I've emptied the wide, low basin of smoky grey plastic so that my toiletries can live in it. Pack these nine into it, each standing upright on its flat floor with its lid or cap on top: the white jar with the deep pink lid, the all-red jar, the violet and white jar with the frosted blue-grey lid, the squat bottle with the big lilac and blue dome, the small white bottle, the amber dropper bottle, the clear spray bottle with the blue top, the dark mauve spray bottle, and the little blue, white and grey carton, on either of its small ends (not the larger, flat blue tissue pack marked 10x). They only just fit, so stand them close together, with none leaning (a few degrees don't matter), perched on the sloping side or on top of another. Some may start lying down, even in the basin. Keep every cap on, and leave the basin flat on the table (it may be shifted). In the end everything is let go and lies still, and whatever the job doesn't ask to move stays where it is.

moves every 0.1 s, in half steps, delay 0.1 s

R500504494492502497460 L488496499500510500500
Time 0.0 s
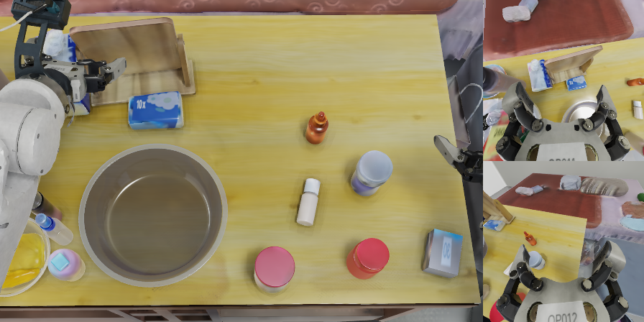C570 R586690338473525593596503527127e599707210 L440681362512558580599499486126e403688252

R501506488482506495460 L478492496502518500500
R502510474467510492460 L454490497502524502500
R501514464455514489470 L448494496502534502500e442466472
R499522460449514486481 L450502500502524500500e448468474
R497530458447514488492 L458512499500512502500
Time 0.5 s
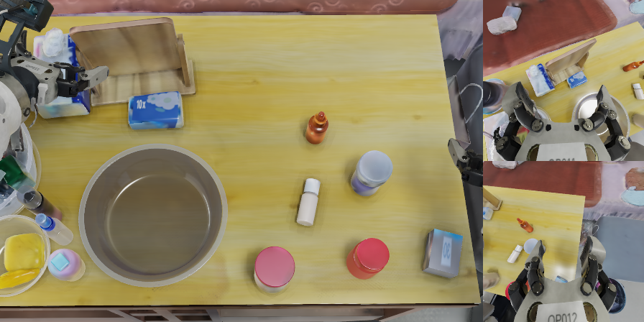C570 R587696331486557581599503515068e608700216 L432679361531557576593500463126e397685249

R499538458445516490500e590414555 L486512497500506500500
R501540458444516492500e610368552 L492504501
R507550456440516492500
R513554455440518492500
R515554457442518496500e544364561 Le488490497
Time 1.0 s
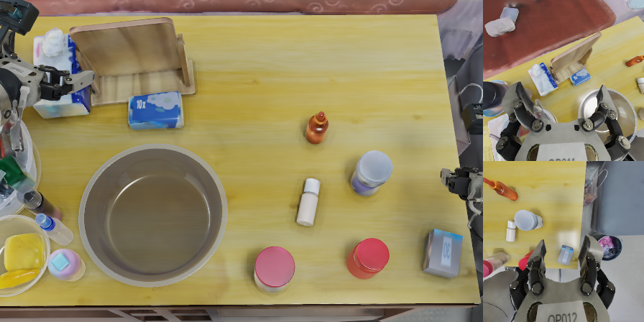C570 R586707319498591542600503499067e627676230 L431681361533557575592500460126e394683247

R517556457442520498500 Le486488497
R516562451436522501500e507394571
R520572441426528503500e496394580
R527580432415532504500e488390587
R535586426407536505500e479394597
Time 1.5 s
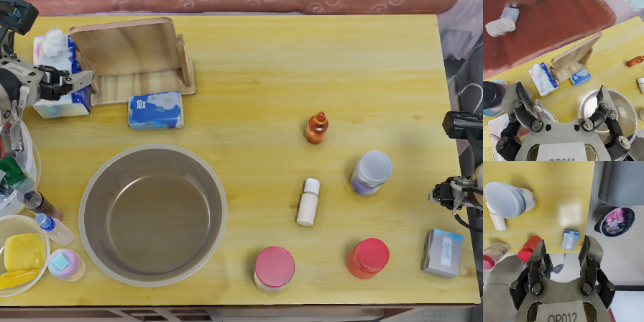C570 R583718312496599511600505492067e630659242 L430681361533557575592500460126e393682246

R545588431412538502500e473410590
R557584438420536498500e472426584
R559570456440532496500e475442566
R552552478464522493500e481462545
R534526497488510493500 Le492492497
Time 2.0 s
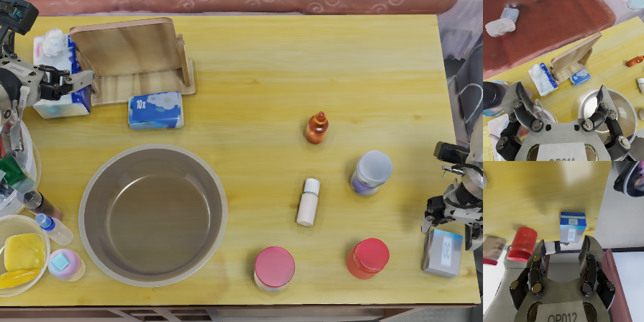C570 R588734302491594467596500473067e626650254 L431681361533557575592500460126e392681246

R506506500 Le492492497
hold
hold
hold
R502514502
R502530500
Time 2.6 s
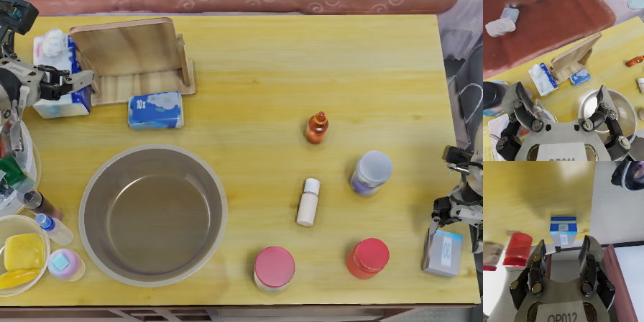C570 R589736302491594468596500473067e625649257 L431681361533557575592500460126e392681246

R502542496
R500546496e489502517
R500536498e489496517
R504522498
R502510500
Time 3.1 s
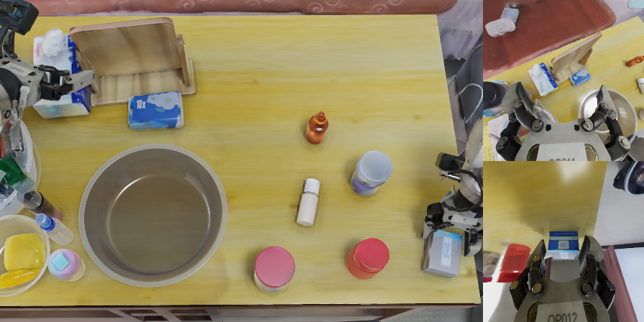C570 R589744302491594467596500473067e624649259 L431681361533557575592500460126e392681246

R500504498
hold
hold
hold
R500502498500498498460
R500502498500498498460
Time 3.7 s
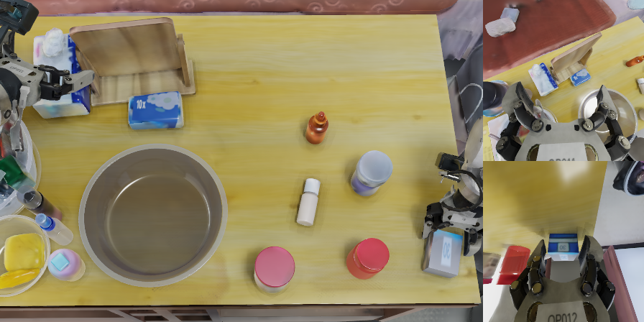C570 R589744302491594467596500473055e624649259 L431681361533557575592500460126e392681246

R500500498500500500460
R500500500500500500460
R500500500500500500460
R500500500500500500460
R498482500
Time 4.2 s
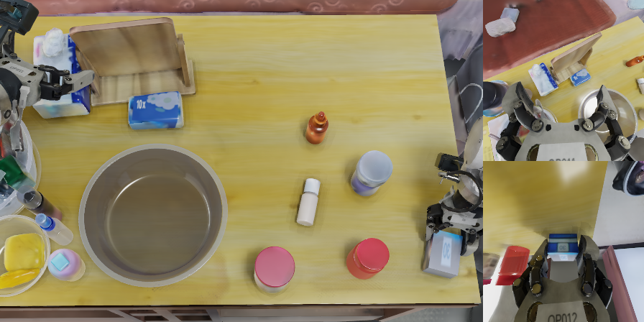C570 R589744302491594467596499473054e624648259 L431681361533557575592500460126e392681246

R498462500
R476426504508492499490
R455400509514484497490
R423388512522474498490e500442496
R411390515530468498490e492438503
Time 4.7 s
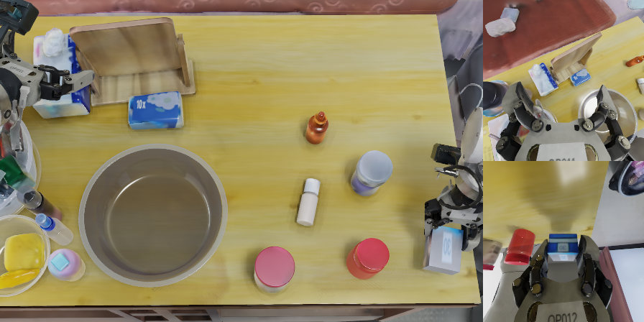C570 R581726303496597474598499482054e624642258 L431681361533557575592500460126e392681246

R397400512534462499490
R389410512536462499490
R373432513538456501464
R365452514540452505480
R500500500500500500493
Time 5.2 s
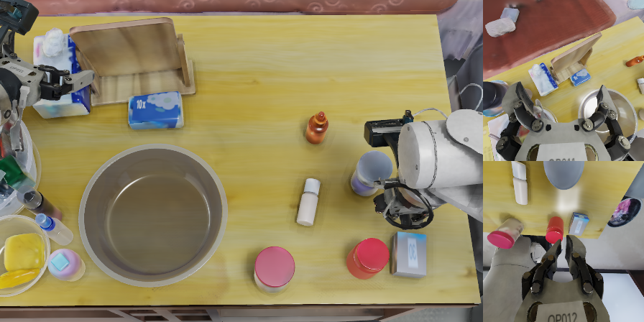C570 R552708306500600505599499517000e620632262 L431681361533557575592500460126e392681246

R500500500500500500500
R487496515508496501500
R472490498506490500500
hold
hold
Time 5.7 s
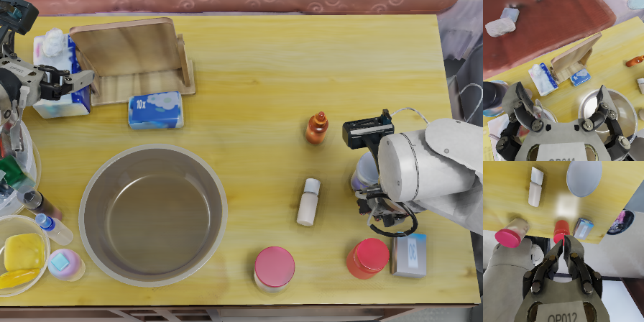C570 R552708307500600506599499517000e619632264 L431681361533557575592500460126e392681246

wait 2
R508500499494504500540
R518504495486510499540
R539512493472520498540
R553520490460526497538e487478509
R561534488454532499526e485484515
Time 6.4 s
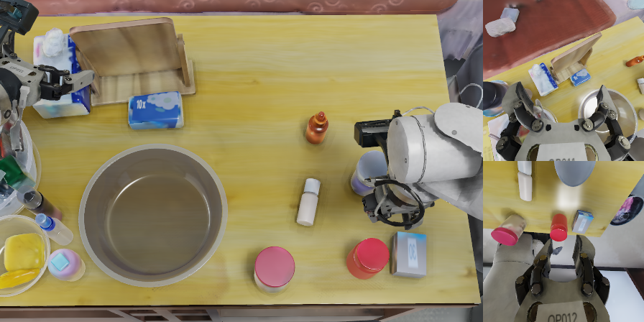C570 R557710304500599487600501506052e618632265 L431681361533557575592500460126e392681246

R571544491452534496513
R565558489454532501500
R559568490460530503500
R539574491474520502500
R522576496484510501500e478520528
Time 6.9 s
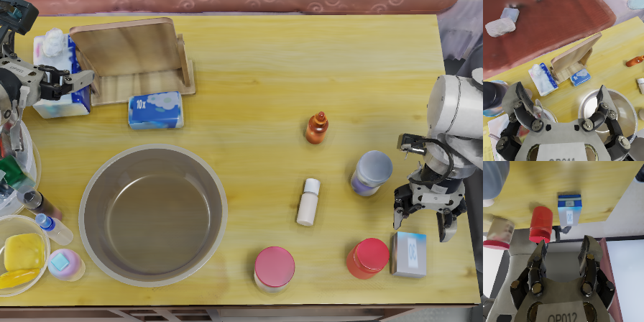C570 R571725301490588453598500480065e614635270 L431681361533557575592500460126e392681246

R508558497492504501500e476504526
R512542499
R506520500
R500508500
hold
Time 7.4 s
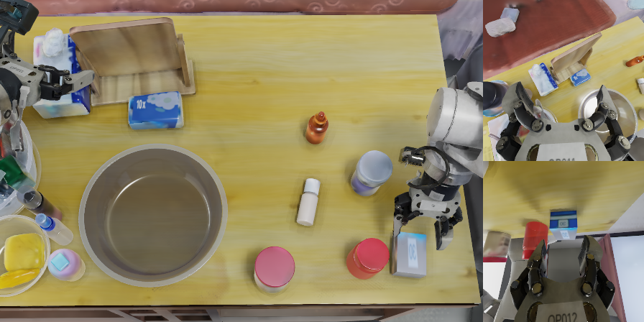C570 R573732301490587451598499479065e612638273 L431681361533557575592500460126e392681246

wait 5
R502510500
R502522500
R502534498
R500540498e481508517
R500538498e479506518
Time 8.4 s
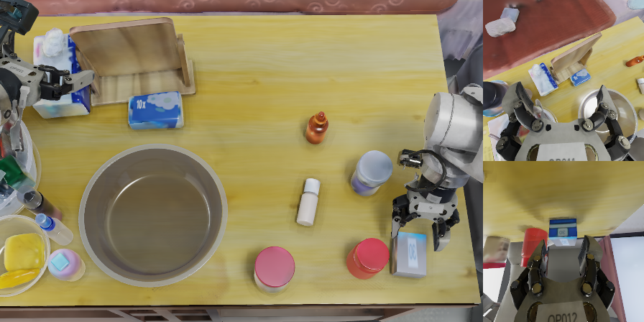C570 R572739301489587452598500479065e610640275 L431681361533557575592500460126e392681246

R506534498
R504522498
R500514498
R500506500
hold
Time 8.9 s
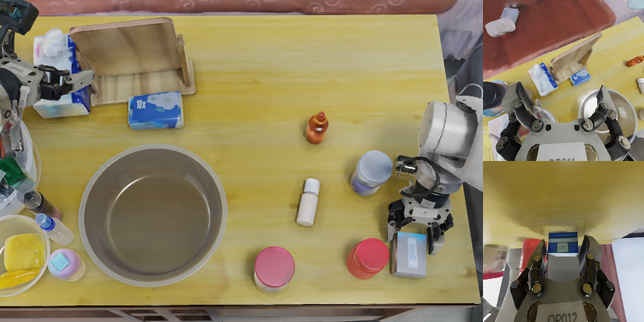C570 R573744301490587451598499479065e608641276 L431681361533557575592500460126e392681246

hold
hold
R500500500500498500460
R500500500500498500460
R500500500498500500460
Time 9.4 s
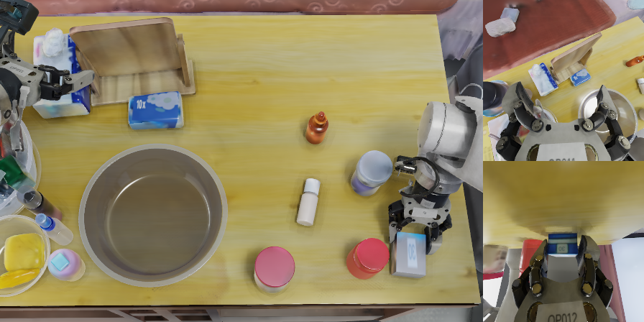C570 R573744301490587452598500480056e608641276 L431681361533557575592500460126e392681246

R500500500498500500460
R500500500500500500460
R500482498
R500464498
R500426502
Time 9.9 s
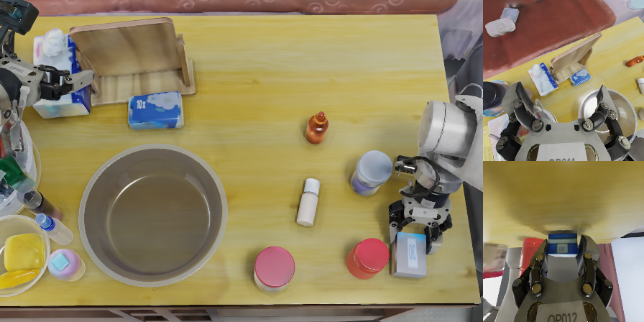C570 R573741300490587451598500480055e609638275 L431681361533557575592500460126e392681246

R500398502
R487384507506496498490
R477386508510494499490e496420478
R439410514522484498490e481422487
R412434522534476495490
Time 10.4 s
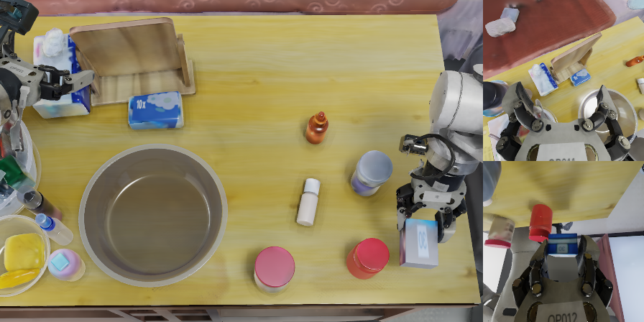C570 R565715303495592461599499486055e608624272 L431681361533557575592500460126e392681246

R382452519540468497490
R370460521544466499490
R364468518546464501490
R364472518546464505490
R364478518544466507490e442480526
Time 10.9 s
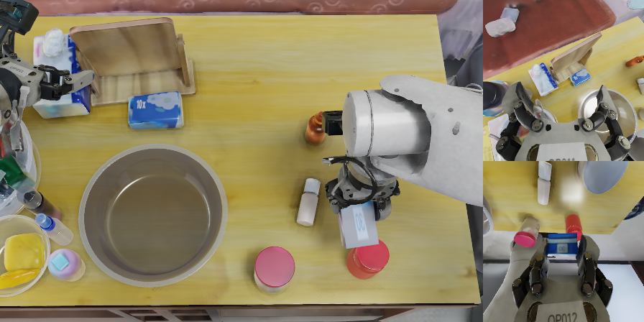C570 R532706310500600500599500515055e597617276 L431681361533557575592500460126e392681246

R364480516543466509490e436482529
R366490518543466511490
R364500516541466513490
R365512514539466517490
R363518512539466519490
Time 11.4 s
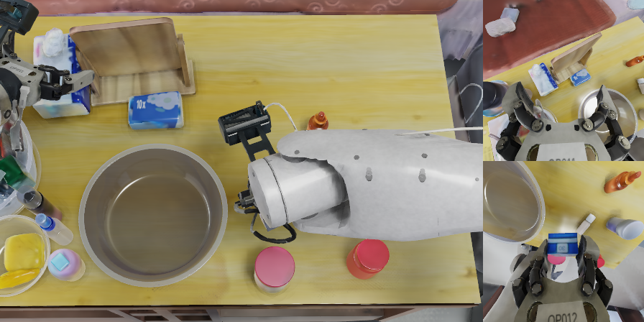C570 R502705316485593535592500540055e584618283 L431681361533557575592500460126e392681246

R365524512537466521490e431534533
R365528510534466523490e428536529
R376536517534470525490
R376546517532470526490
R383556513526470524490
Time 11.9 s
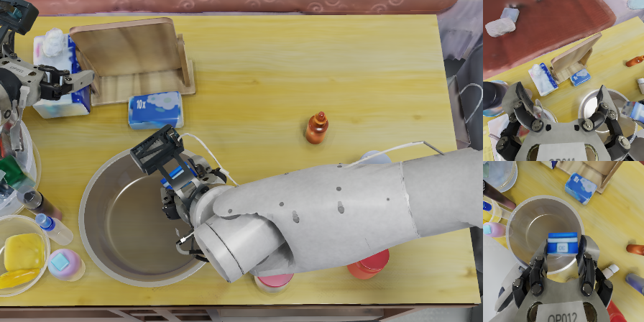C570 R467710321452569554575500566055e568630290 L431681361533557575592500460126e392681246

R389556514524474524490
R415556516520480522490
R433556511515484517490
R463548509507492509490
R480538505504496504490
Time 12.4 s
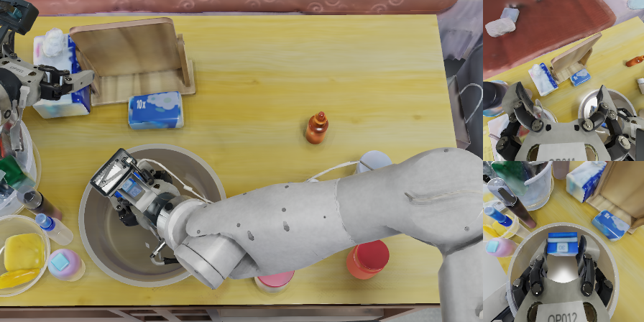C570 R446723324432550554562500578055e556646292 L431681361533557575592500460126e392681246

R492520503
R498508502
hold
hold
R500512502498500500490
R500522504
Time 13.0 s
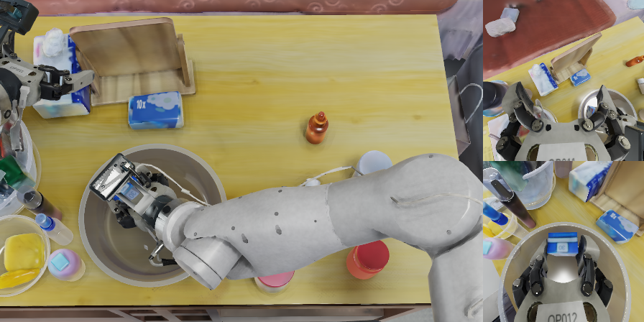C570 R445725324431549553562501579055e554649292 L431681361533557575592500460126e392681246

R500532502
R500534500
R500528500
R500520500
R500508500
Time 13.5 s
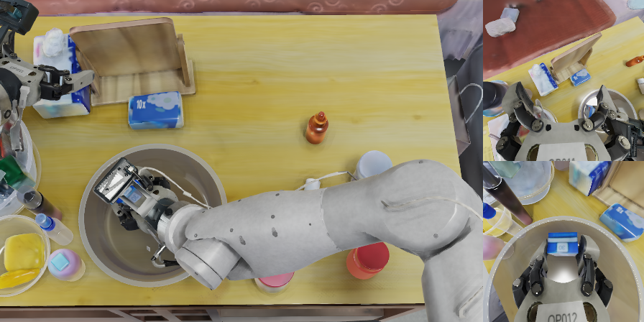C570 R445731324431549553562501579055e553653292 L431681361533557575592500460126e392681246

hold
hold
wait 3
R500502500498500500514
R500502500498500500509
R500502500500500500507
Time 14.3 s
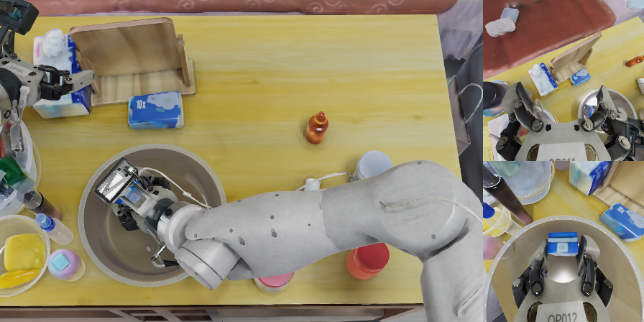C570 R445731324431550553561501579063e553653292 L431681361533557575592500460126e392681246

hold
hold
hold
R500480502
R500460502
R508432505
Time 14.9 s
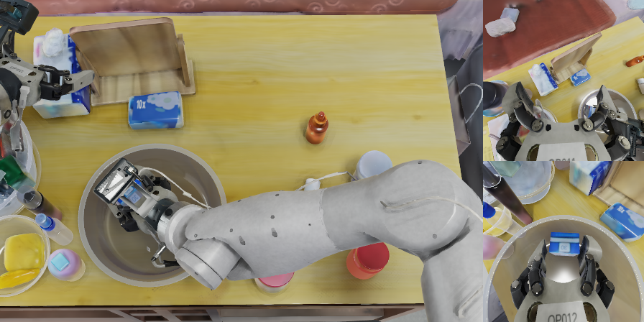C570 R446727324431550553562501579063e557649292 L431681361533557575592500460126e392681246

R516414507
R553426522498500498500
R586446532496498494500e590452499
R617466545495498492500e611460490
R625472547492498493500
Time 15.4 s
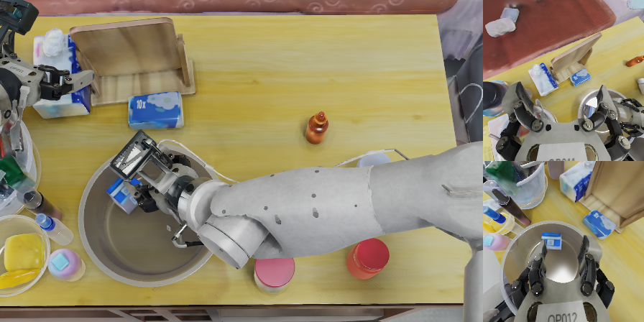C570 R461714330432554550560502580063e571639291 L431681361533557575592500460126e392681246

R633478552495498492500
R635480552495498490500
R637484552495498490500e599482459
R636486554497498490500e596496455
R636490554495500492500
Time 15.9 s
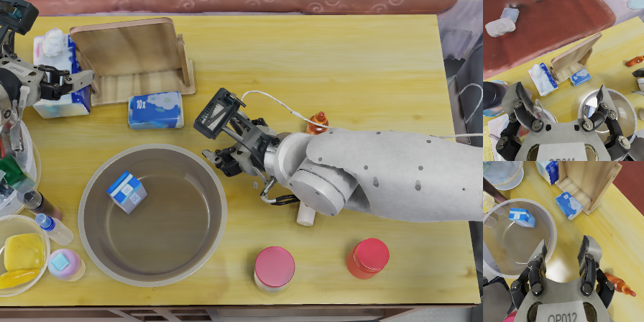C570 R497711343436563544557501582063e596631282 L431681361533557575592500460126e392681246

R636490556495500490500
R634500556495500490500
R632504556497500492500e551520466
R609522544497500492500e538532479
R582536534
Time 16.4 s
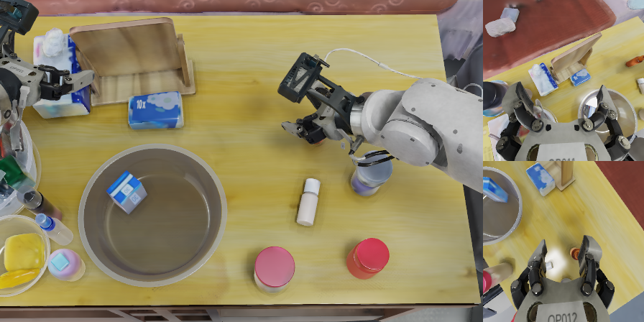C570 R526712354440569540556500583063e608632275 L431681361533557575592500460126e392681246

R545538517498500498500
R529534510
R512518503
R504508500
hold
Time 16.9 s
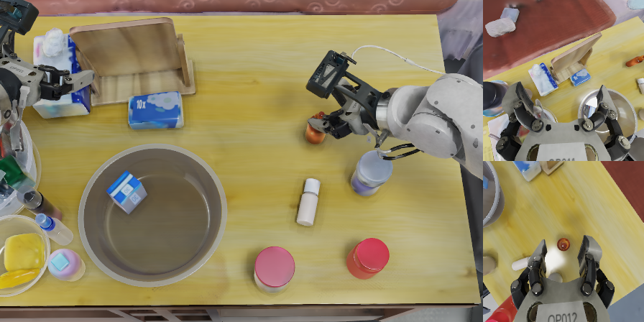C570 R532718357441570540556500583063e609636275 L431681361533557575592500460126e392681246

hold
hold
R500514498500500498475
R500528498500500498475
R502540498498500500484
R502544500
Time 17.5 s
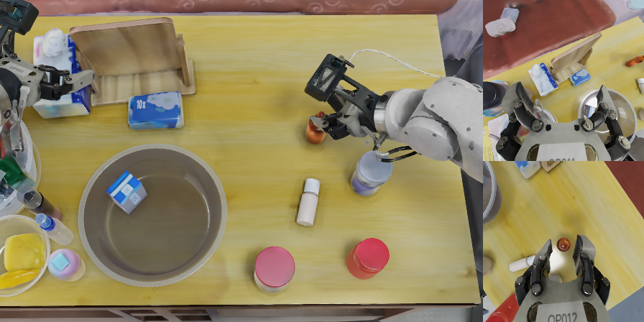C570 R532722357441570540556500583039e609637276 L431681361533557575592500460126e392681246

R502536498
R500524498
R502510500
R502504500
hold
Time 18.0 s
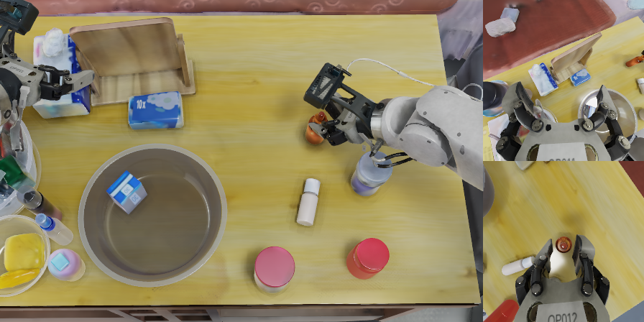C570 R532727356441570539556501583039e608640277 L431681361533557575592500460126e392681246

hold
R502500500500500500460
R500500500500500500460
R500500500500500500473
R500500500500500500477
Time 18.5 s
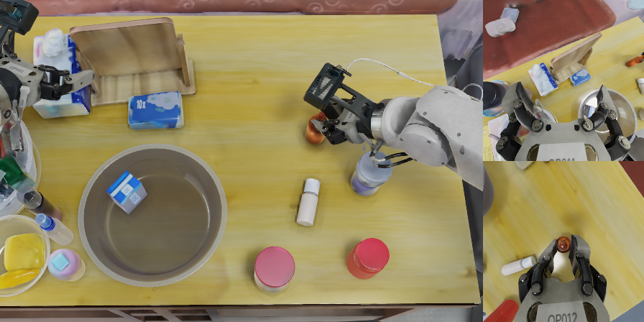C570 R532727356441570539556501583023e608639277 L431681361533557575592500460126e392681246

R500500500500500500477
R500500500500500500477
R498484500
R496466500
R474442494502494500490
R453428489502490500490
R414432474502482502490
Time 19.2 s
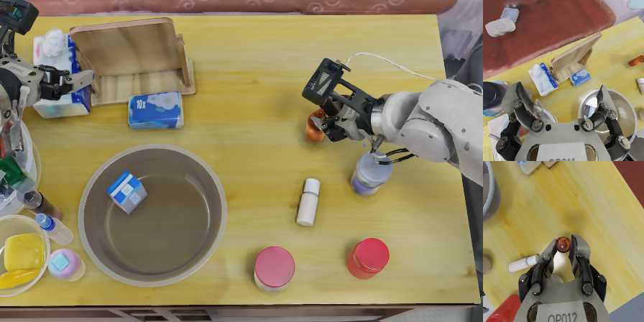C570 R527717354440571537552500585023e606637277 L431681361533557575592500460126e392681246

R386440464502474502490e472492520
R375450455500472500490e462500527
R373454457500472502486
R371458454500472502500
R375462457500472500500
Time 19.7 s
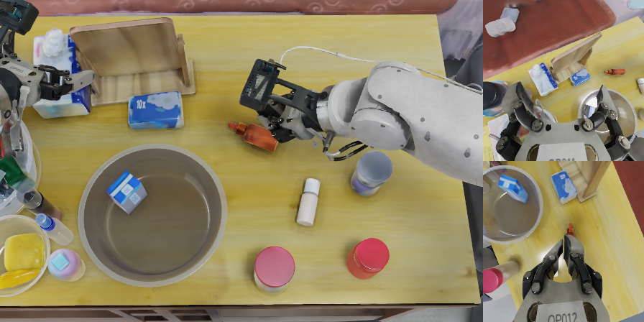C570 R496706344432570521531501595000e598634282 L431681361533557575592500460126e392681246

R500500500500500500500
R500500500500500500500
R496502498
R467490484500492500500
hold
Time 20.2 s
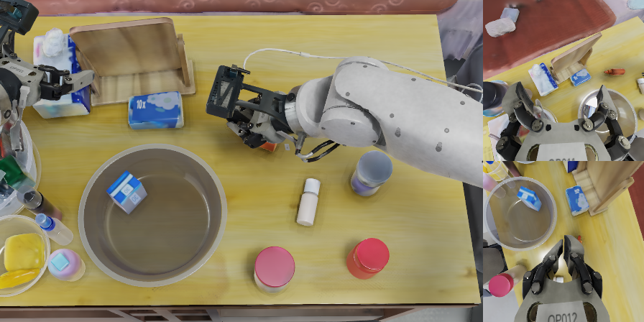C570 R493705343432571520528501596000e594632284 L431681361533557575592500460126e392680247

hold
R515494493 L506498502494494502460
R529490486 L512494503488488503460
R560482468 L531488508478474502460
R584478452 L543486513468462504460
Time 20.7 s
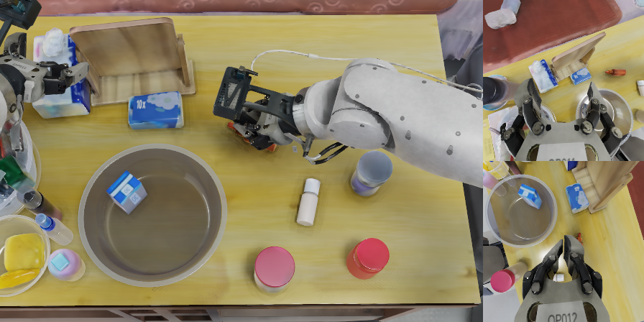C570 R499703340432571520528500596000e600632280 L431681362522565572596498472083e394676253

R598484445 L563488517462460499466e534434605
R601492441e594524419 L567492521460458495481e509378601
R586504448e580534428 L561500520458454495494
R565510459 L549504520458452497500
R540516471 L555506518459452491500
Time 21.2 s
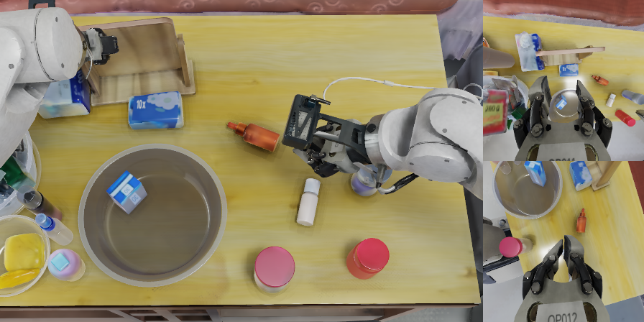C570 R522703328432571520528500596000e618635265 L447682365504588547598487515049e402654275

R527518482 L559506518461452487500
R511510489 L561508520457462481500
R502504494 L533506514473480488500
R498500496 L501500510494492500500
L498500502
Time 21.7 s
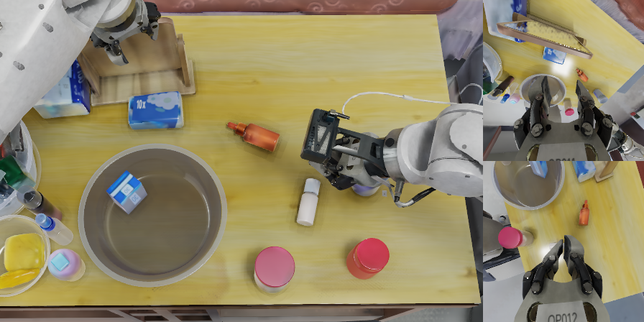C570 R526705326432571520529500596000e622637261 L458683368505597523589485543049e416636287

hold
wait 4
L505504484496504496500
L510510469493510491500
L519522439483518485500
L526534414478522478500
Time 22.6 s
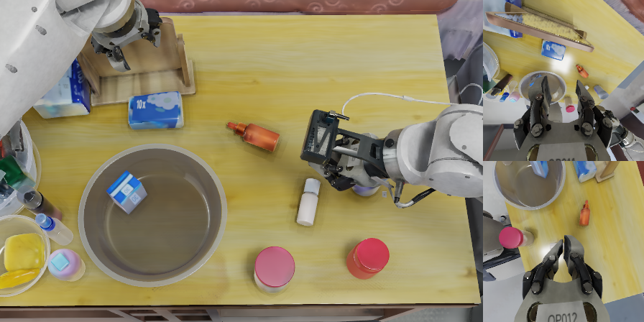C570 R525705325432571520528500596000e622637261 L463686359517598514591480536049e412638285

L535548402474518478500
L548558397470512476500
L570564421472496476500
L586566442472480478500
L585574484477462488500e537436521
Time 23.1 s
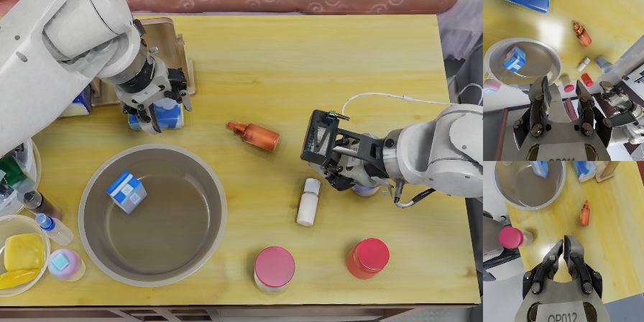C570 R525705325432571520528500596000e622637261 L479698340538592492586468540049e409639283

L593586513478446492500e562446531
L589600539482434497500e580476534
L586608558486426501500e588508535
L577612566488424505500e588536531
L569610565490428505500e588554525
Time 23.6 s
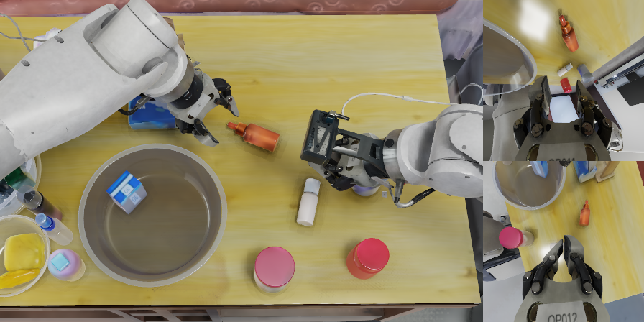C570 R525705325432571520528500596000e622637261 L496712347545589500563468571049e419637287

L551598546492444505500e575552518
L532576528494464506500
L515548519498480504500
L507532513500490500500
L504516506
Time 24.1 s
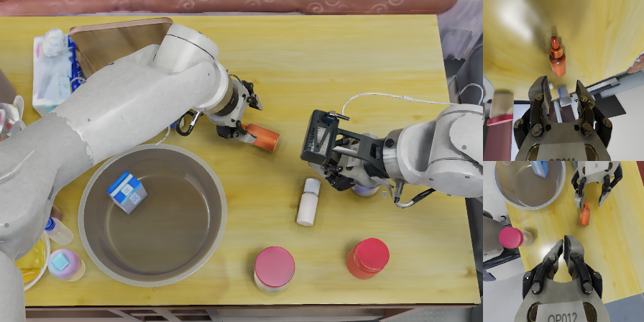C570 R525705325432571520528500596000e622637261 L505729354542591509539473588049e432645290

L500504504e510490503
Le506486502
L494500504
hold
hold
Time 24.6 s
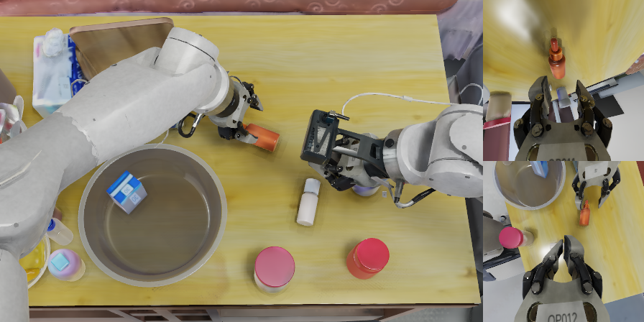C570 R525705325432571520528500596000e622637261 L505729355542590509539473588049e433645291

hold
hold
L500514502
L500528504
L500546500
L500554498
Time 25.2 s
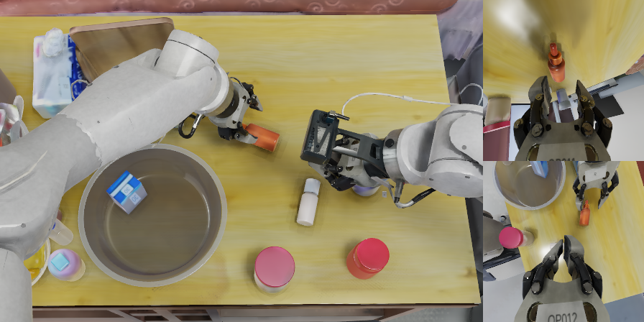C570 R525705325432571520528500596000e622637261 L505735355542590510538473588049e436647291

L498550498e528518500
L498544498e528514500
L494532500
L498520500
L500510500
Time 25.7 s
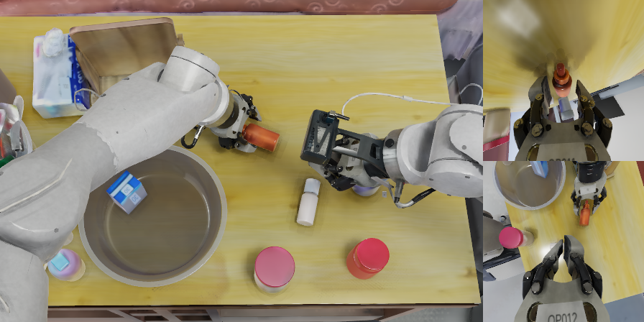C570 R525705325432571520528500596000e622637261 L505743355542590509538473588049e439650290

hold
hold
hold
hold
L500500498500500502460
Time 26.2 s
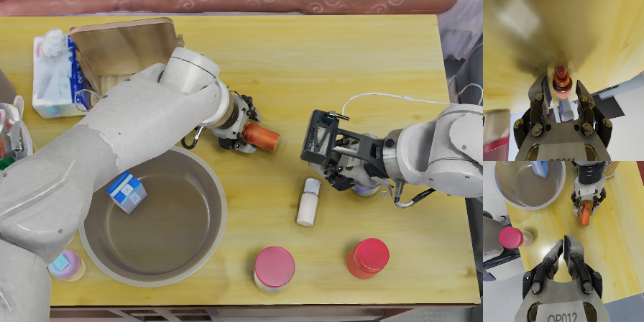C570 R525705325432571520528500596000e622637261 L505743355542590509538473588049e440651290

L500500498500500502460
L502500498500500500464
L502500500500500500464
L500500500500500500464
L500480498
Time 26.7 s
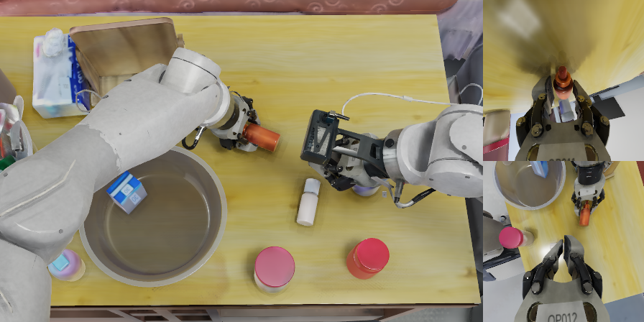C570 R525705325432571520528500596000e622637261 L505743355541591509539473588037e439649290

L498462500500500502490
L492438495503510510490
L487426487507520519490
L482428477514534529490
L474438468519542536490
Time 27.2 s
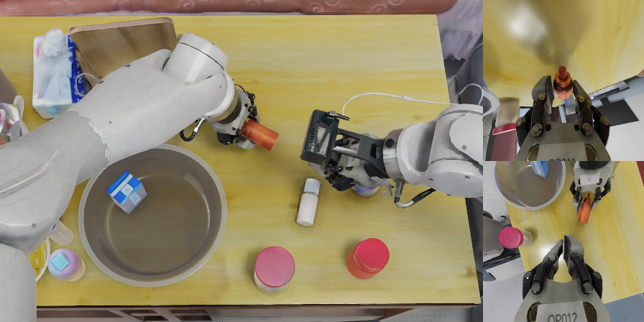C570 R525705325432571520528500596000e622637261 L502729351527596509558477578037e437636291

L473444462523546536490e504394494
L471444462525546536490e509388487
L467444463529548536490
L471446464532548530490
L473450462534548525490
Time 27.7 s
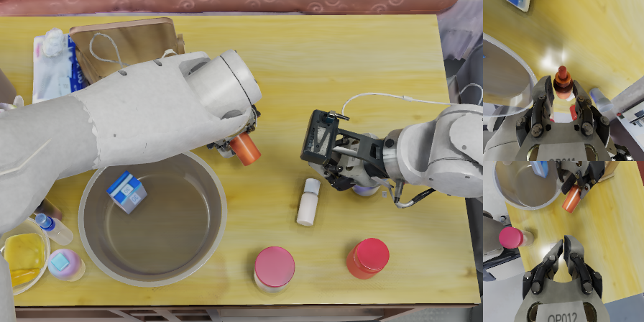C570 R525705325432571520528500596000e622637261 L495717342507597525587482546037e436616288

L473452462536548523490e495408462
L473466458539548519490e495416462
L467474459545550519490
L467490453543550513490
L471496452542550507490
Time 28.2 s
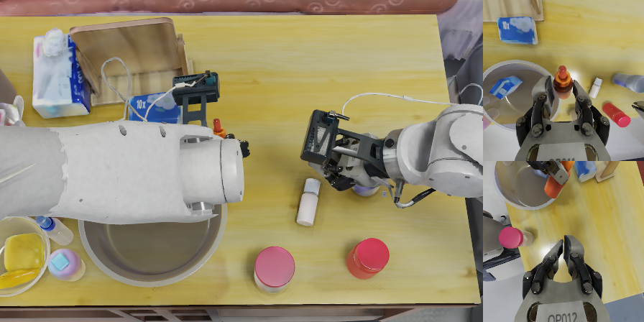C570 R525705325432571520528500596000e622637261 L489708333513579560599490492037e430601281

L467502451540550501490
L467506451538550499490
L465520453538546495490e455532507
L465528455537546491490e459552517
L461550455531542488490
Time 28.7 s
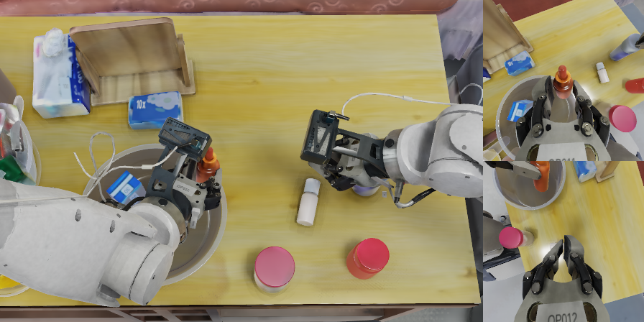C570 R525705325432571520528500596000e622637261 L486709324546553571585496448037e424605281

L461560461529540486490
L468570470521530489490
L473572480515522493490
L487556489508514495490
L488546497e484552505
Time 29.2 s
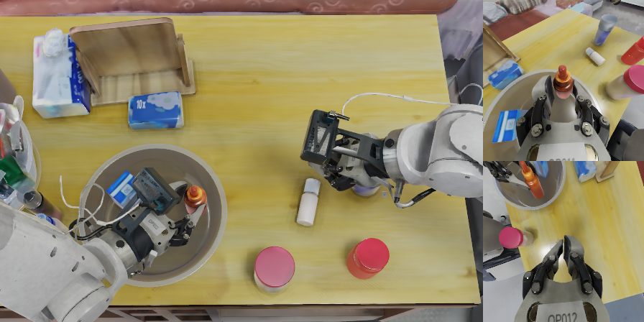C570 R525705325432571520528500596000e622637261 L480723317568535564569500427037e420622287

L498520498e484526499
L498504502
hold
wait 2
L500508502500500496490
L500520502
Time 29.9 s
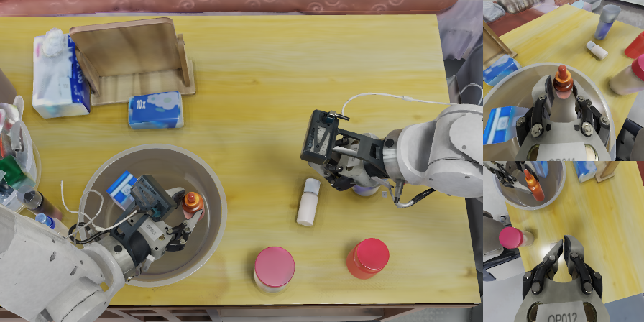C570 R525705325432571520528500596000e622637261 L480725317568534564569500427037e418628287

L498530502
L500530500
L502522498e490528497
L502516498e486520497
L498508502
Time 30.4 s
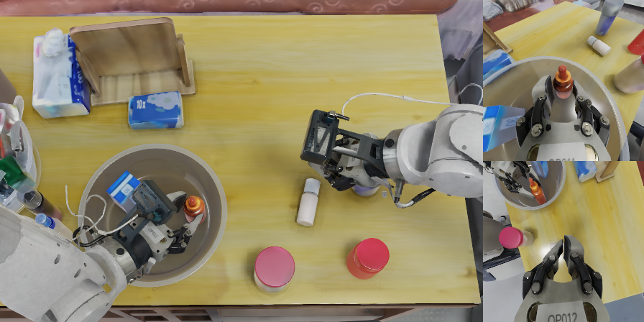C570 R525705325432571520528500596000e622637261 L480732317569534564569499427037e418634287

L500502502
hold
hold
R500500500500500500540 L500500500500500498514
R500500500500500500540 L500500500500500498510
R500500500500500500540 L500500500500500500508
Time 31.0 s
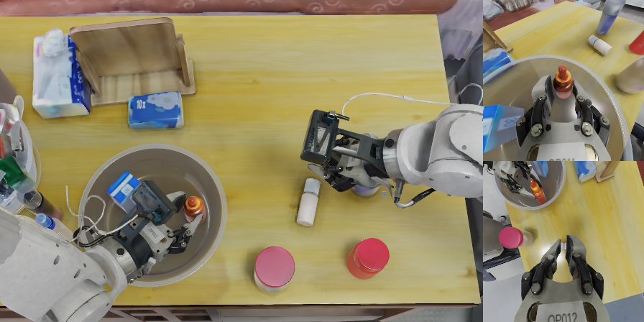C570 R525705325432571520528500596027e622637261 L480732317569533564569499427046e417635287

R500500500500500500540
R500500500500500500533
R500500500500500500520
R500500500500500500507
hold
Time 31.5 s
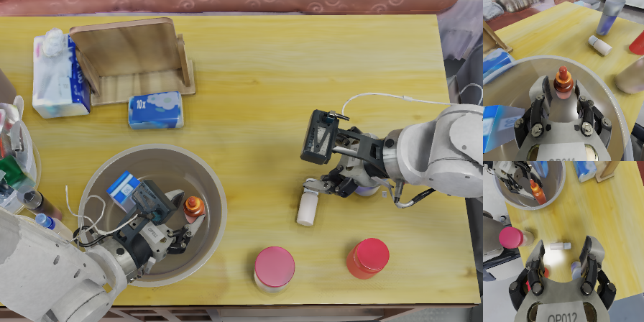C570 R525705325432571520528500596072e622637260 L480732317569533564569499427046e417634287

hold
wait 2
R514500505500506500500 L500480500
R527502508500510500500 L500460500
R559506514500522500500 L498420504
R583510520502532500500 L496394504
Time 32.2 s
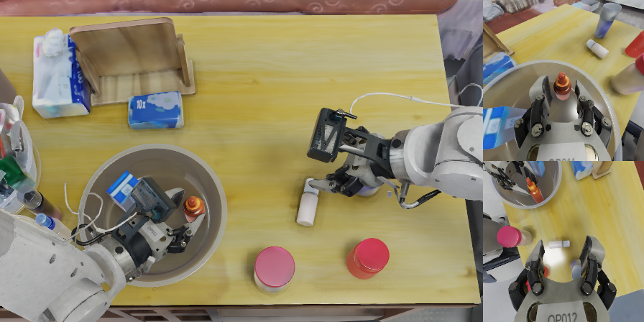C570 R531705327434571525536500593073e625639256 L480724317569534564568499427046e415626285

R595520521500536500500 L480394521500496502500e459396455
R595526519500536502500 L463412533498492504500e456406445
R577532518500528500500e520536451 L429440565496482506500
R559536512500522500500 L405464585491476509500
R535530509500514502500 L391480598491472513500
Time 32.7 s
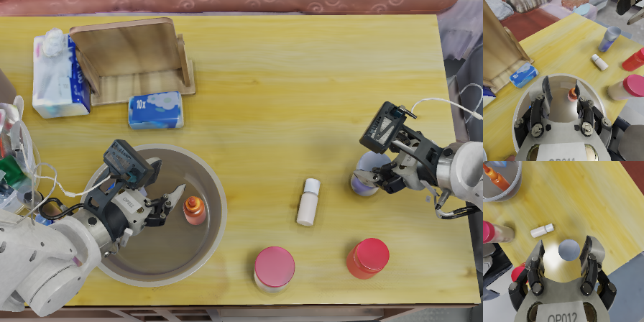C570 R552712332443570543559500581073e631645244 L467707327560541568576497435046e408607275

R526526506498510502500 L388482602491472513500e471470462
R512514503 L390488600489474511500e470486468
R506506500 L392490600489474509500
L412498584491478507500
L425504569494482506500
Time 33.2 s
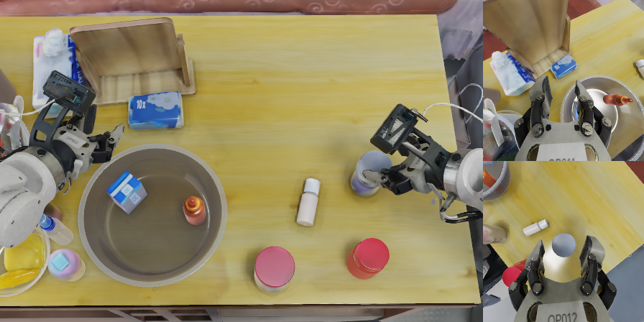C570 R555715333444570544563501578073e631647242 L439706352538555575589499455046e404602270

L451514545496488504500
L470518530498492504500e491520507
L489514511e492516503
L496502506
hold
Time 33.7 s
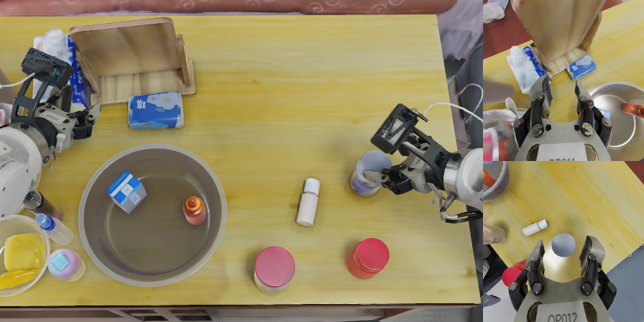C570 R555715333444570544563501578073e631647242 L434709357533557575592500460046e403604271

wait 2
R500516500
R500530498500500498500
R502540498
R500542500
R502534500
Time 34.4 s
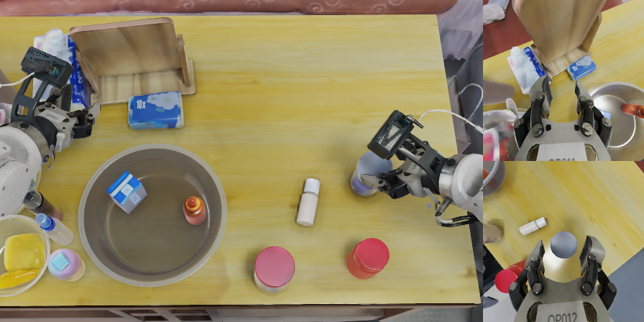C570 R555722332445570545563500578073e631647244 L434709357533557575592500460046e403604271

R500522498
R500510502
hold
hold
hold
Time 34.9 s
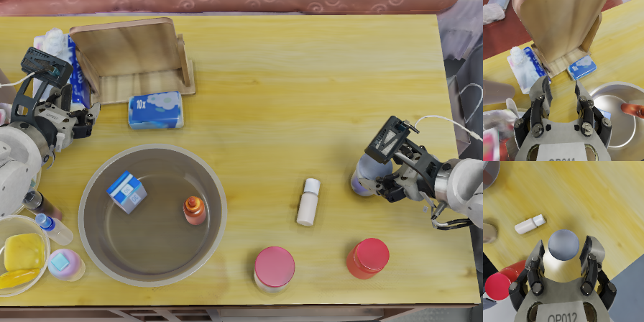C570 R555724332445571544563500578073e631648245 L434709357533557575592500460046e403604271

hold
R500500500502500500460
R500500500500500500460
R500500498500500500460
R500500498500500500460
R500500500500498500460
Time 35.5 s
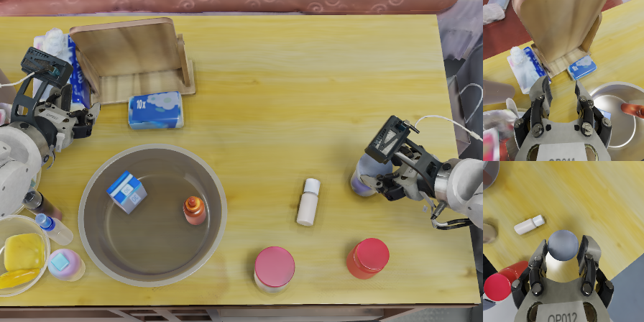C570 R555724332445570545563500578060e631648245 L434709357533557575592500460046e403604271

R500500500500500500460
R498480500
R496462500
R468434502
R442418500
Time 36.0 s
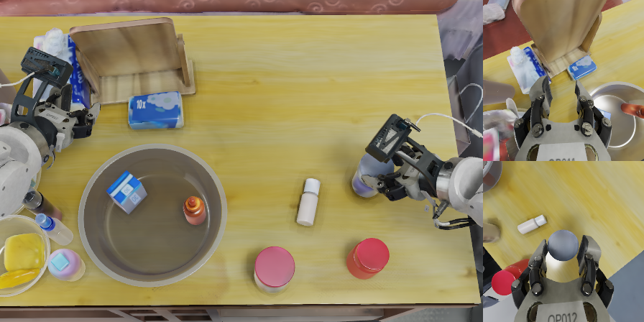C570 R554719332446571544564501577060e630646246 L434709357533557575592500460046e403604271

R400418495
R374430493
R359440488502494500490
R361444488502494500490e452490585
R361448488e441498588
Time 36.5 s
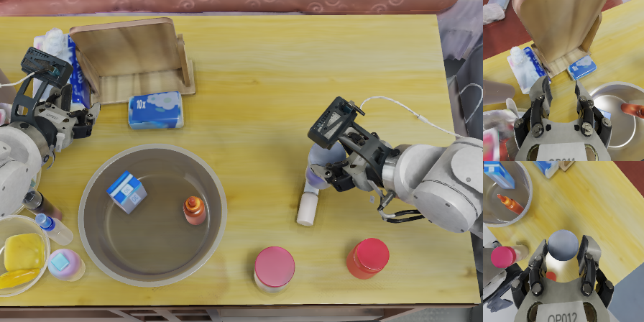C570 R525703330446571545564499577060e622640260 L434709357533557575592500460046e403604271

R357452485
R357456483
R361456488
R358464490e394504578
R358468492e384514572
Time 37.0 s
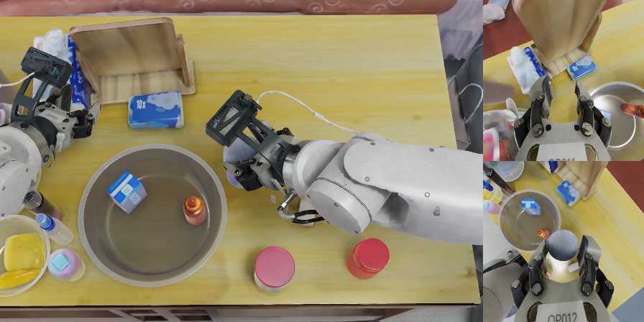C570 R491693327446571545563499578060e602638280 L434709357533557575592500460046e403604271

R370494490
R388514492
R430548495
R460566499
R488564501
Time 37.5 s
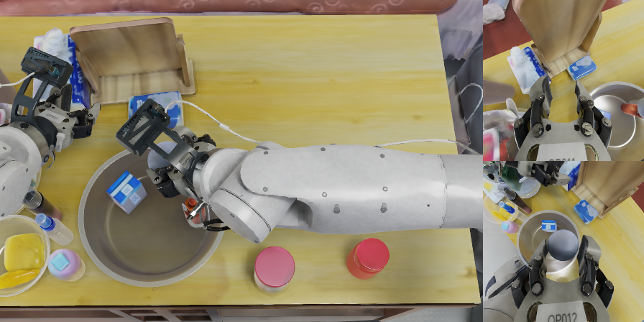C570 R468701325445571544562500578060e581644290 L434709357533557575592500460046e403604271

R494544500e494536502
R498518502e498524500
R498506500
R498496504
R498496504
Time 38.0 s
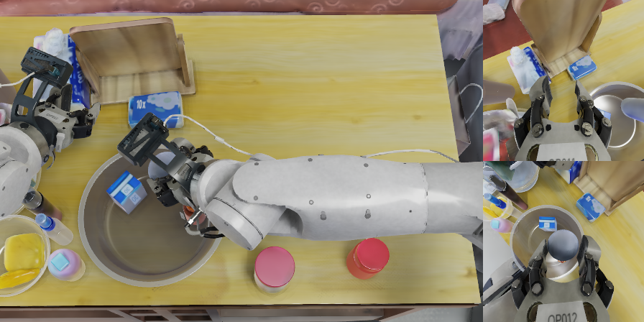C570 R467706325445571544562500578060e580649291 L434709357533557575592500460046e403604271

R498496504
R500496502
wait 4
R498518502
R498538504
R500560500
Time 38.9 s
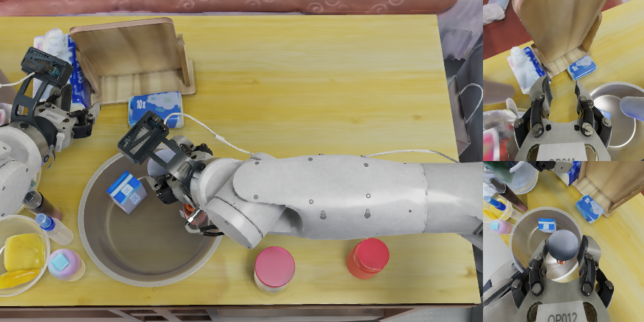C570 R467709326444570545562500578060e579651291 L434709357533557575592500460046e403604271

R500568498
R500566496
R502560498
R500542498
R500528498
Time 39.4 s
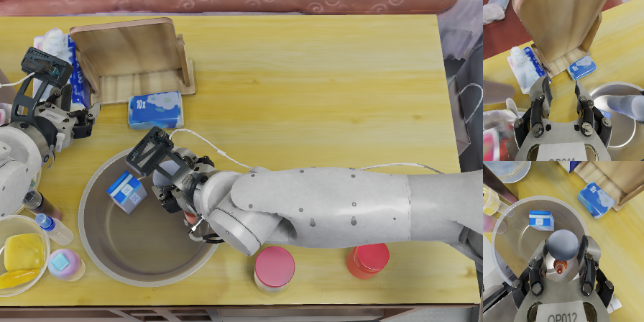C570 R467722326444570544563500578060e578657290 L434709357533557575592500460046e403604271

R500512498
R500506498
hold
hold
R500502500500500498514
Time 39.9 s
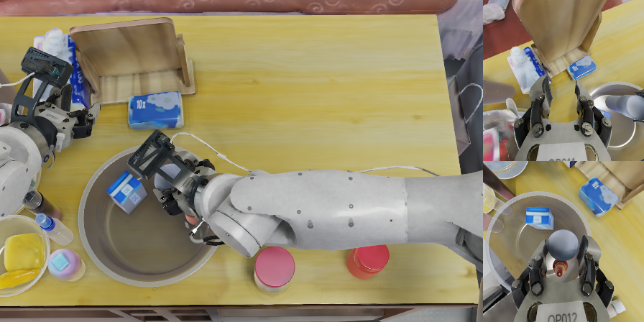C570 R467723326444570544562500578060e578658290 L434709357533557575592500460046e403604271

R500502500500500498508
R500502498500500500506
hold
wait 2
R500482498
R502464498
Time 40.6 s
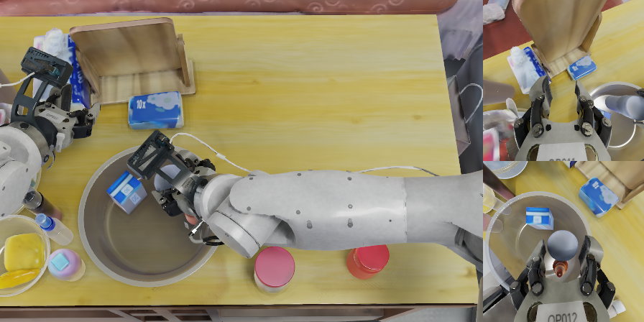C570 R467723325445571544562500578068e578656290 L434709357533557575592500460046e403604271

R514442503496508494500
R526432504493514489500
R550444506483526483500
R572466505474538476500
R586484508468544474500
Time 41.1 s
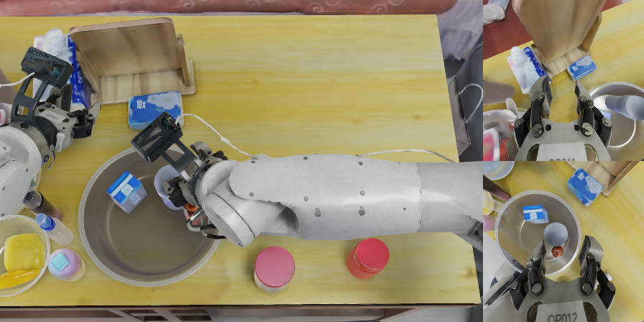C570 R481712325468586541579500562068e579647291 L434709357533557575592500460046e403604271

R587492510466544475500
R591510513464546477500e500484500
R589522513463546481500e502496500
R588534508459546485500
R592540509457548487500
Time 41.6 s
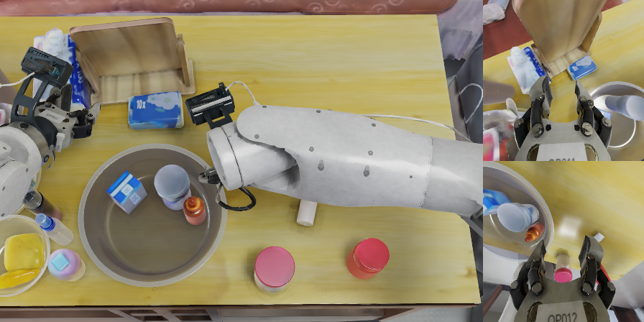C570 R503717326496599513597500526068e579643291 L434709357533557575592500460046e403604271

R593544513459548491500
R593546513458546493500
R590548509458544497500
R584548506460544501500
R570548505468536504500e508514499
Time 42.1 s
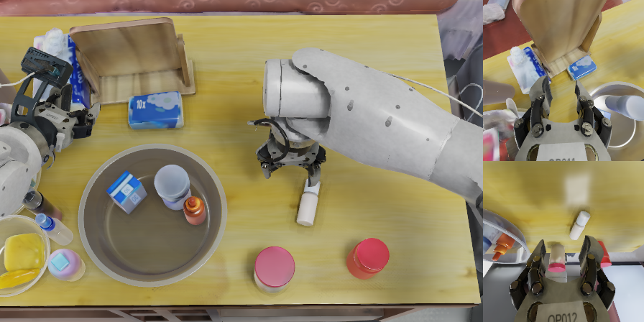C570 R523727327499598480600500491068e581646290 L434709357533557575592500460046e403604271

R558546506474528504500e500510500
R542536507484518499500
R526528506492512499500
R506516498496504502500
R502506500e496496502
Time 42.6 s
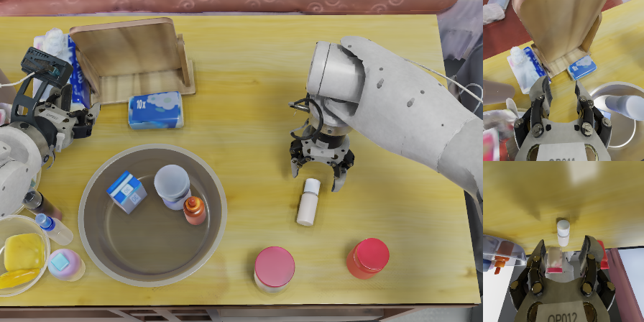C570 R531735328492594467597499476068e581649290 L434709357533557575592500460046e403604271

Re496492502
R502500504
hold
hold
hold
R498514500500500500471
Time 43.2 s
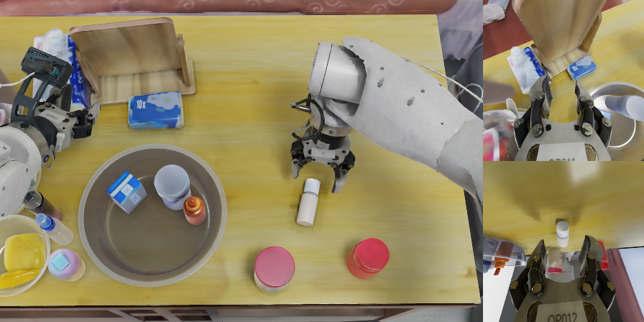C570 R532735328492594467597499476068e581649290 L434709357533557575592500460046e403604271

R498528500500500500471
R498538496498500500481
R498542498
R498534498e484502503
R500522496e486492503
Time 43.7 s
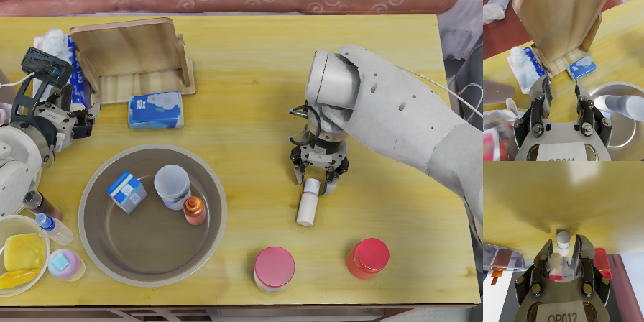C570 R530744328492594466597500476039e578652291 L434709357533557575592500460046e403604271

R508510501
R506502502
hold
hold
R500500500500500500460
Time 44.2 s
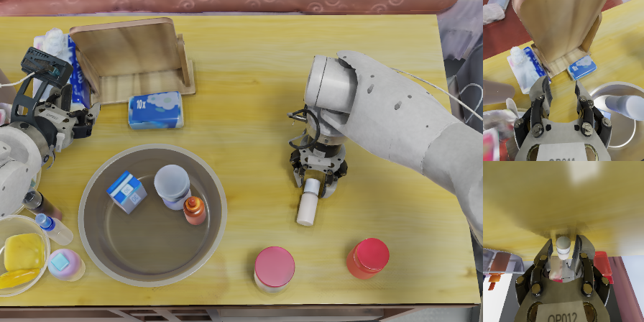C570 R531744328493594467597499476039e577651291 L434709357533557575592500460046e403604271

R500500500500500500460
R500500500500500500473
R500500500500500500474
R500500500500500500474
R498484500
R498466500502498500490
R484442495508490499490
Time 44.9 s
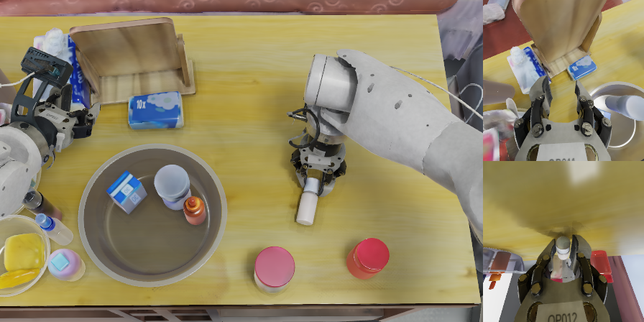C570 R531742328493594467597499477027e578648291 L434709357533557575592500460046e403604271

R471430490514482497490
R445430484526468498490
R431438479536458499490e496428494
R422442472538452501490e490430493
R426444472538450501490
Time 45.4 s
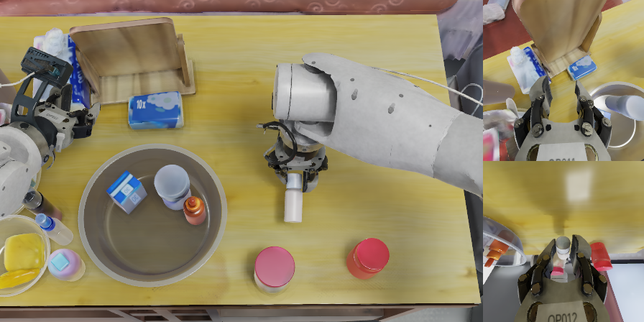C570 R518726325501600491600500504027e579636290 L434709357533557575592500460046e403604271

R424446472538452505490
R420446470537452509490
R420446470535452513490
R420448468535452517490
R420450470535452519490e503466488
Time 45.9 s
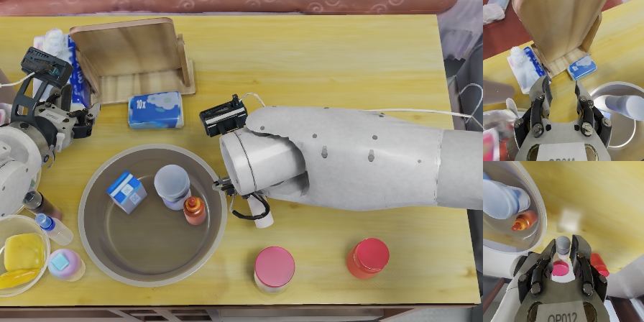C570 R498713319489596524590499545027e578626288 L434709357533557575592500460046e403604271

R420450468533452520490e503468488
R424454470530452524490
R422458468528452526490
R422464470526454530490
R420470468524452532490
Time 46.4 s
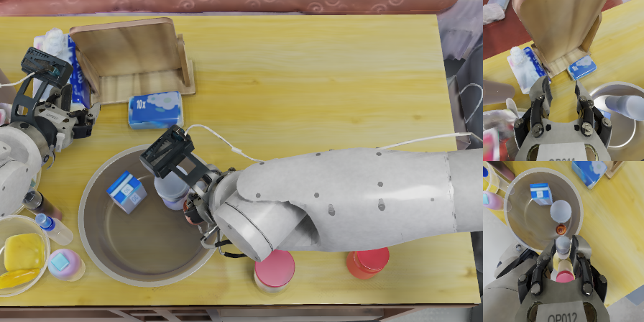C570 R475701312450578537559500581027e580626287 L434709357533557575592500460046e403604271

R422498468520452534490
R424524468518454533490
R430548469511456535490e497584520
R430558471507456535490e489596519
R434564473504460532490
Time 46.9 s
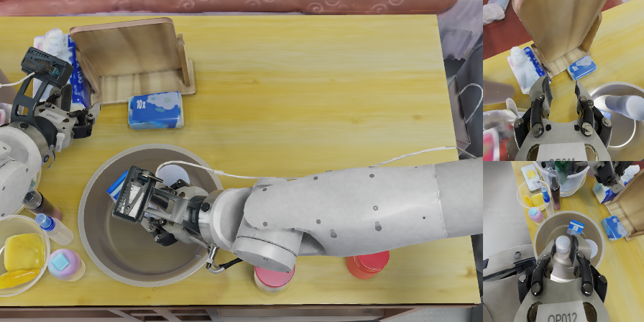C570 R455707305416551517519499598026e578639290 L434709357533557575592500460046e403604271

R435560477502462532490
R449558482500470526490
R463558491499478518490
R476548494499486512490
R488538499500494506490e486546497
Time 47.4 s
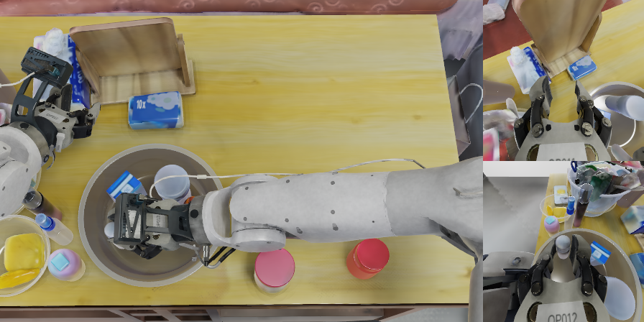C570 R444718301406534497497500600026e572653292 L434709357533557575592500460046e403604271

R496520500e498528496
R496506500
hold
hold
hold
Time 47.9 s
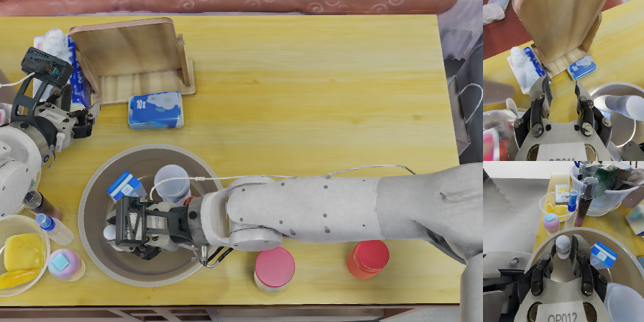C570 R444720301406534496496500600026e570658291 L434709357533557575592500460046e403604271

hold
R502510500
R502520500500500496490
R502530500
R500532498
R500526498
R500518498
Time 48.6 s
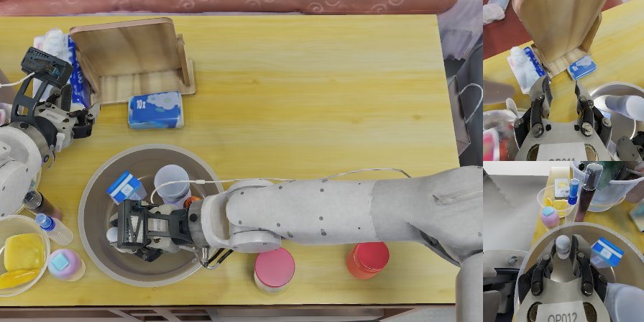C570 R444726301407535497496500600026e569660291 L434709357533557575592500460046e403604271

R500508500
R500504500
hold
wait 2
R500500498500500502514
R500500498500500500510
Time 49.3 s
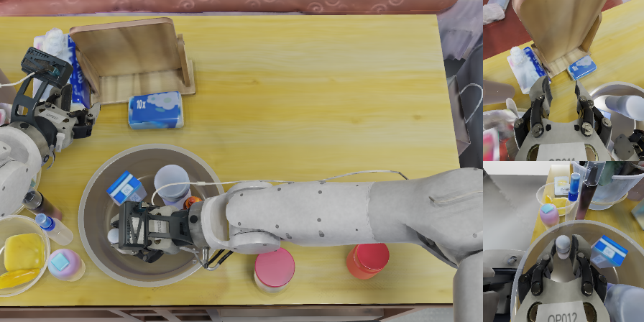C570 R444727301406535496496500600027e568661291 L434709357533557575592500460046e403604271

R502502500498500500508
hold
hold
hold
R500482502 L495494490498494502500
R500466500 L491486481494488502500
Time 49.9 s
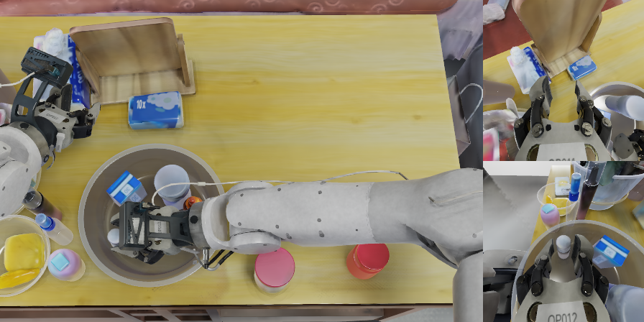C570 R444727301406535496496501600035e570660291 L433709356531558575592501461046e403602269

R504434504 L485472461486474503500
R509412509502502500500 L476458446479462507500
R538418531502510500500 L477454430476454504500
R563436545502514500500e579478486 L474456424476450502500e491450435
R589458565502520500500e594492475 L476464420474450500500e484464439
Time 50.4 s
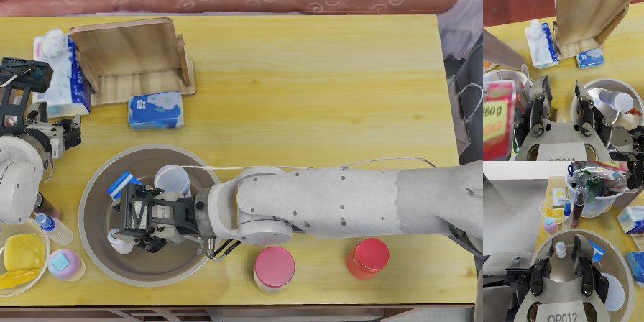C570 R454710308407536504504500600035e582652289 L424701340498574567600500503046e403590258

R599462571500522502500 L476466422472448496500
R607476576500524500500 L476472424472448494500
R607480576500524500500 L473476426475448492500
R609488576500524500500e580508454 L473492430477452488500
R609490576500524500500e574514451 L473508432479452488500
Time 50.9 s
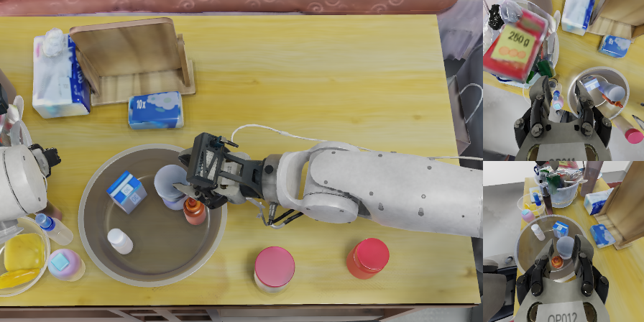C570 R478705325409535521523500597035e600650282 L417697321479588543590500544046e401586249

R609492578500526502500 L478530448485464491500
R609494576500524500500 L486546467490478493500
R610496580502524500500 L491546479494488496500e516502527
R612498582502526500500e541514459 L495536490496494498500e524496528
R612502580500526500500e535518462 L492516495
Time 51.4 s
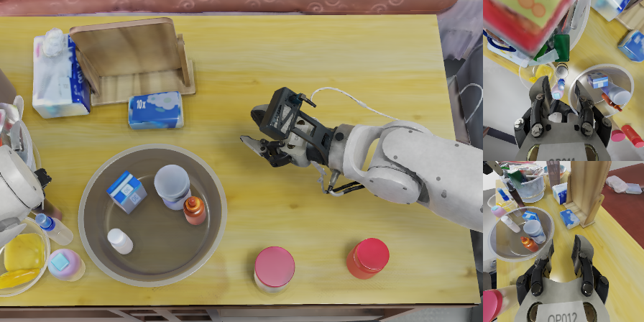C570 R505704345416535541544500590035e613651272 L414705313478593531579499561046e399587250

R612504580500526500500 L496508498
R609504578500526500500
R603504574500524500500
R586510560500518500500 Le516490505
R570514551500516500500e505520492 Le518488505
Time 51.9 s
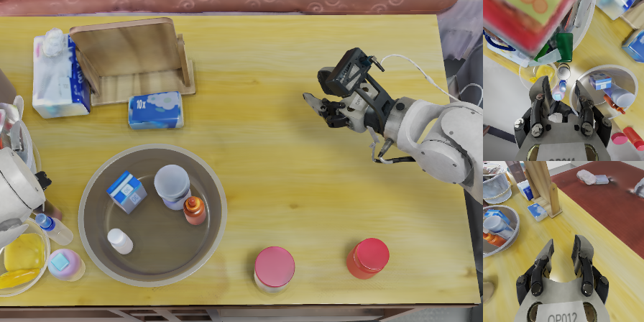C570 R532706364426535558562500578035e618654266 L414706313477593530579499562046e401587251

R546518533500510500500e500522494 L496498500
R529518520500506500500
R513512509
R502502502
hold
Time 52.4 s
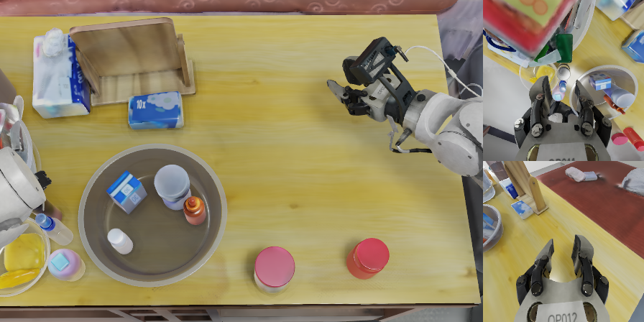C570 R538709368429535561565500576035e618656265 L414706313477593530579500562046e403586252

hold
hold
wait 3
L502514498
L502528498
L502540496
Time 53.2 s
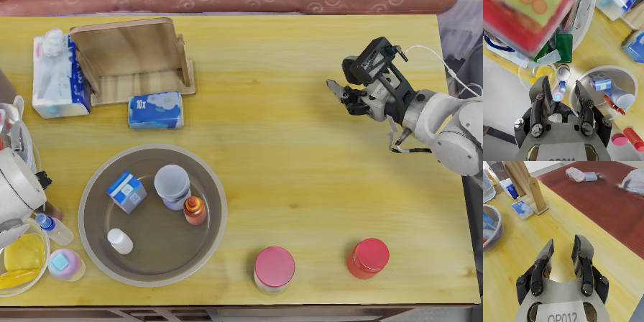C570 R538708368429535561565500576035e618656265 L414709313477593530579499562046e403587254

L502542498
L500532498
L500522498
L500510502
hold
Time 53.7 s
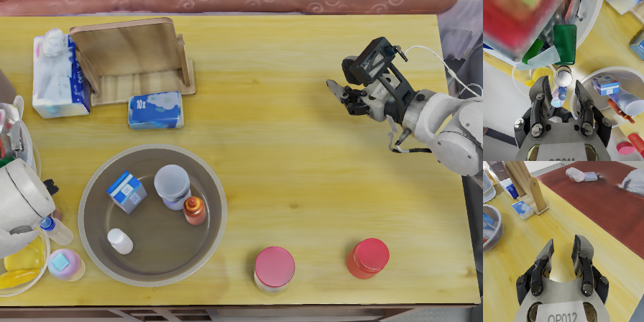C570 R538708368429535561565500576035e618656265 L414715313477593530579500562046e403591258

hold
hold
hold
L502500500500500500460
L500500500500500500460
L500500500500500500468
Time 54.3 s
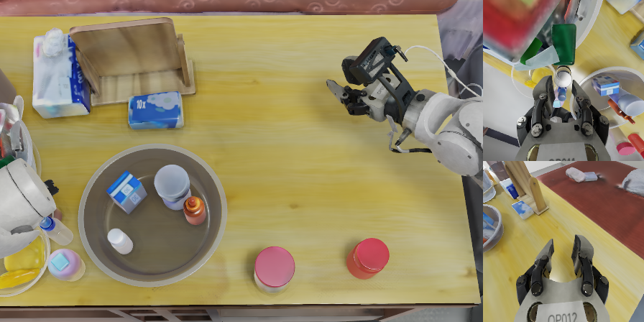C570 R538708368429535561565500576035e618656265 L414715313477593530579500562029e403590258

L500500500500500500472
L500500500500500500472
L500500500500500500472
L500480500
L500460500
L502424502
L504398502502502500490
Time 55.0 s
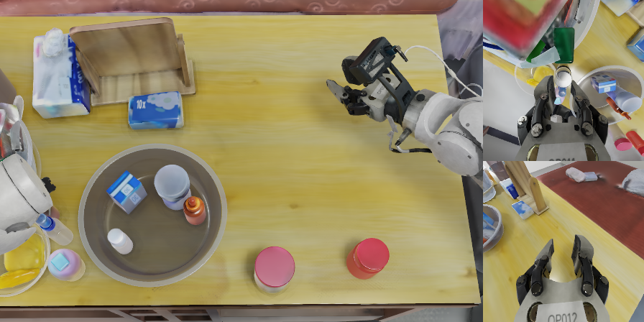C570 R538708368429535561565500576035e618656265 L414708312477593528579500562029e403587253

L523402516504516500490
L540420523504530500490
L568444527502548500490
L588456535502560500490
L598468537500566500490
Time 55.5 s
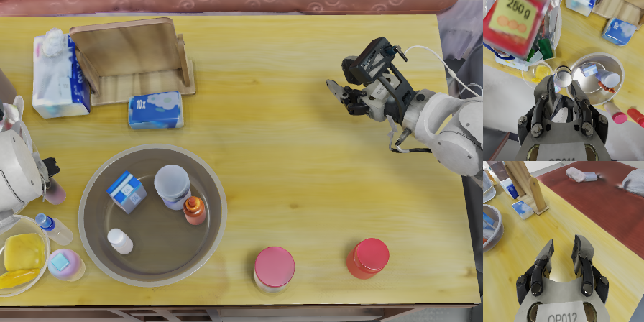C570 R538708368429535561565500576035e618656265 L427691317488593535594500533029e407579244

L597470539500566500490
L596476537500564500490
L594480537502564500490
L580492530500554500490e507512535
L566502525500544500490e503518536
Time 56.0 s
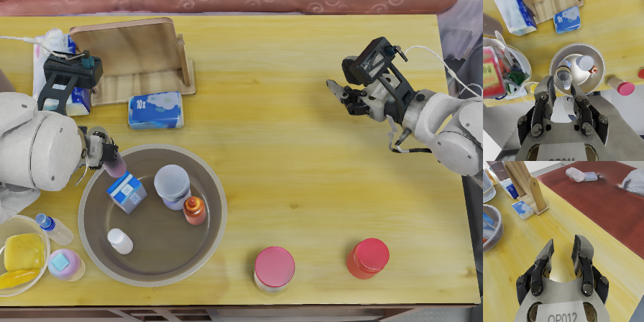C570 R538708368429535561565500576035e618656265 L450685326508593537597500476029e414578249

L547512515500528498490
L527516510500516500490
L512512505500508502490
L504504502
hold
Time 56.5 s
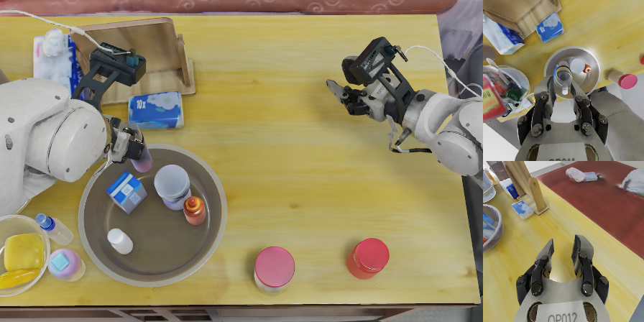C570 R538708368429535561565500576035e618656265 L457688329514593535593500463029e415581255

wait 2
L502520502500500498490
L504540502
L500564498
L498576496
L498580494e490544547
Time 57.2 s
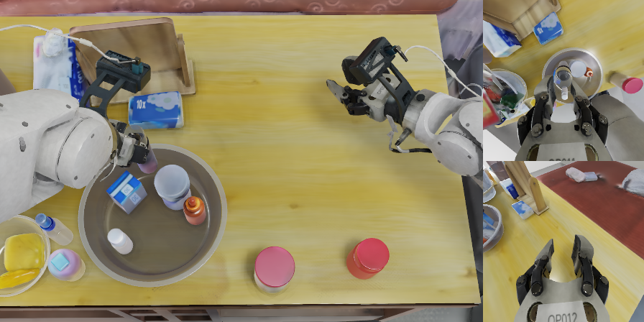C570 R538708368429535561565500576035e618656265 L458698330515592536593500462029e415585261

L498580494e489548547
L502566496
L500556496
L500536498
L500524498
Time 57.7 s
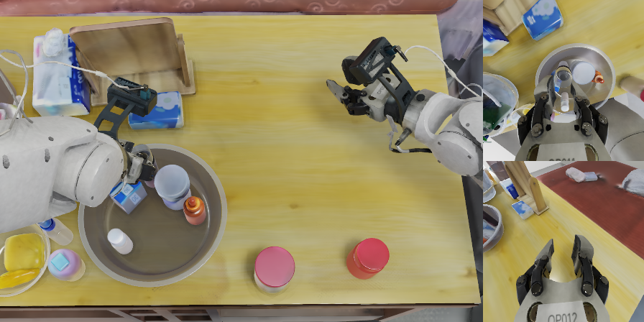C570 R538708368429535561565500576035e618656265 L457714329515593535593499463029e415593269

L500510502
hold
hold
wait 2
L500500500500500500514
L500500500500500498513
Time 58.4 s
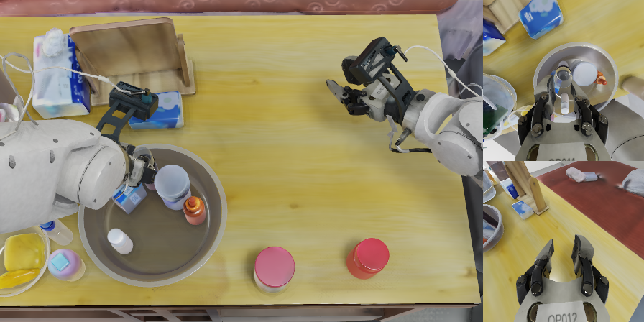C570 R538708368429535561565500576035e618656265 L457714329515592535593499462034e415594271

L500500500500500498511
hold
hold
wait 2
L498484500
L498468500
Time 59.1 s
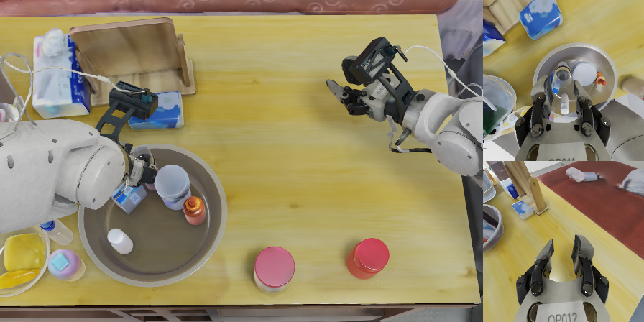C570 R538708368429535561565500576035e618656265 L457713329515592535593499462040e414592268

L490446495500498502500
L483436491498496502500
L456450477498490502500
L431468463496484502500e442488440
L406490443492478503500e429500435
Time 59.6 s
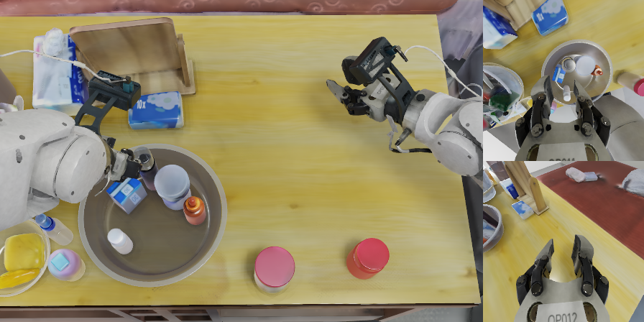C570 R538708368429535561565500576035e618656265 L449703324511594533595500469040e408587259

L398500440492474501500
L398508438490474501500
L402512443492476501500
L419516454494482502500e457514451
L435522461494484502500e465518463
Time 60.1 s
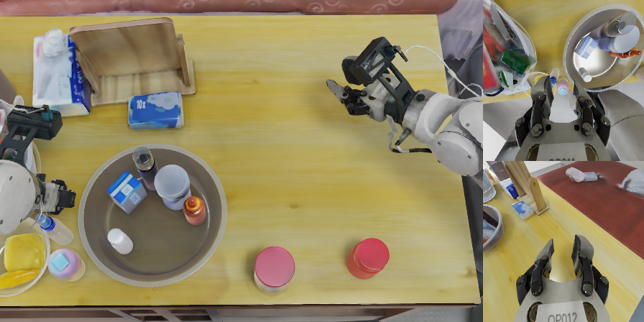C570 R538708368429535561565500576035e618656265 L423705310503596528599500489040e395588245

L462520475496490500500
L475518482496494500500
L490510493
L496502498
L500500502
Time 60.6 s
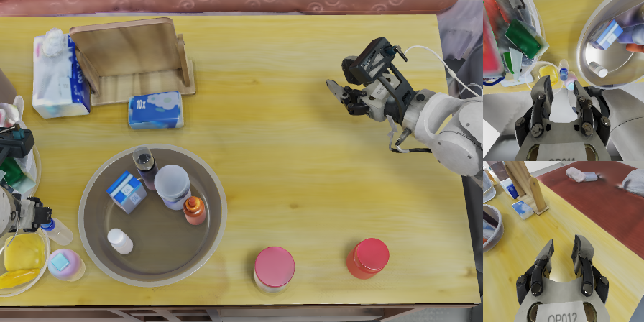C570 R538708368429535561565500576035e618656265 L419708306502597526600500493040e392591242

hold
L500512500502500500494
L502526500502500500494
L502538496
L502540498
L500530500
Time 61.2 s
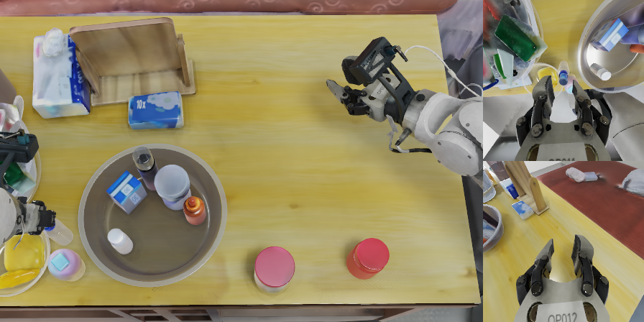C570 R538708368429535561565500576035e618656265 L419714307502596527600500493035e391593245

L500520498
L500510500
hold
hold
hold
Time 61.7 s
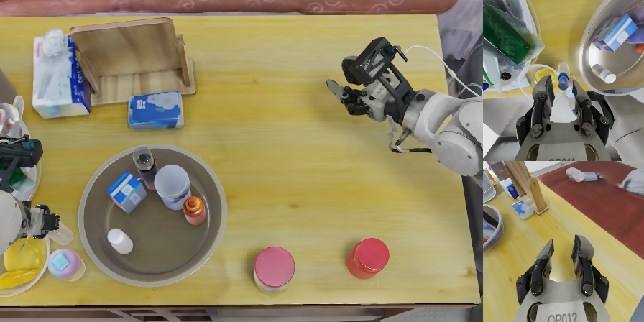C570 R538708368429535561565500576035e618656265 L419717306502596526600500493035e390595247

hold
L500500502500500500465
L500500500500500500465
L500500500500500500478
L500500500500500500484
L500500500500500500484
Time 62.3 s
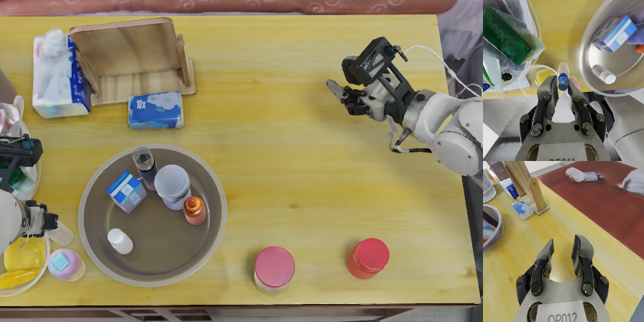C570 R538708368429535561565500576035e618656265 L419717307502596526600500493017e391593245

L500500500500500500484
L500482500
L500464500
L502430500
L502404502
L519402509502512500490
L537414515502522500490e513474461
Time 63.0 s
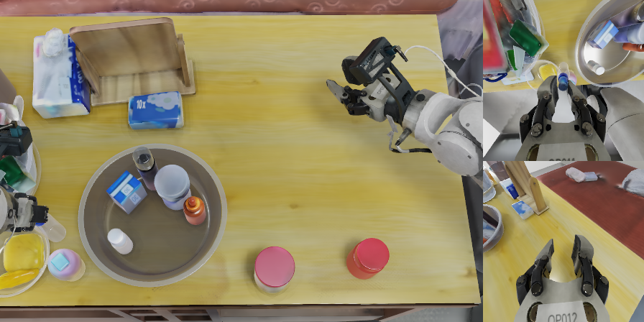C570 R538708368429535561565500576035e618656265 L421699306504597525599499488017e393588239

L569436519502540500490e513486493
L592450527504554500490
L589476521502550500490
L577494518500544502490
L549532510500528502490
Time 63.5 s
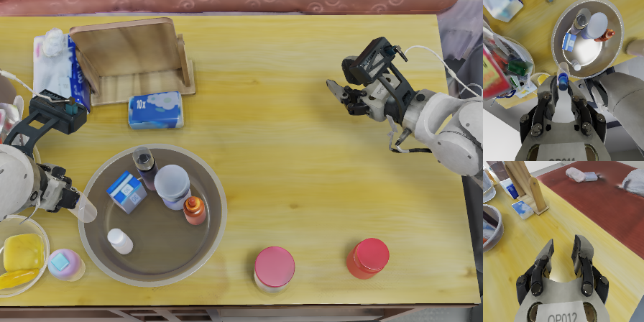C570 R538708368429535561565500576035e618656265 L440691311513596523588499453017e397586241

L532560506500518500490e504526556
L512580497496508500490e494536556
L506580496
L502560496
L500542496
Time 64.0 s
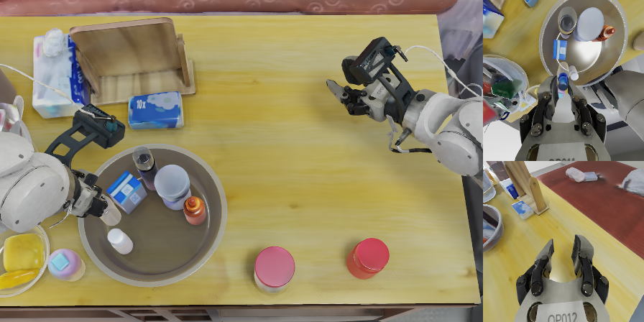C570 R538708368429535561565500576035e618656265 L443707312515596522584499446017e398590253

L502520500
L500508500
hold
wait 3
L502510502
L504522502
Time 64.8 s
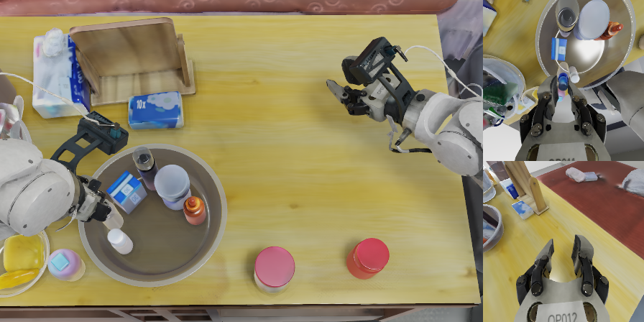C570 R538708368429535561565500576035e618656265 L444710312515596522584499446017e399592256

L502530498
L500534498
L500526498
L498518498
L500506500
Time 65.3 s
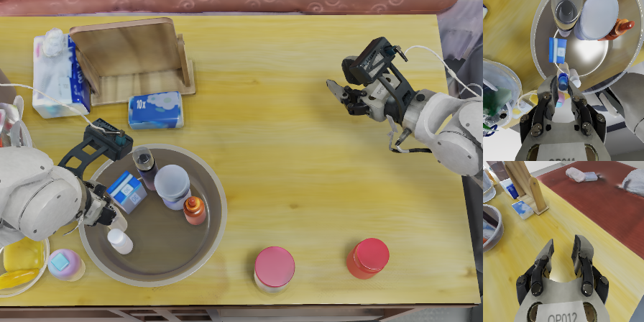C570 R538708368429535561565500576035e618656265 L444716312515596522584499446017e400595260

hold
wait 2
L498502500502500500514
L498502500502500500512
L500502496500500500510
hold
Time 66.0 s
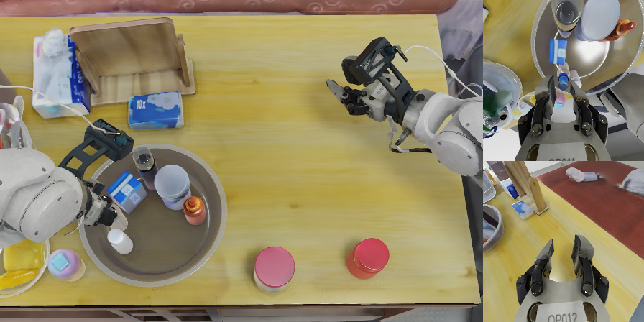C570 R538708368429535561565500576035e618656265 L444716312514596523584500446028e400595260

hold
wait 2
L498482500
L498462498500502500500
L489458491498516502500
L481464483494528506500
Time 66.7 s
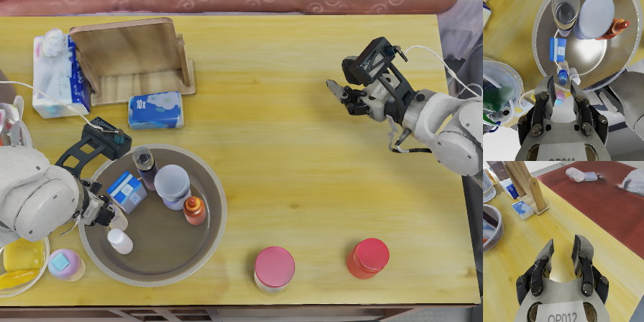C570 R538708368429535561565500576035e618656265 L443711311515597521581500442028e399593257

L464486469491544509500
L457502463491556511500e483500481
L449518454489558513500e481508487
L453522456491560513500
L453526456493558516500
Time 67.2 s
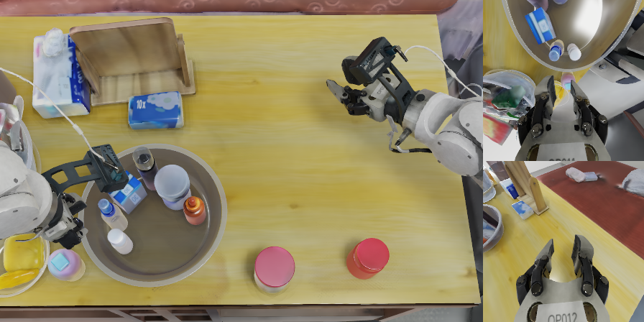C570 R538708368429535561565500576035e618656265 L433713300511599505543500410028e396592252

L457528455495558516500
L467530459495548512500
L474532466495536510500e484520503
L482530479498522506500e484522505
L491526485498514504500
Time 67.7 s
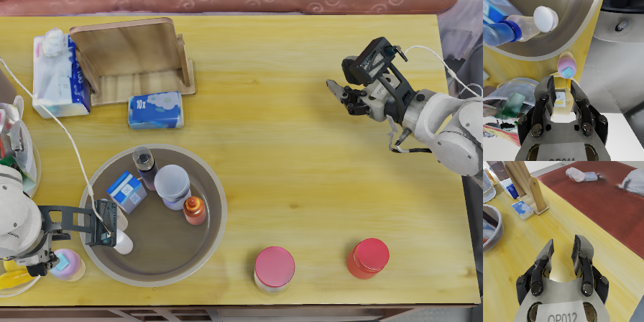C570 R538708368429535561565500576035e618656265 L424720292501600500504500400028e394594253

L497514492500506502500
L500504496
hold
hold
hold
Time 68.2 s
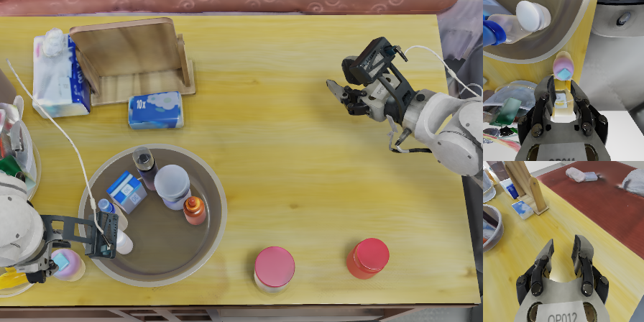C570 R538708368429535561565500576035e618656265 L424722291500600500503500400028e394596254

L500508500500500500540
L502516500500500500540
L502526498500500500528
L502530500500502500508
L500530498
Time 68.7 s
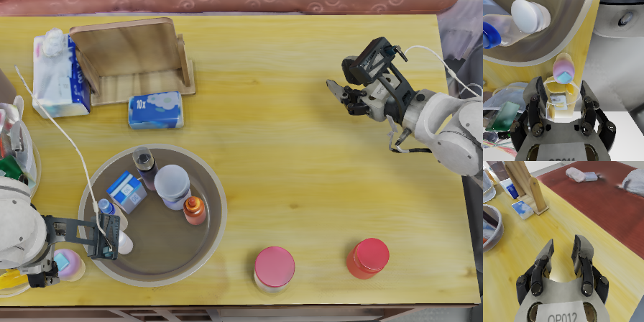C570 R538708368429535561565500576035e618656265 L424726291500600500502500400068e394598256

L500530500
L500522500
L500514500
L502504500
hold
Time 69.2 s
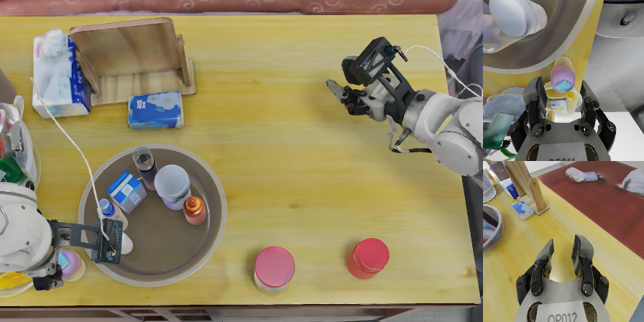C570 R538708368429535561565500576035e618656265 L424731291500600500502500400068e394601259

hold
hold
L500500502500500500460
L500500500500500500460
L500500500500500500460
L500500500500500500460
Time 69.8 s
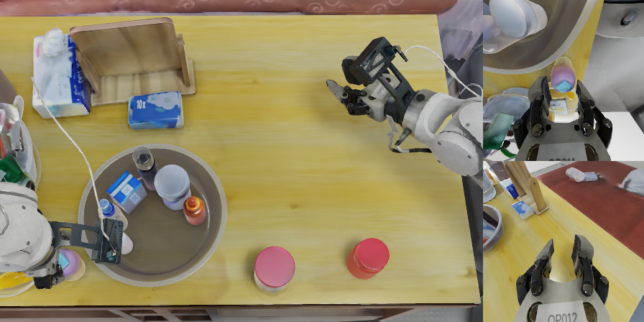C570 R538708368429535561565500576035e618656265 L424730291500600500502500400050e394601259

L500500500500500500460
L500500500500500500460
L500482500
L500464500
L502426502
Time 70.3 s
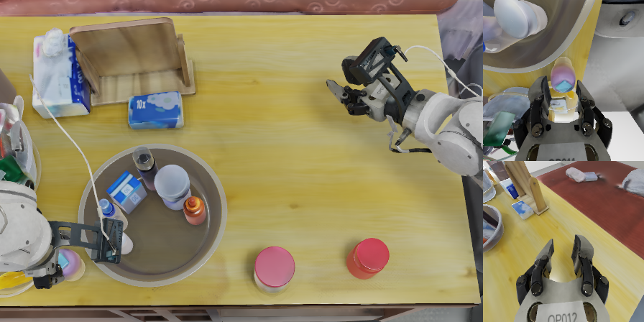C570 R538708368429535561565500576035e618656265 L425725290500600499502499400050e395597255

L502398502
L527394512502504500490
L549404516504506500490e521456461
L589428521504514500490e542464505
L617450525502518500490
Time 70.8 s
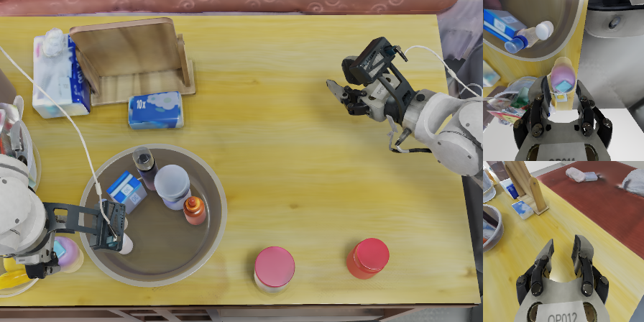C570 R538708368429535561565500576035e618656265 L438704293501600499497499400050e401588251

L619482523502520502490
L607506522502518502490
L575542512500514500490e545526571
L547568510500510500490e527546572
L520582499
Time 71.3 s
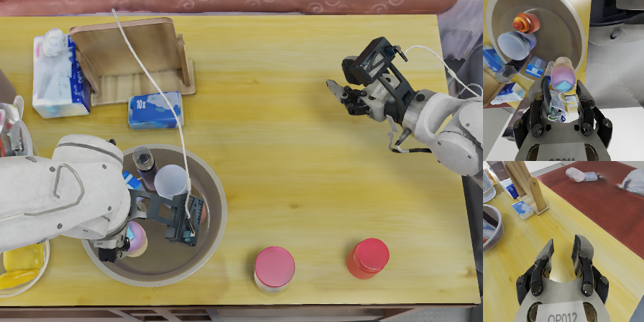C570 R538708368429535561565500576035e618656265 L457709297500600501486501401050e414587263

L508584497
L500564494
L496544494
L498520500
L498508500e494512506
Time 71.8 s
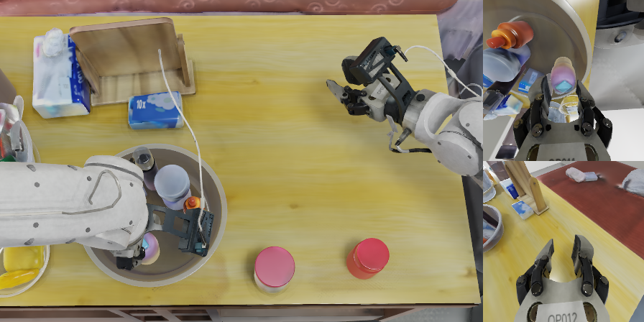C570 R538708368429535561565500576035e618656265 L458723296500600500486500401050e416596273

Le492508501
hold
hold
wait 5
L500510500
L502522500
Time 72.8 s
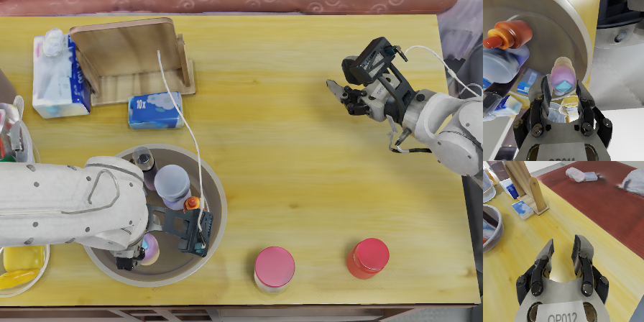C570 R538708368429535561565500576035e618656265 L458724297500600500486500401050e416598274

L502530500
L500532498
L500524498
L500516498
L500508500
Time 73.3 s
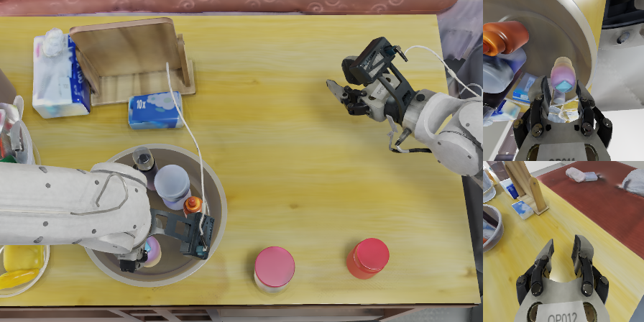C570 R538708368429535561565500576035e618656265 L458729297500600500486500401050e417601277

L500504498
hold
hold
hold
L500502498498500500514
L500500498498500500513
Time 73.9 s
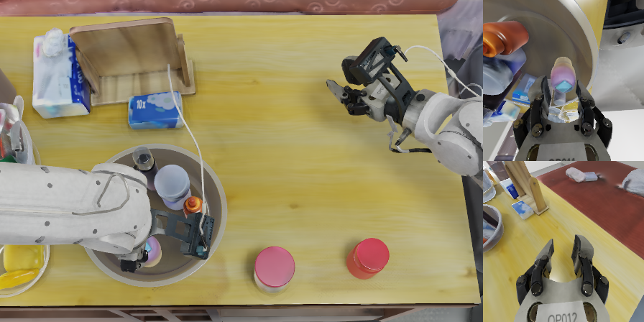C570 R538708368429535561565500576035e618656265 L458730297500600500485500401051e417602277

L500500500500498500510
hold
hold
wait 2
L502482500
L502464500
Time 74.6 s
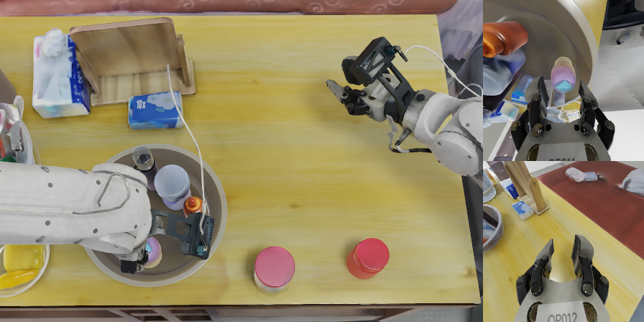C570 R538708368429535561565500576035e618656265 L458729296500600499486499401062e417600276

L522444504500500496500
L540434503501498490500
L582446504499496480500
L612464502500492474500
L632474500500492470500e504528522
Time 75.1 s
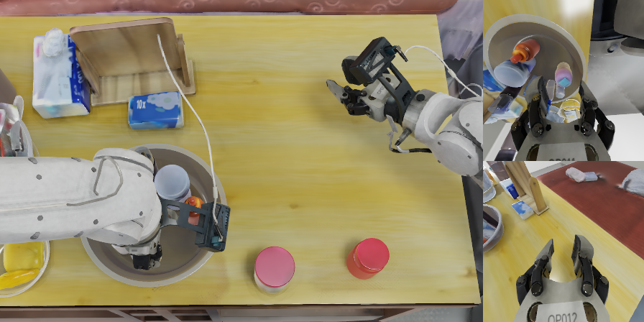C570 R538708368429535561565500576035e618656265 L473717296512599498491499400062e417597274

L639478496498492468500e504540530
L641482496497490466500
L643484496498490468500
L641490496500492468500
L641492494500492468500e533562541
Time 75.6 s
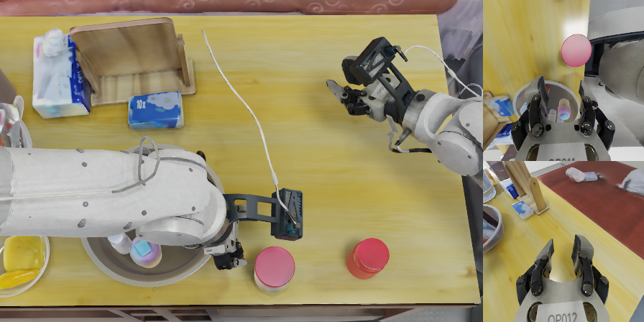C570 R538708368429535561565500576035e618656265 L511712296542591500500500400062e424607282

L639498494500492468500e533574541
L643502492500492468500
L639506492500492468500
L631510494500490470500
L605516496500492476500e547578519
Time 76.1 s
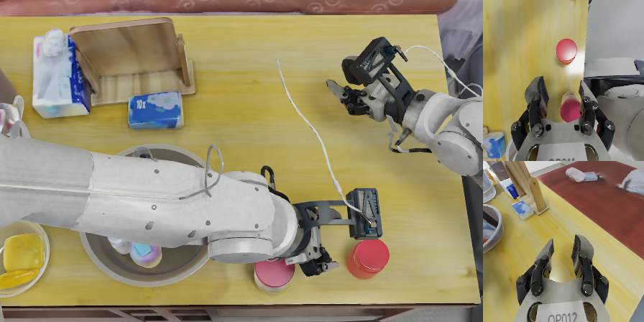C570 R538708368429535561565500576035e618656265 L542713295563578505508500400062e434621289

L589518494501494480500e537576515
L558520498499494486500
L538518495499498490500
L516510503
L504504500
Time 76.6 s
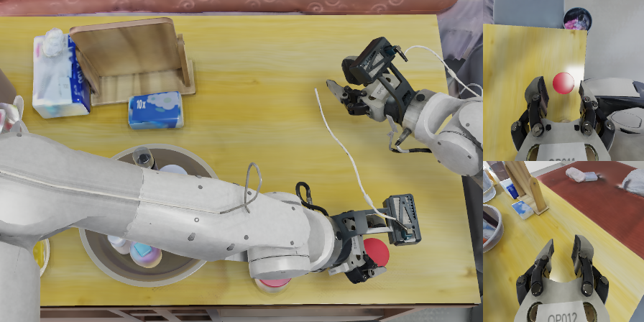C570 R538708368429535561565500576035e618656265 L555717294571570507510500401062e442633292

hold
hold
L502514502500500500506
L504528502500500500506
L502538500500500500505
L500540500
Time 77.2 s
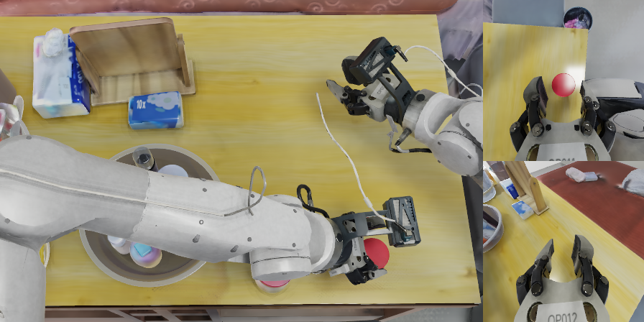C570 R538708368429535561565500576035e618656265 L556721294571570507510500401067e443635292

L500532500
L500522502
L500508502
hold
hold
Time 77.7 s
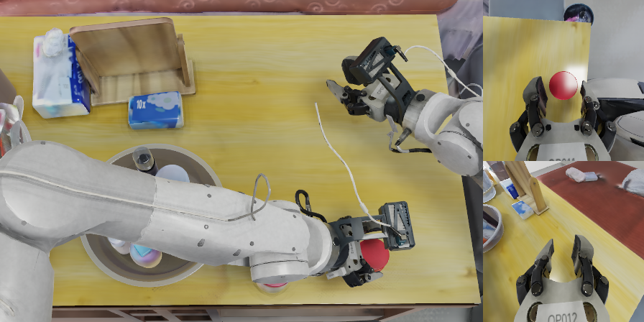C570 R538708368429535561565500576035e618656265 L556726294571570507511500401068e445638292

hold
L500500500500500500460
L500500500500500500460
L500500500500500500460
L500500500500500500460
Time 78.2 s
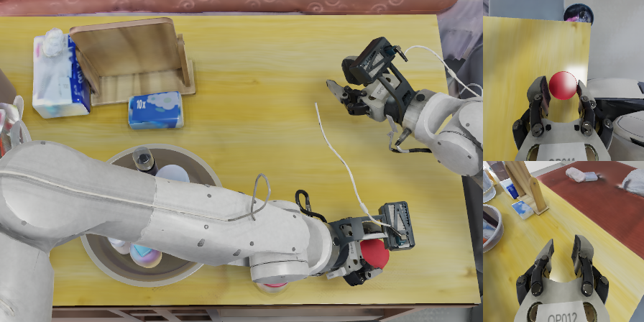C570 R538708368429535561565500576035e618656265 L556726294571570507510500401054e445638292

L500500500500500500460
L500500500500500500460
L498480500
L498460500
L473424506502496500490
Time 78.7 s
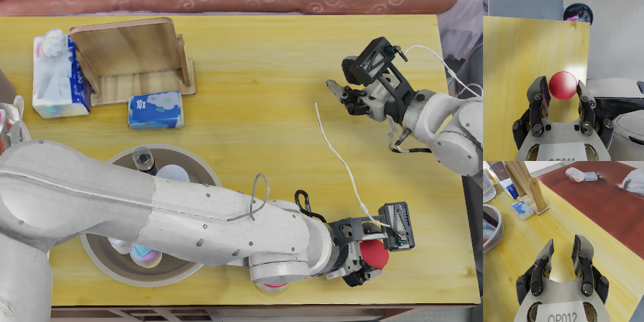C570 R538708368429535561565500576035e618656265 L555723294571571507510499401054e440635291

L449402510502494500490
L421394514502492498490e395442484
L403396513500492498490e378450471
L389408514500490498490
L387414516502490498490
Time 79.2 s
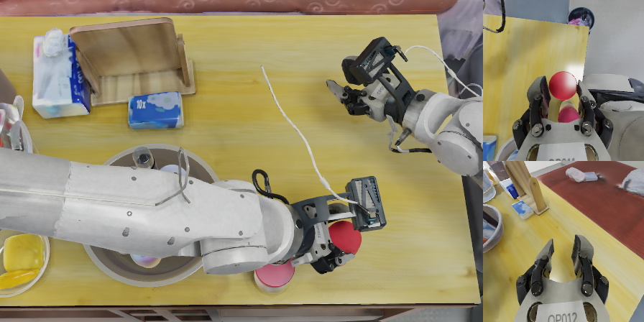C570 R538708368429535561565500576035e618656265 L532698297570570513518500402054e415624283

L373448515500488500490
L362476516500486500490e368506414
L354500517500486502490e371526400
L358506516498486498490
L362514516498486498490
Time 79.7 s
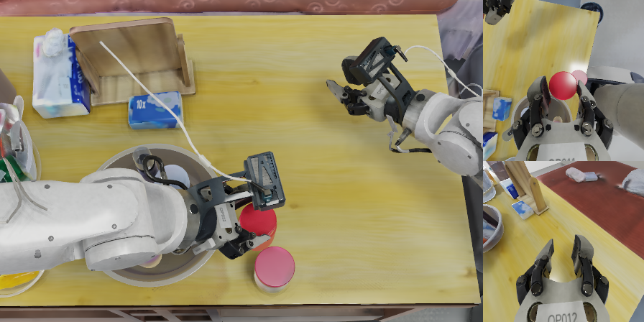C570 R538708368429535561565500576035e618656265 L501694301568570519527500404054e389623265

L364520516500484500490
L389528514500486500490
L411534512498490500490
L447534506498494500490
L469532506e491520481
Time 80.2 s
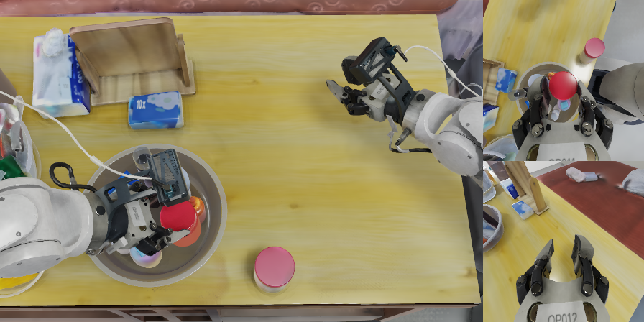C570 R538708368429535561565500576035e618656265 L475701304566571525536500407054e375628244

L490516499e497516492
L496504502
hold
hold
hold
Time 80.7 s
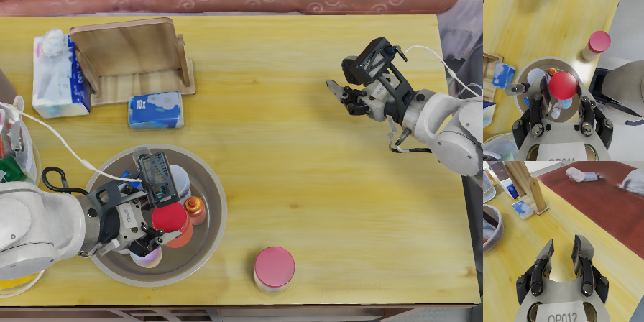C570 R538708368429535561565500576035e618656265 L474703304566570526536500407054e375631243

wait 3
L500518502
L502534502502500500490
L502554498
L502564494
L500568494
L500566494
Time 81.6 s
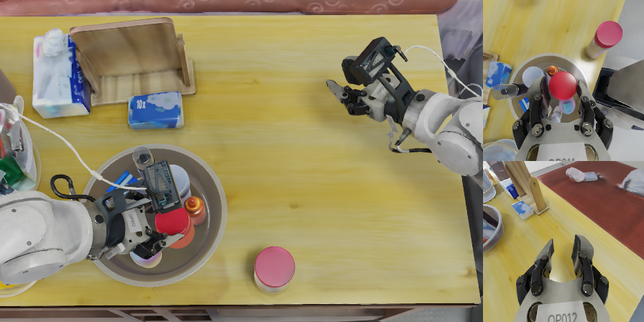C570 R538708368429535561565500576035e618656265 L474715305566570527536502407054e376633247

L500558496
L500550496
L502532496
L502520496
L502508498e498510498
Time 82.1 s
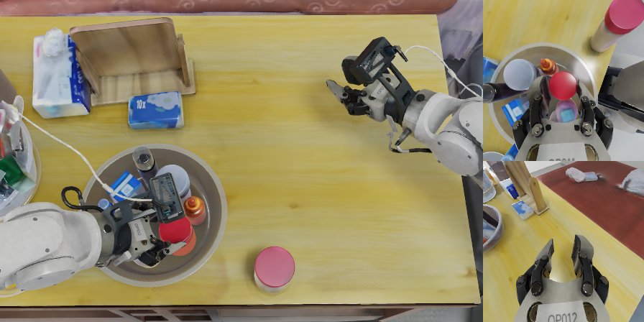C570 R538708368429535561565500576035e618656265 L474725304566570526536501407054e378636251

Le498508496
hold
hold
hold
L500500500500500500514
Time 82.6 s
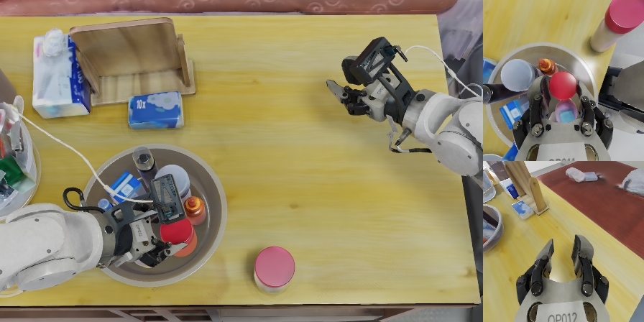C570 R538708368429535561565500576035e618656265 L474725304566570526536501407054e378637251

L500500500502500500509
L500500500502500500507
hold
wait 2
L502480498
L502462498
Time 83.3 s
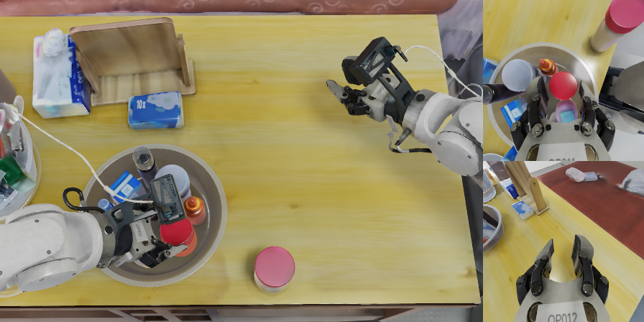C570 R538708368429535561565500576035e618656265 L474724304566570526536501407063e378636252

L520442495497500508500
L537432489495502514500
L582442472492508523500
L611466462489510535500
L632480450487514539500
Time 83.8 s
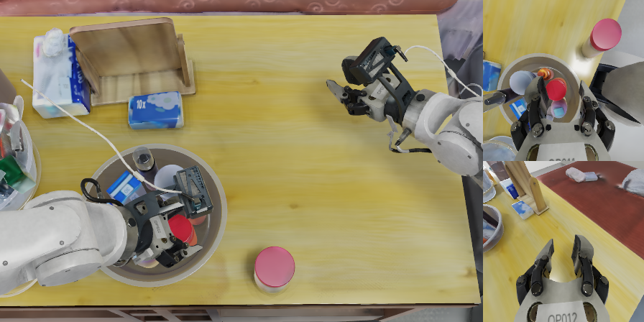C570 R538708368429535561565500576035e618656265 L487714299552583519536499407063e387632261

L630488451489514541500e658492642
L611498462491512535500e653506607
L597506467492508525500
L561514482495504518500
L539516489497504512500
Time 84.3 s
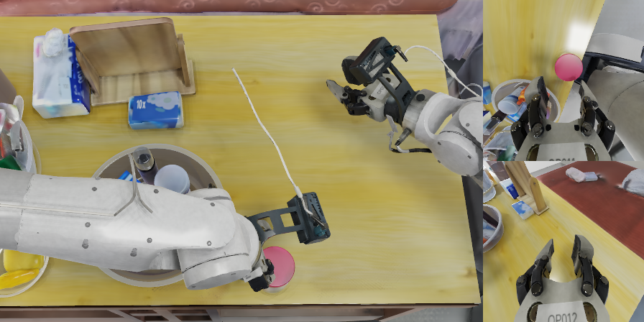C570 R538708368429535561565500576035e618656265 L512714289528596508528500404063e416630286

L516512497498500506500
L506504496
hold
hold
hold
L500514500500500500516
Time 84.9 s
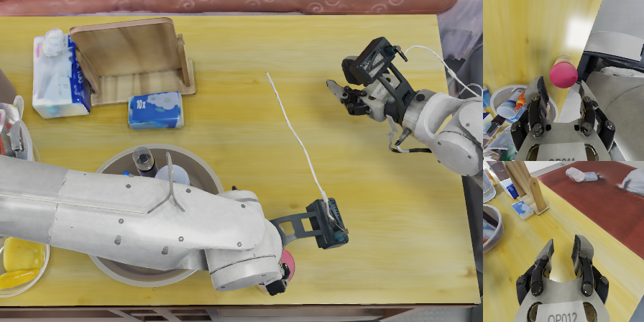C570 R538708368429535561565500576035e618656265 L514716289526596507528500404065e423631289

L502528500500500500516
L502540498500500500511
L502542498
L500532498
L498520500
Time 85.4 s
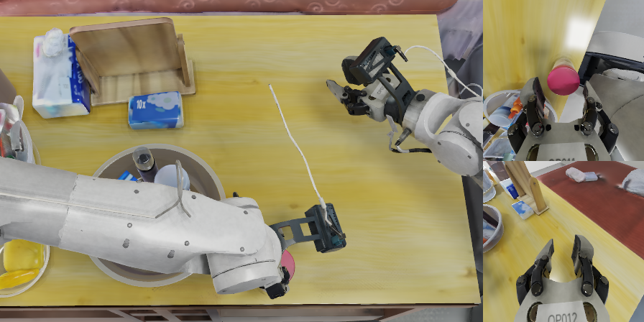C570 R538708368429535561565500576035e618656265 L514723288526596507528499404078e424634289

L500510500
L500504500
hold
hold
hold
L502500502500502500460
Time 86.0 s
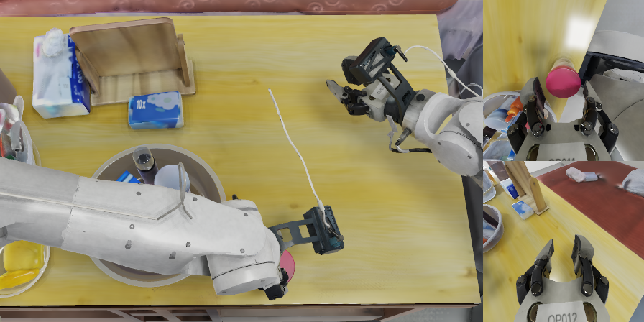C570 R538708368429535561565500576035e618656265 L514724288526596507528499404078e424635289

L502500500500502500460
L500500500502500500460
L500500500500500500460
L500500500500500500460
L500500500500500500460
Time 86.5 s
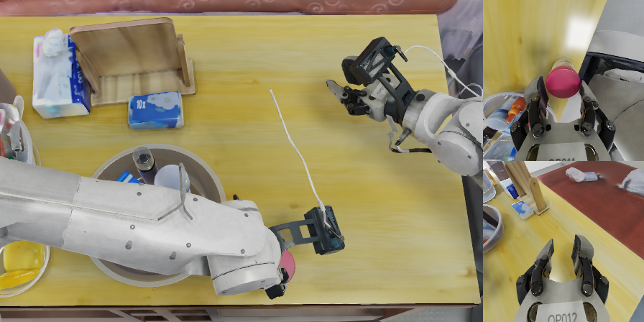C570 R538708368429535561565500576035e618656265 L514724289526596507528500404064e424634289

L498484500
L498466502
L481432511
L464408519
L439400534502502498490
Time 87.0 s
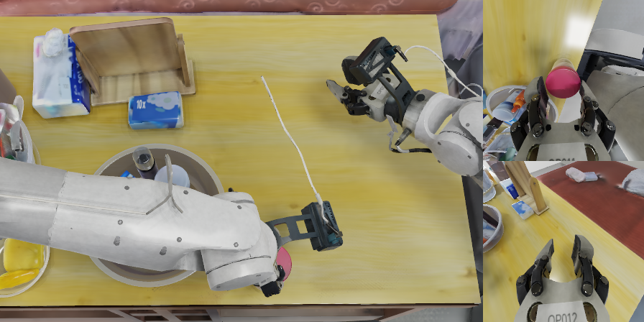C570 R538708368429535561565500576035e618656265 L509714289525597506528499404064e418630286

L421402542
L404412549e400478441
L400420551504502498490e405488435
L394440552
L388454554502500498490
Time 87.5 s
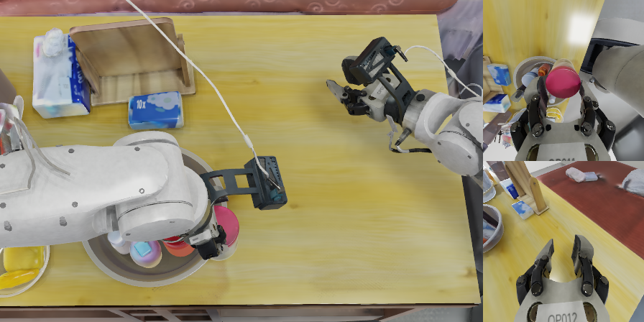C570 R538708368429535561565500576035e618656265 L486694300526596506524500403064e397623273

L386478554500500500490
L388494554
L407516543
L425528533500498500490
L457530517
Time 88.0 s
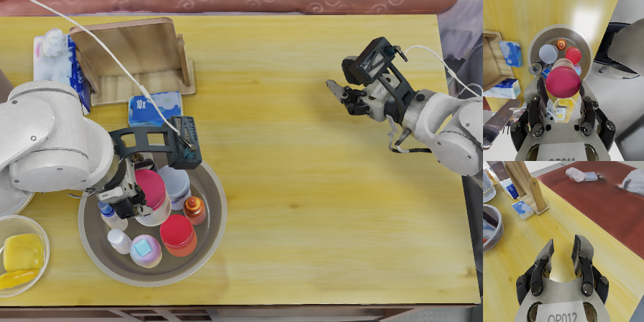C570 R538708368429535561565500576035e618656265 L461694311525597506522500402064e384625261

L475526510
L492516503
L496506502
hold
hold
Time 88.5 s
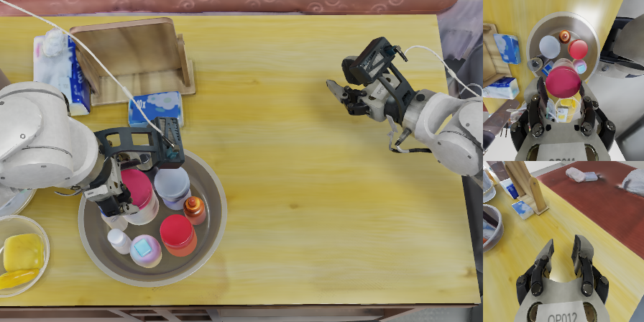C570 R538708368429535561565500576035e618656265 L458698312526597505523500403064e383627259

hold
L500518502
L502538504
L500562498
L500572496
L500578494
L500576494
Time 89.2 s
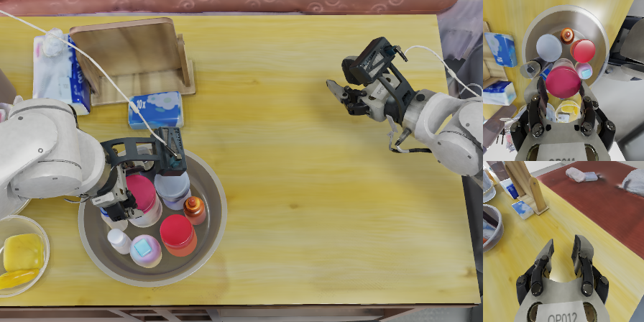C570 R538708368429535561565500576035e618656265 L458712314526596507523501403064e383631260

L500566494
L500554494
L502536496
L502522498e502518502
L502510500e500514500
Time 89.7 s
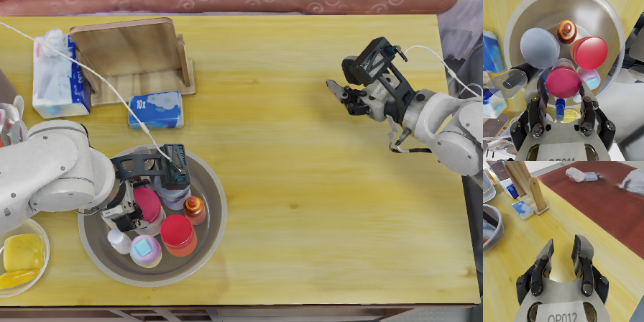C570 R538708368429535561565500576035e618656265 L458723313526596506523500403064e384636262

hold
hold
hold
hold
L500500500500500500514
L500500500500500500510
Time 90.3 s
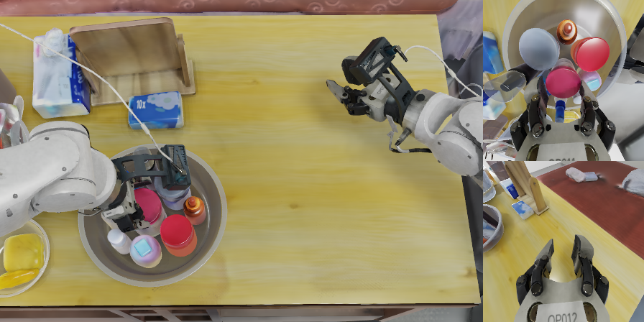C570 R538708368429535561565500576035e618656265 L458723313526596506523500403069e384637262

L500500500500500500508
hold
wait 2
L500480498
L500462498
L498426502
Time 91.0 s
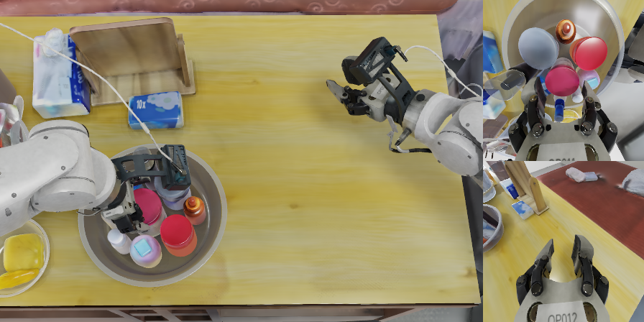C570 R538708368429535561565500576035e618656265 L458719312526597505523499403074e383635260

L494404500
L475416486
L454442469
L422474442
L405492429
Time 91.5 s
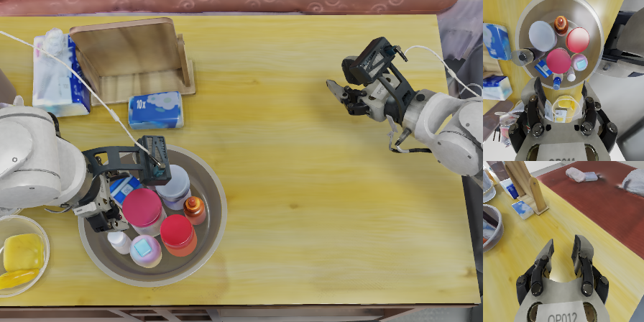C570 R538708368429535561565500576035e618656265 L449704306526596506522500402074e378631249

L411510431
L428516441
L457520459
L472522474
L489514487
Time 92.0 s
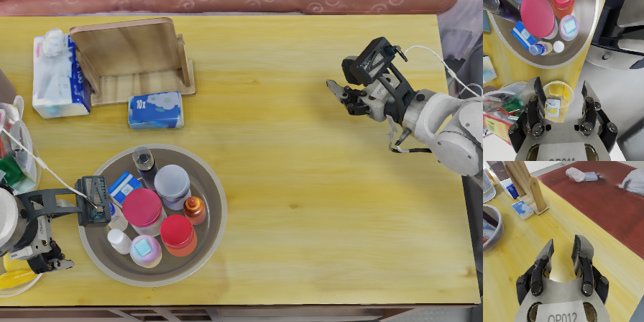C570 R538708368429535561565500576035e618656265 L433708294525597506523500403074e371632229

L496506494
hold
hold
hold
hold
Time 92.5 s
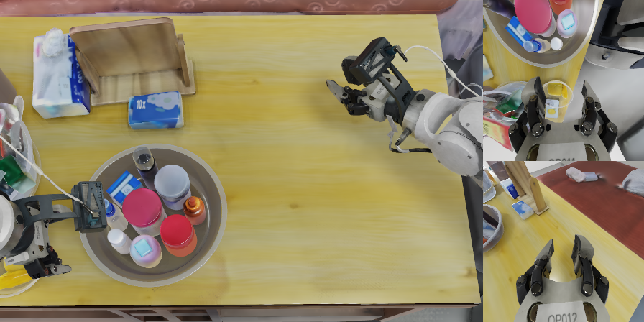C570 R538708368429535561565500576035e618656265 L432708293526596506523500403074e371633227

hold
hold
hold
hold
hold
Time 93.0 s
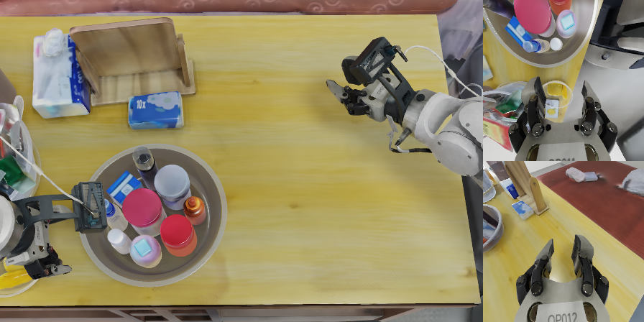C570 R538708368429535561565500576035e618656265 L433709293526596506523500403074e371633227

hold
hold
hold
hold
hold
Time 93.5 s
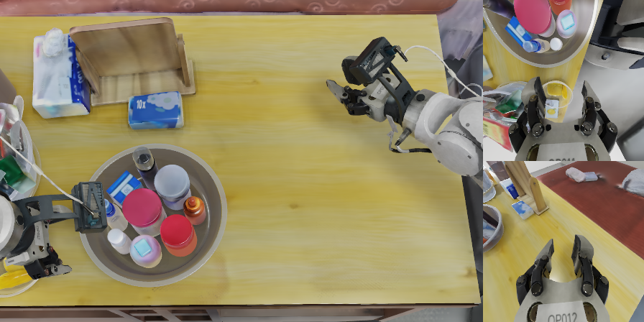C570 R538708368429535561565500576035e618656265 L433709293526596506523500403074e371633227

done
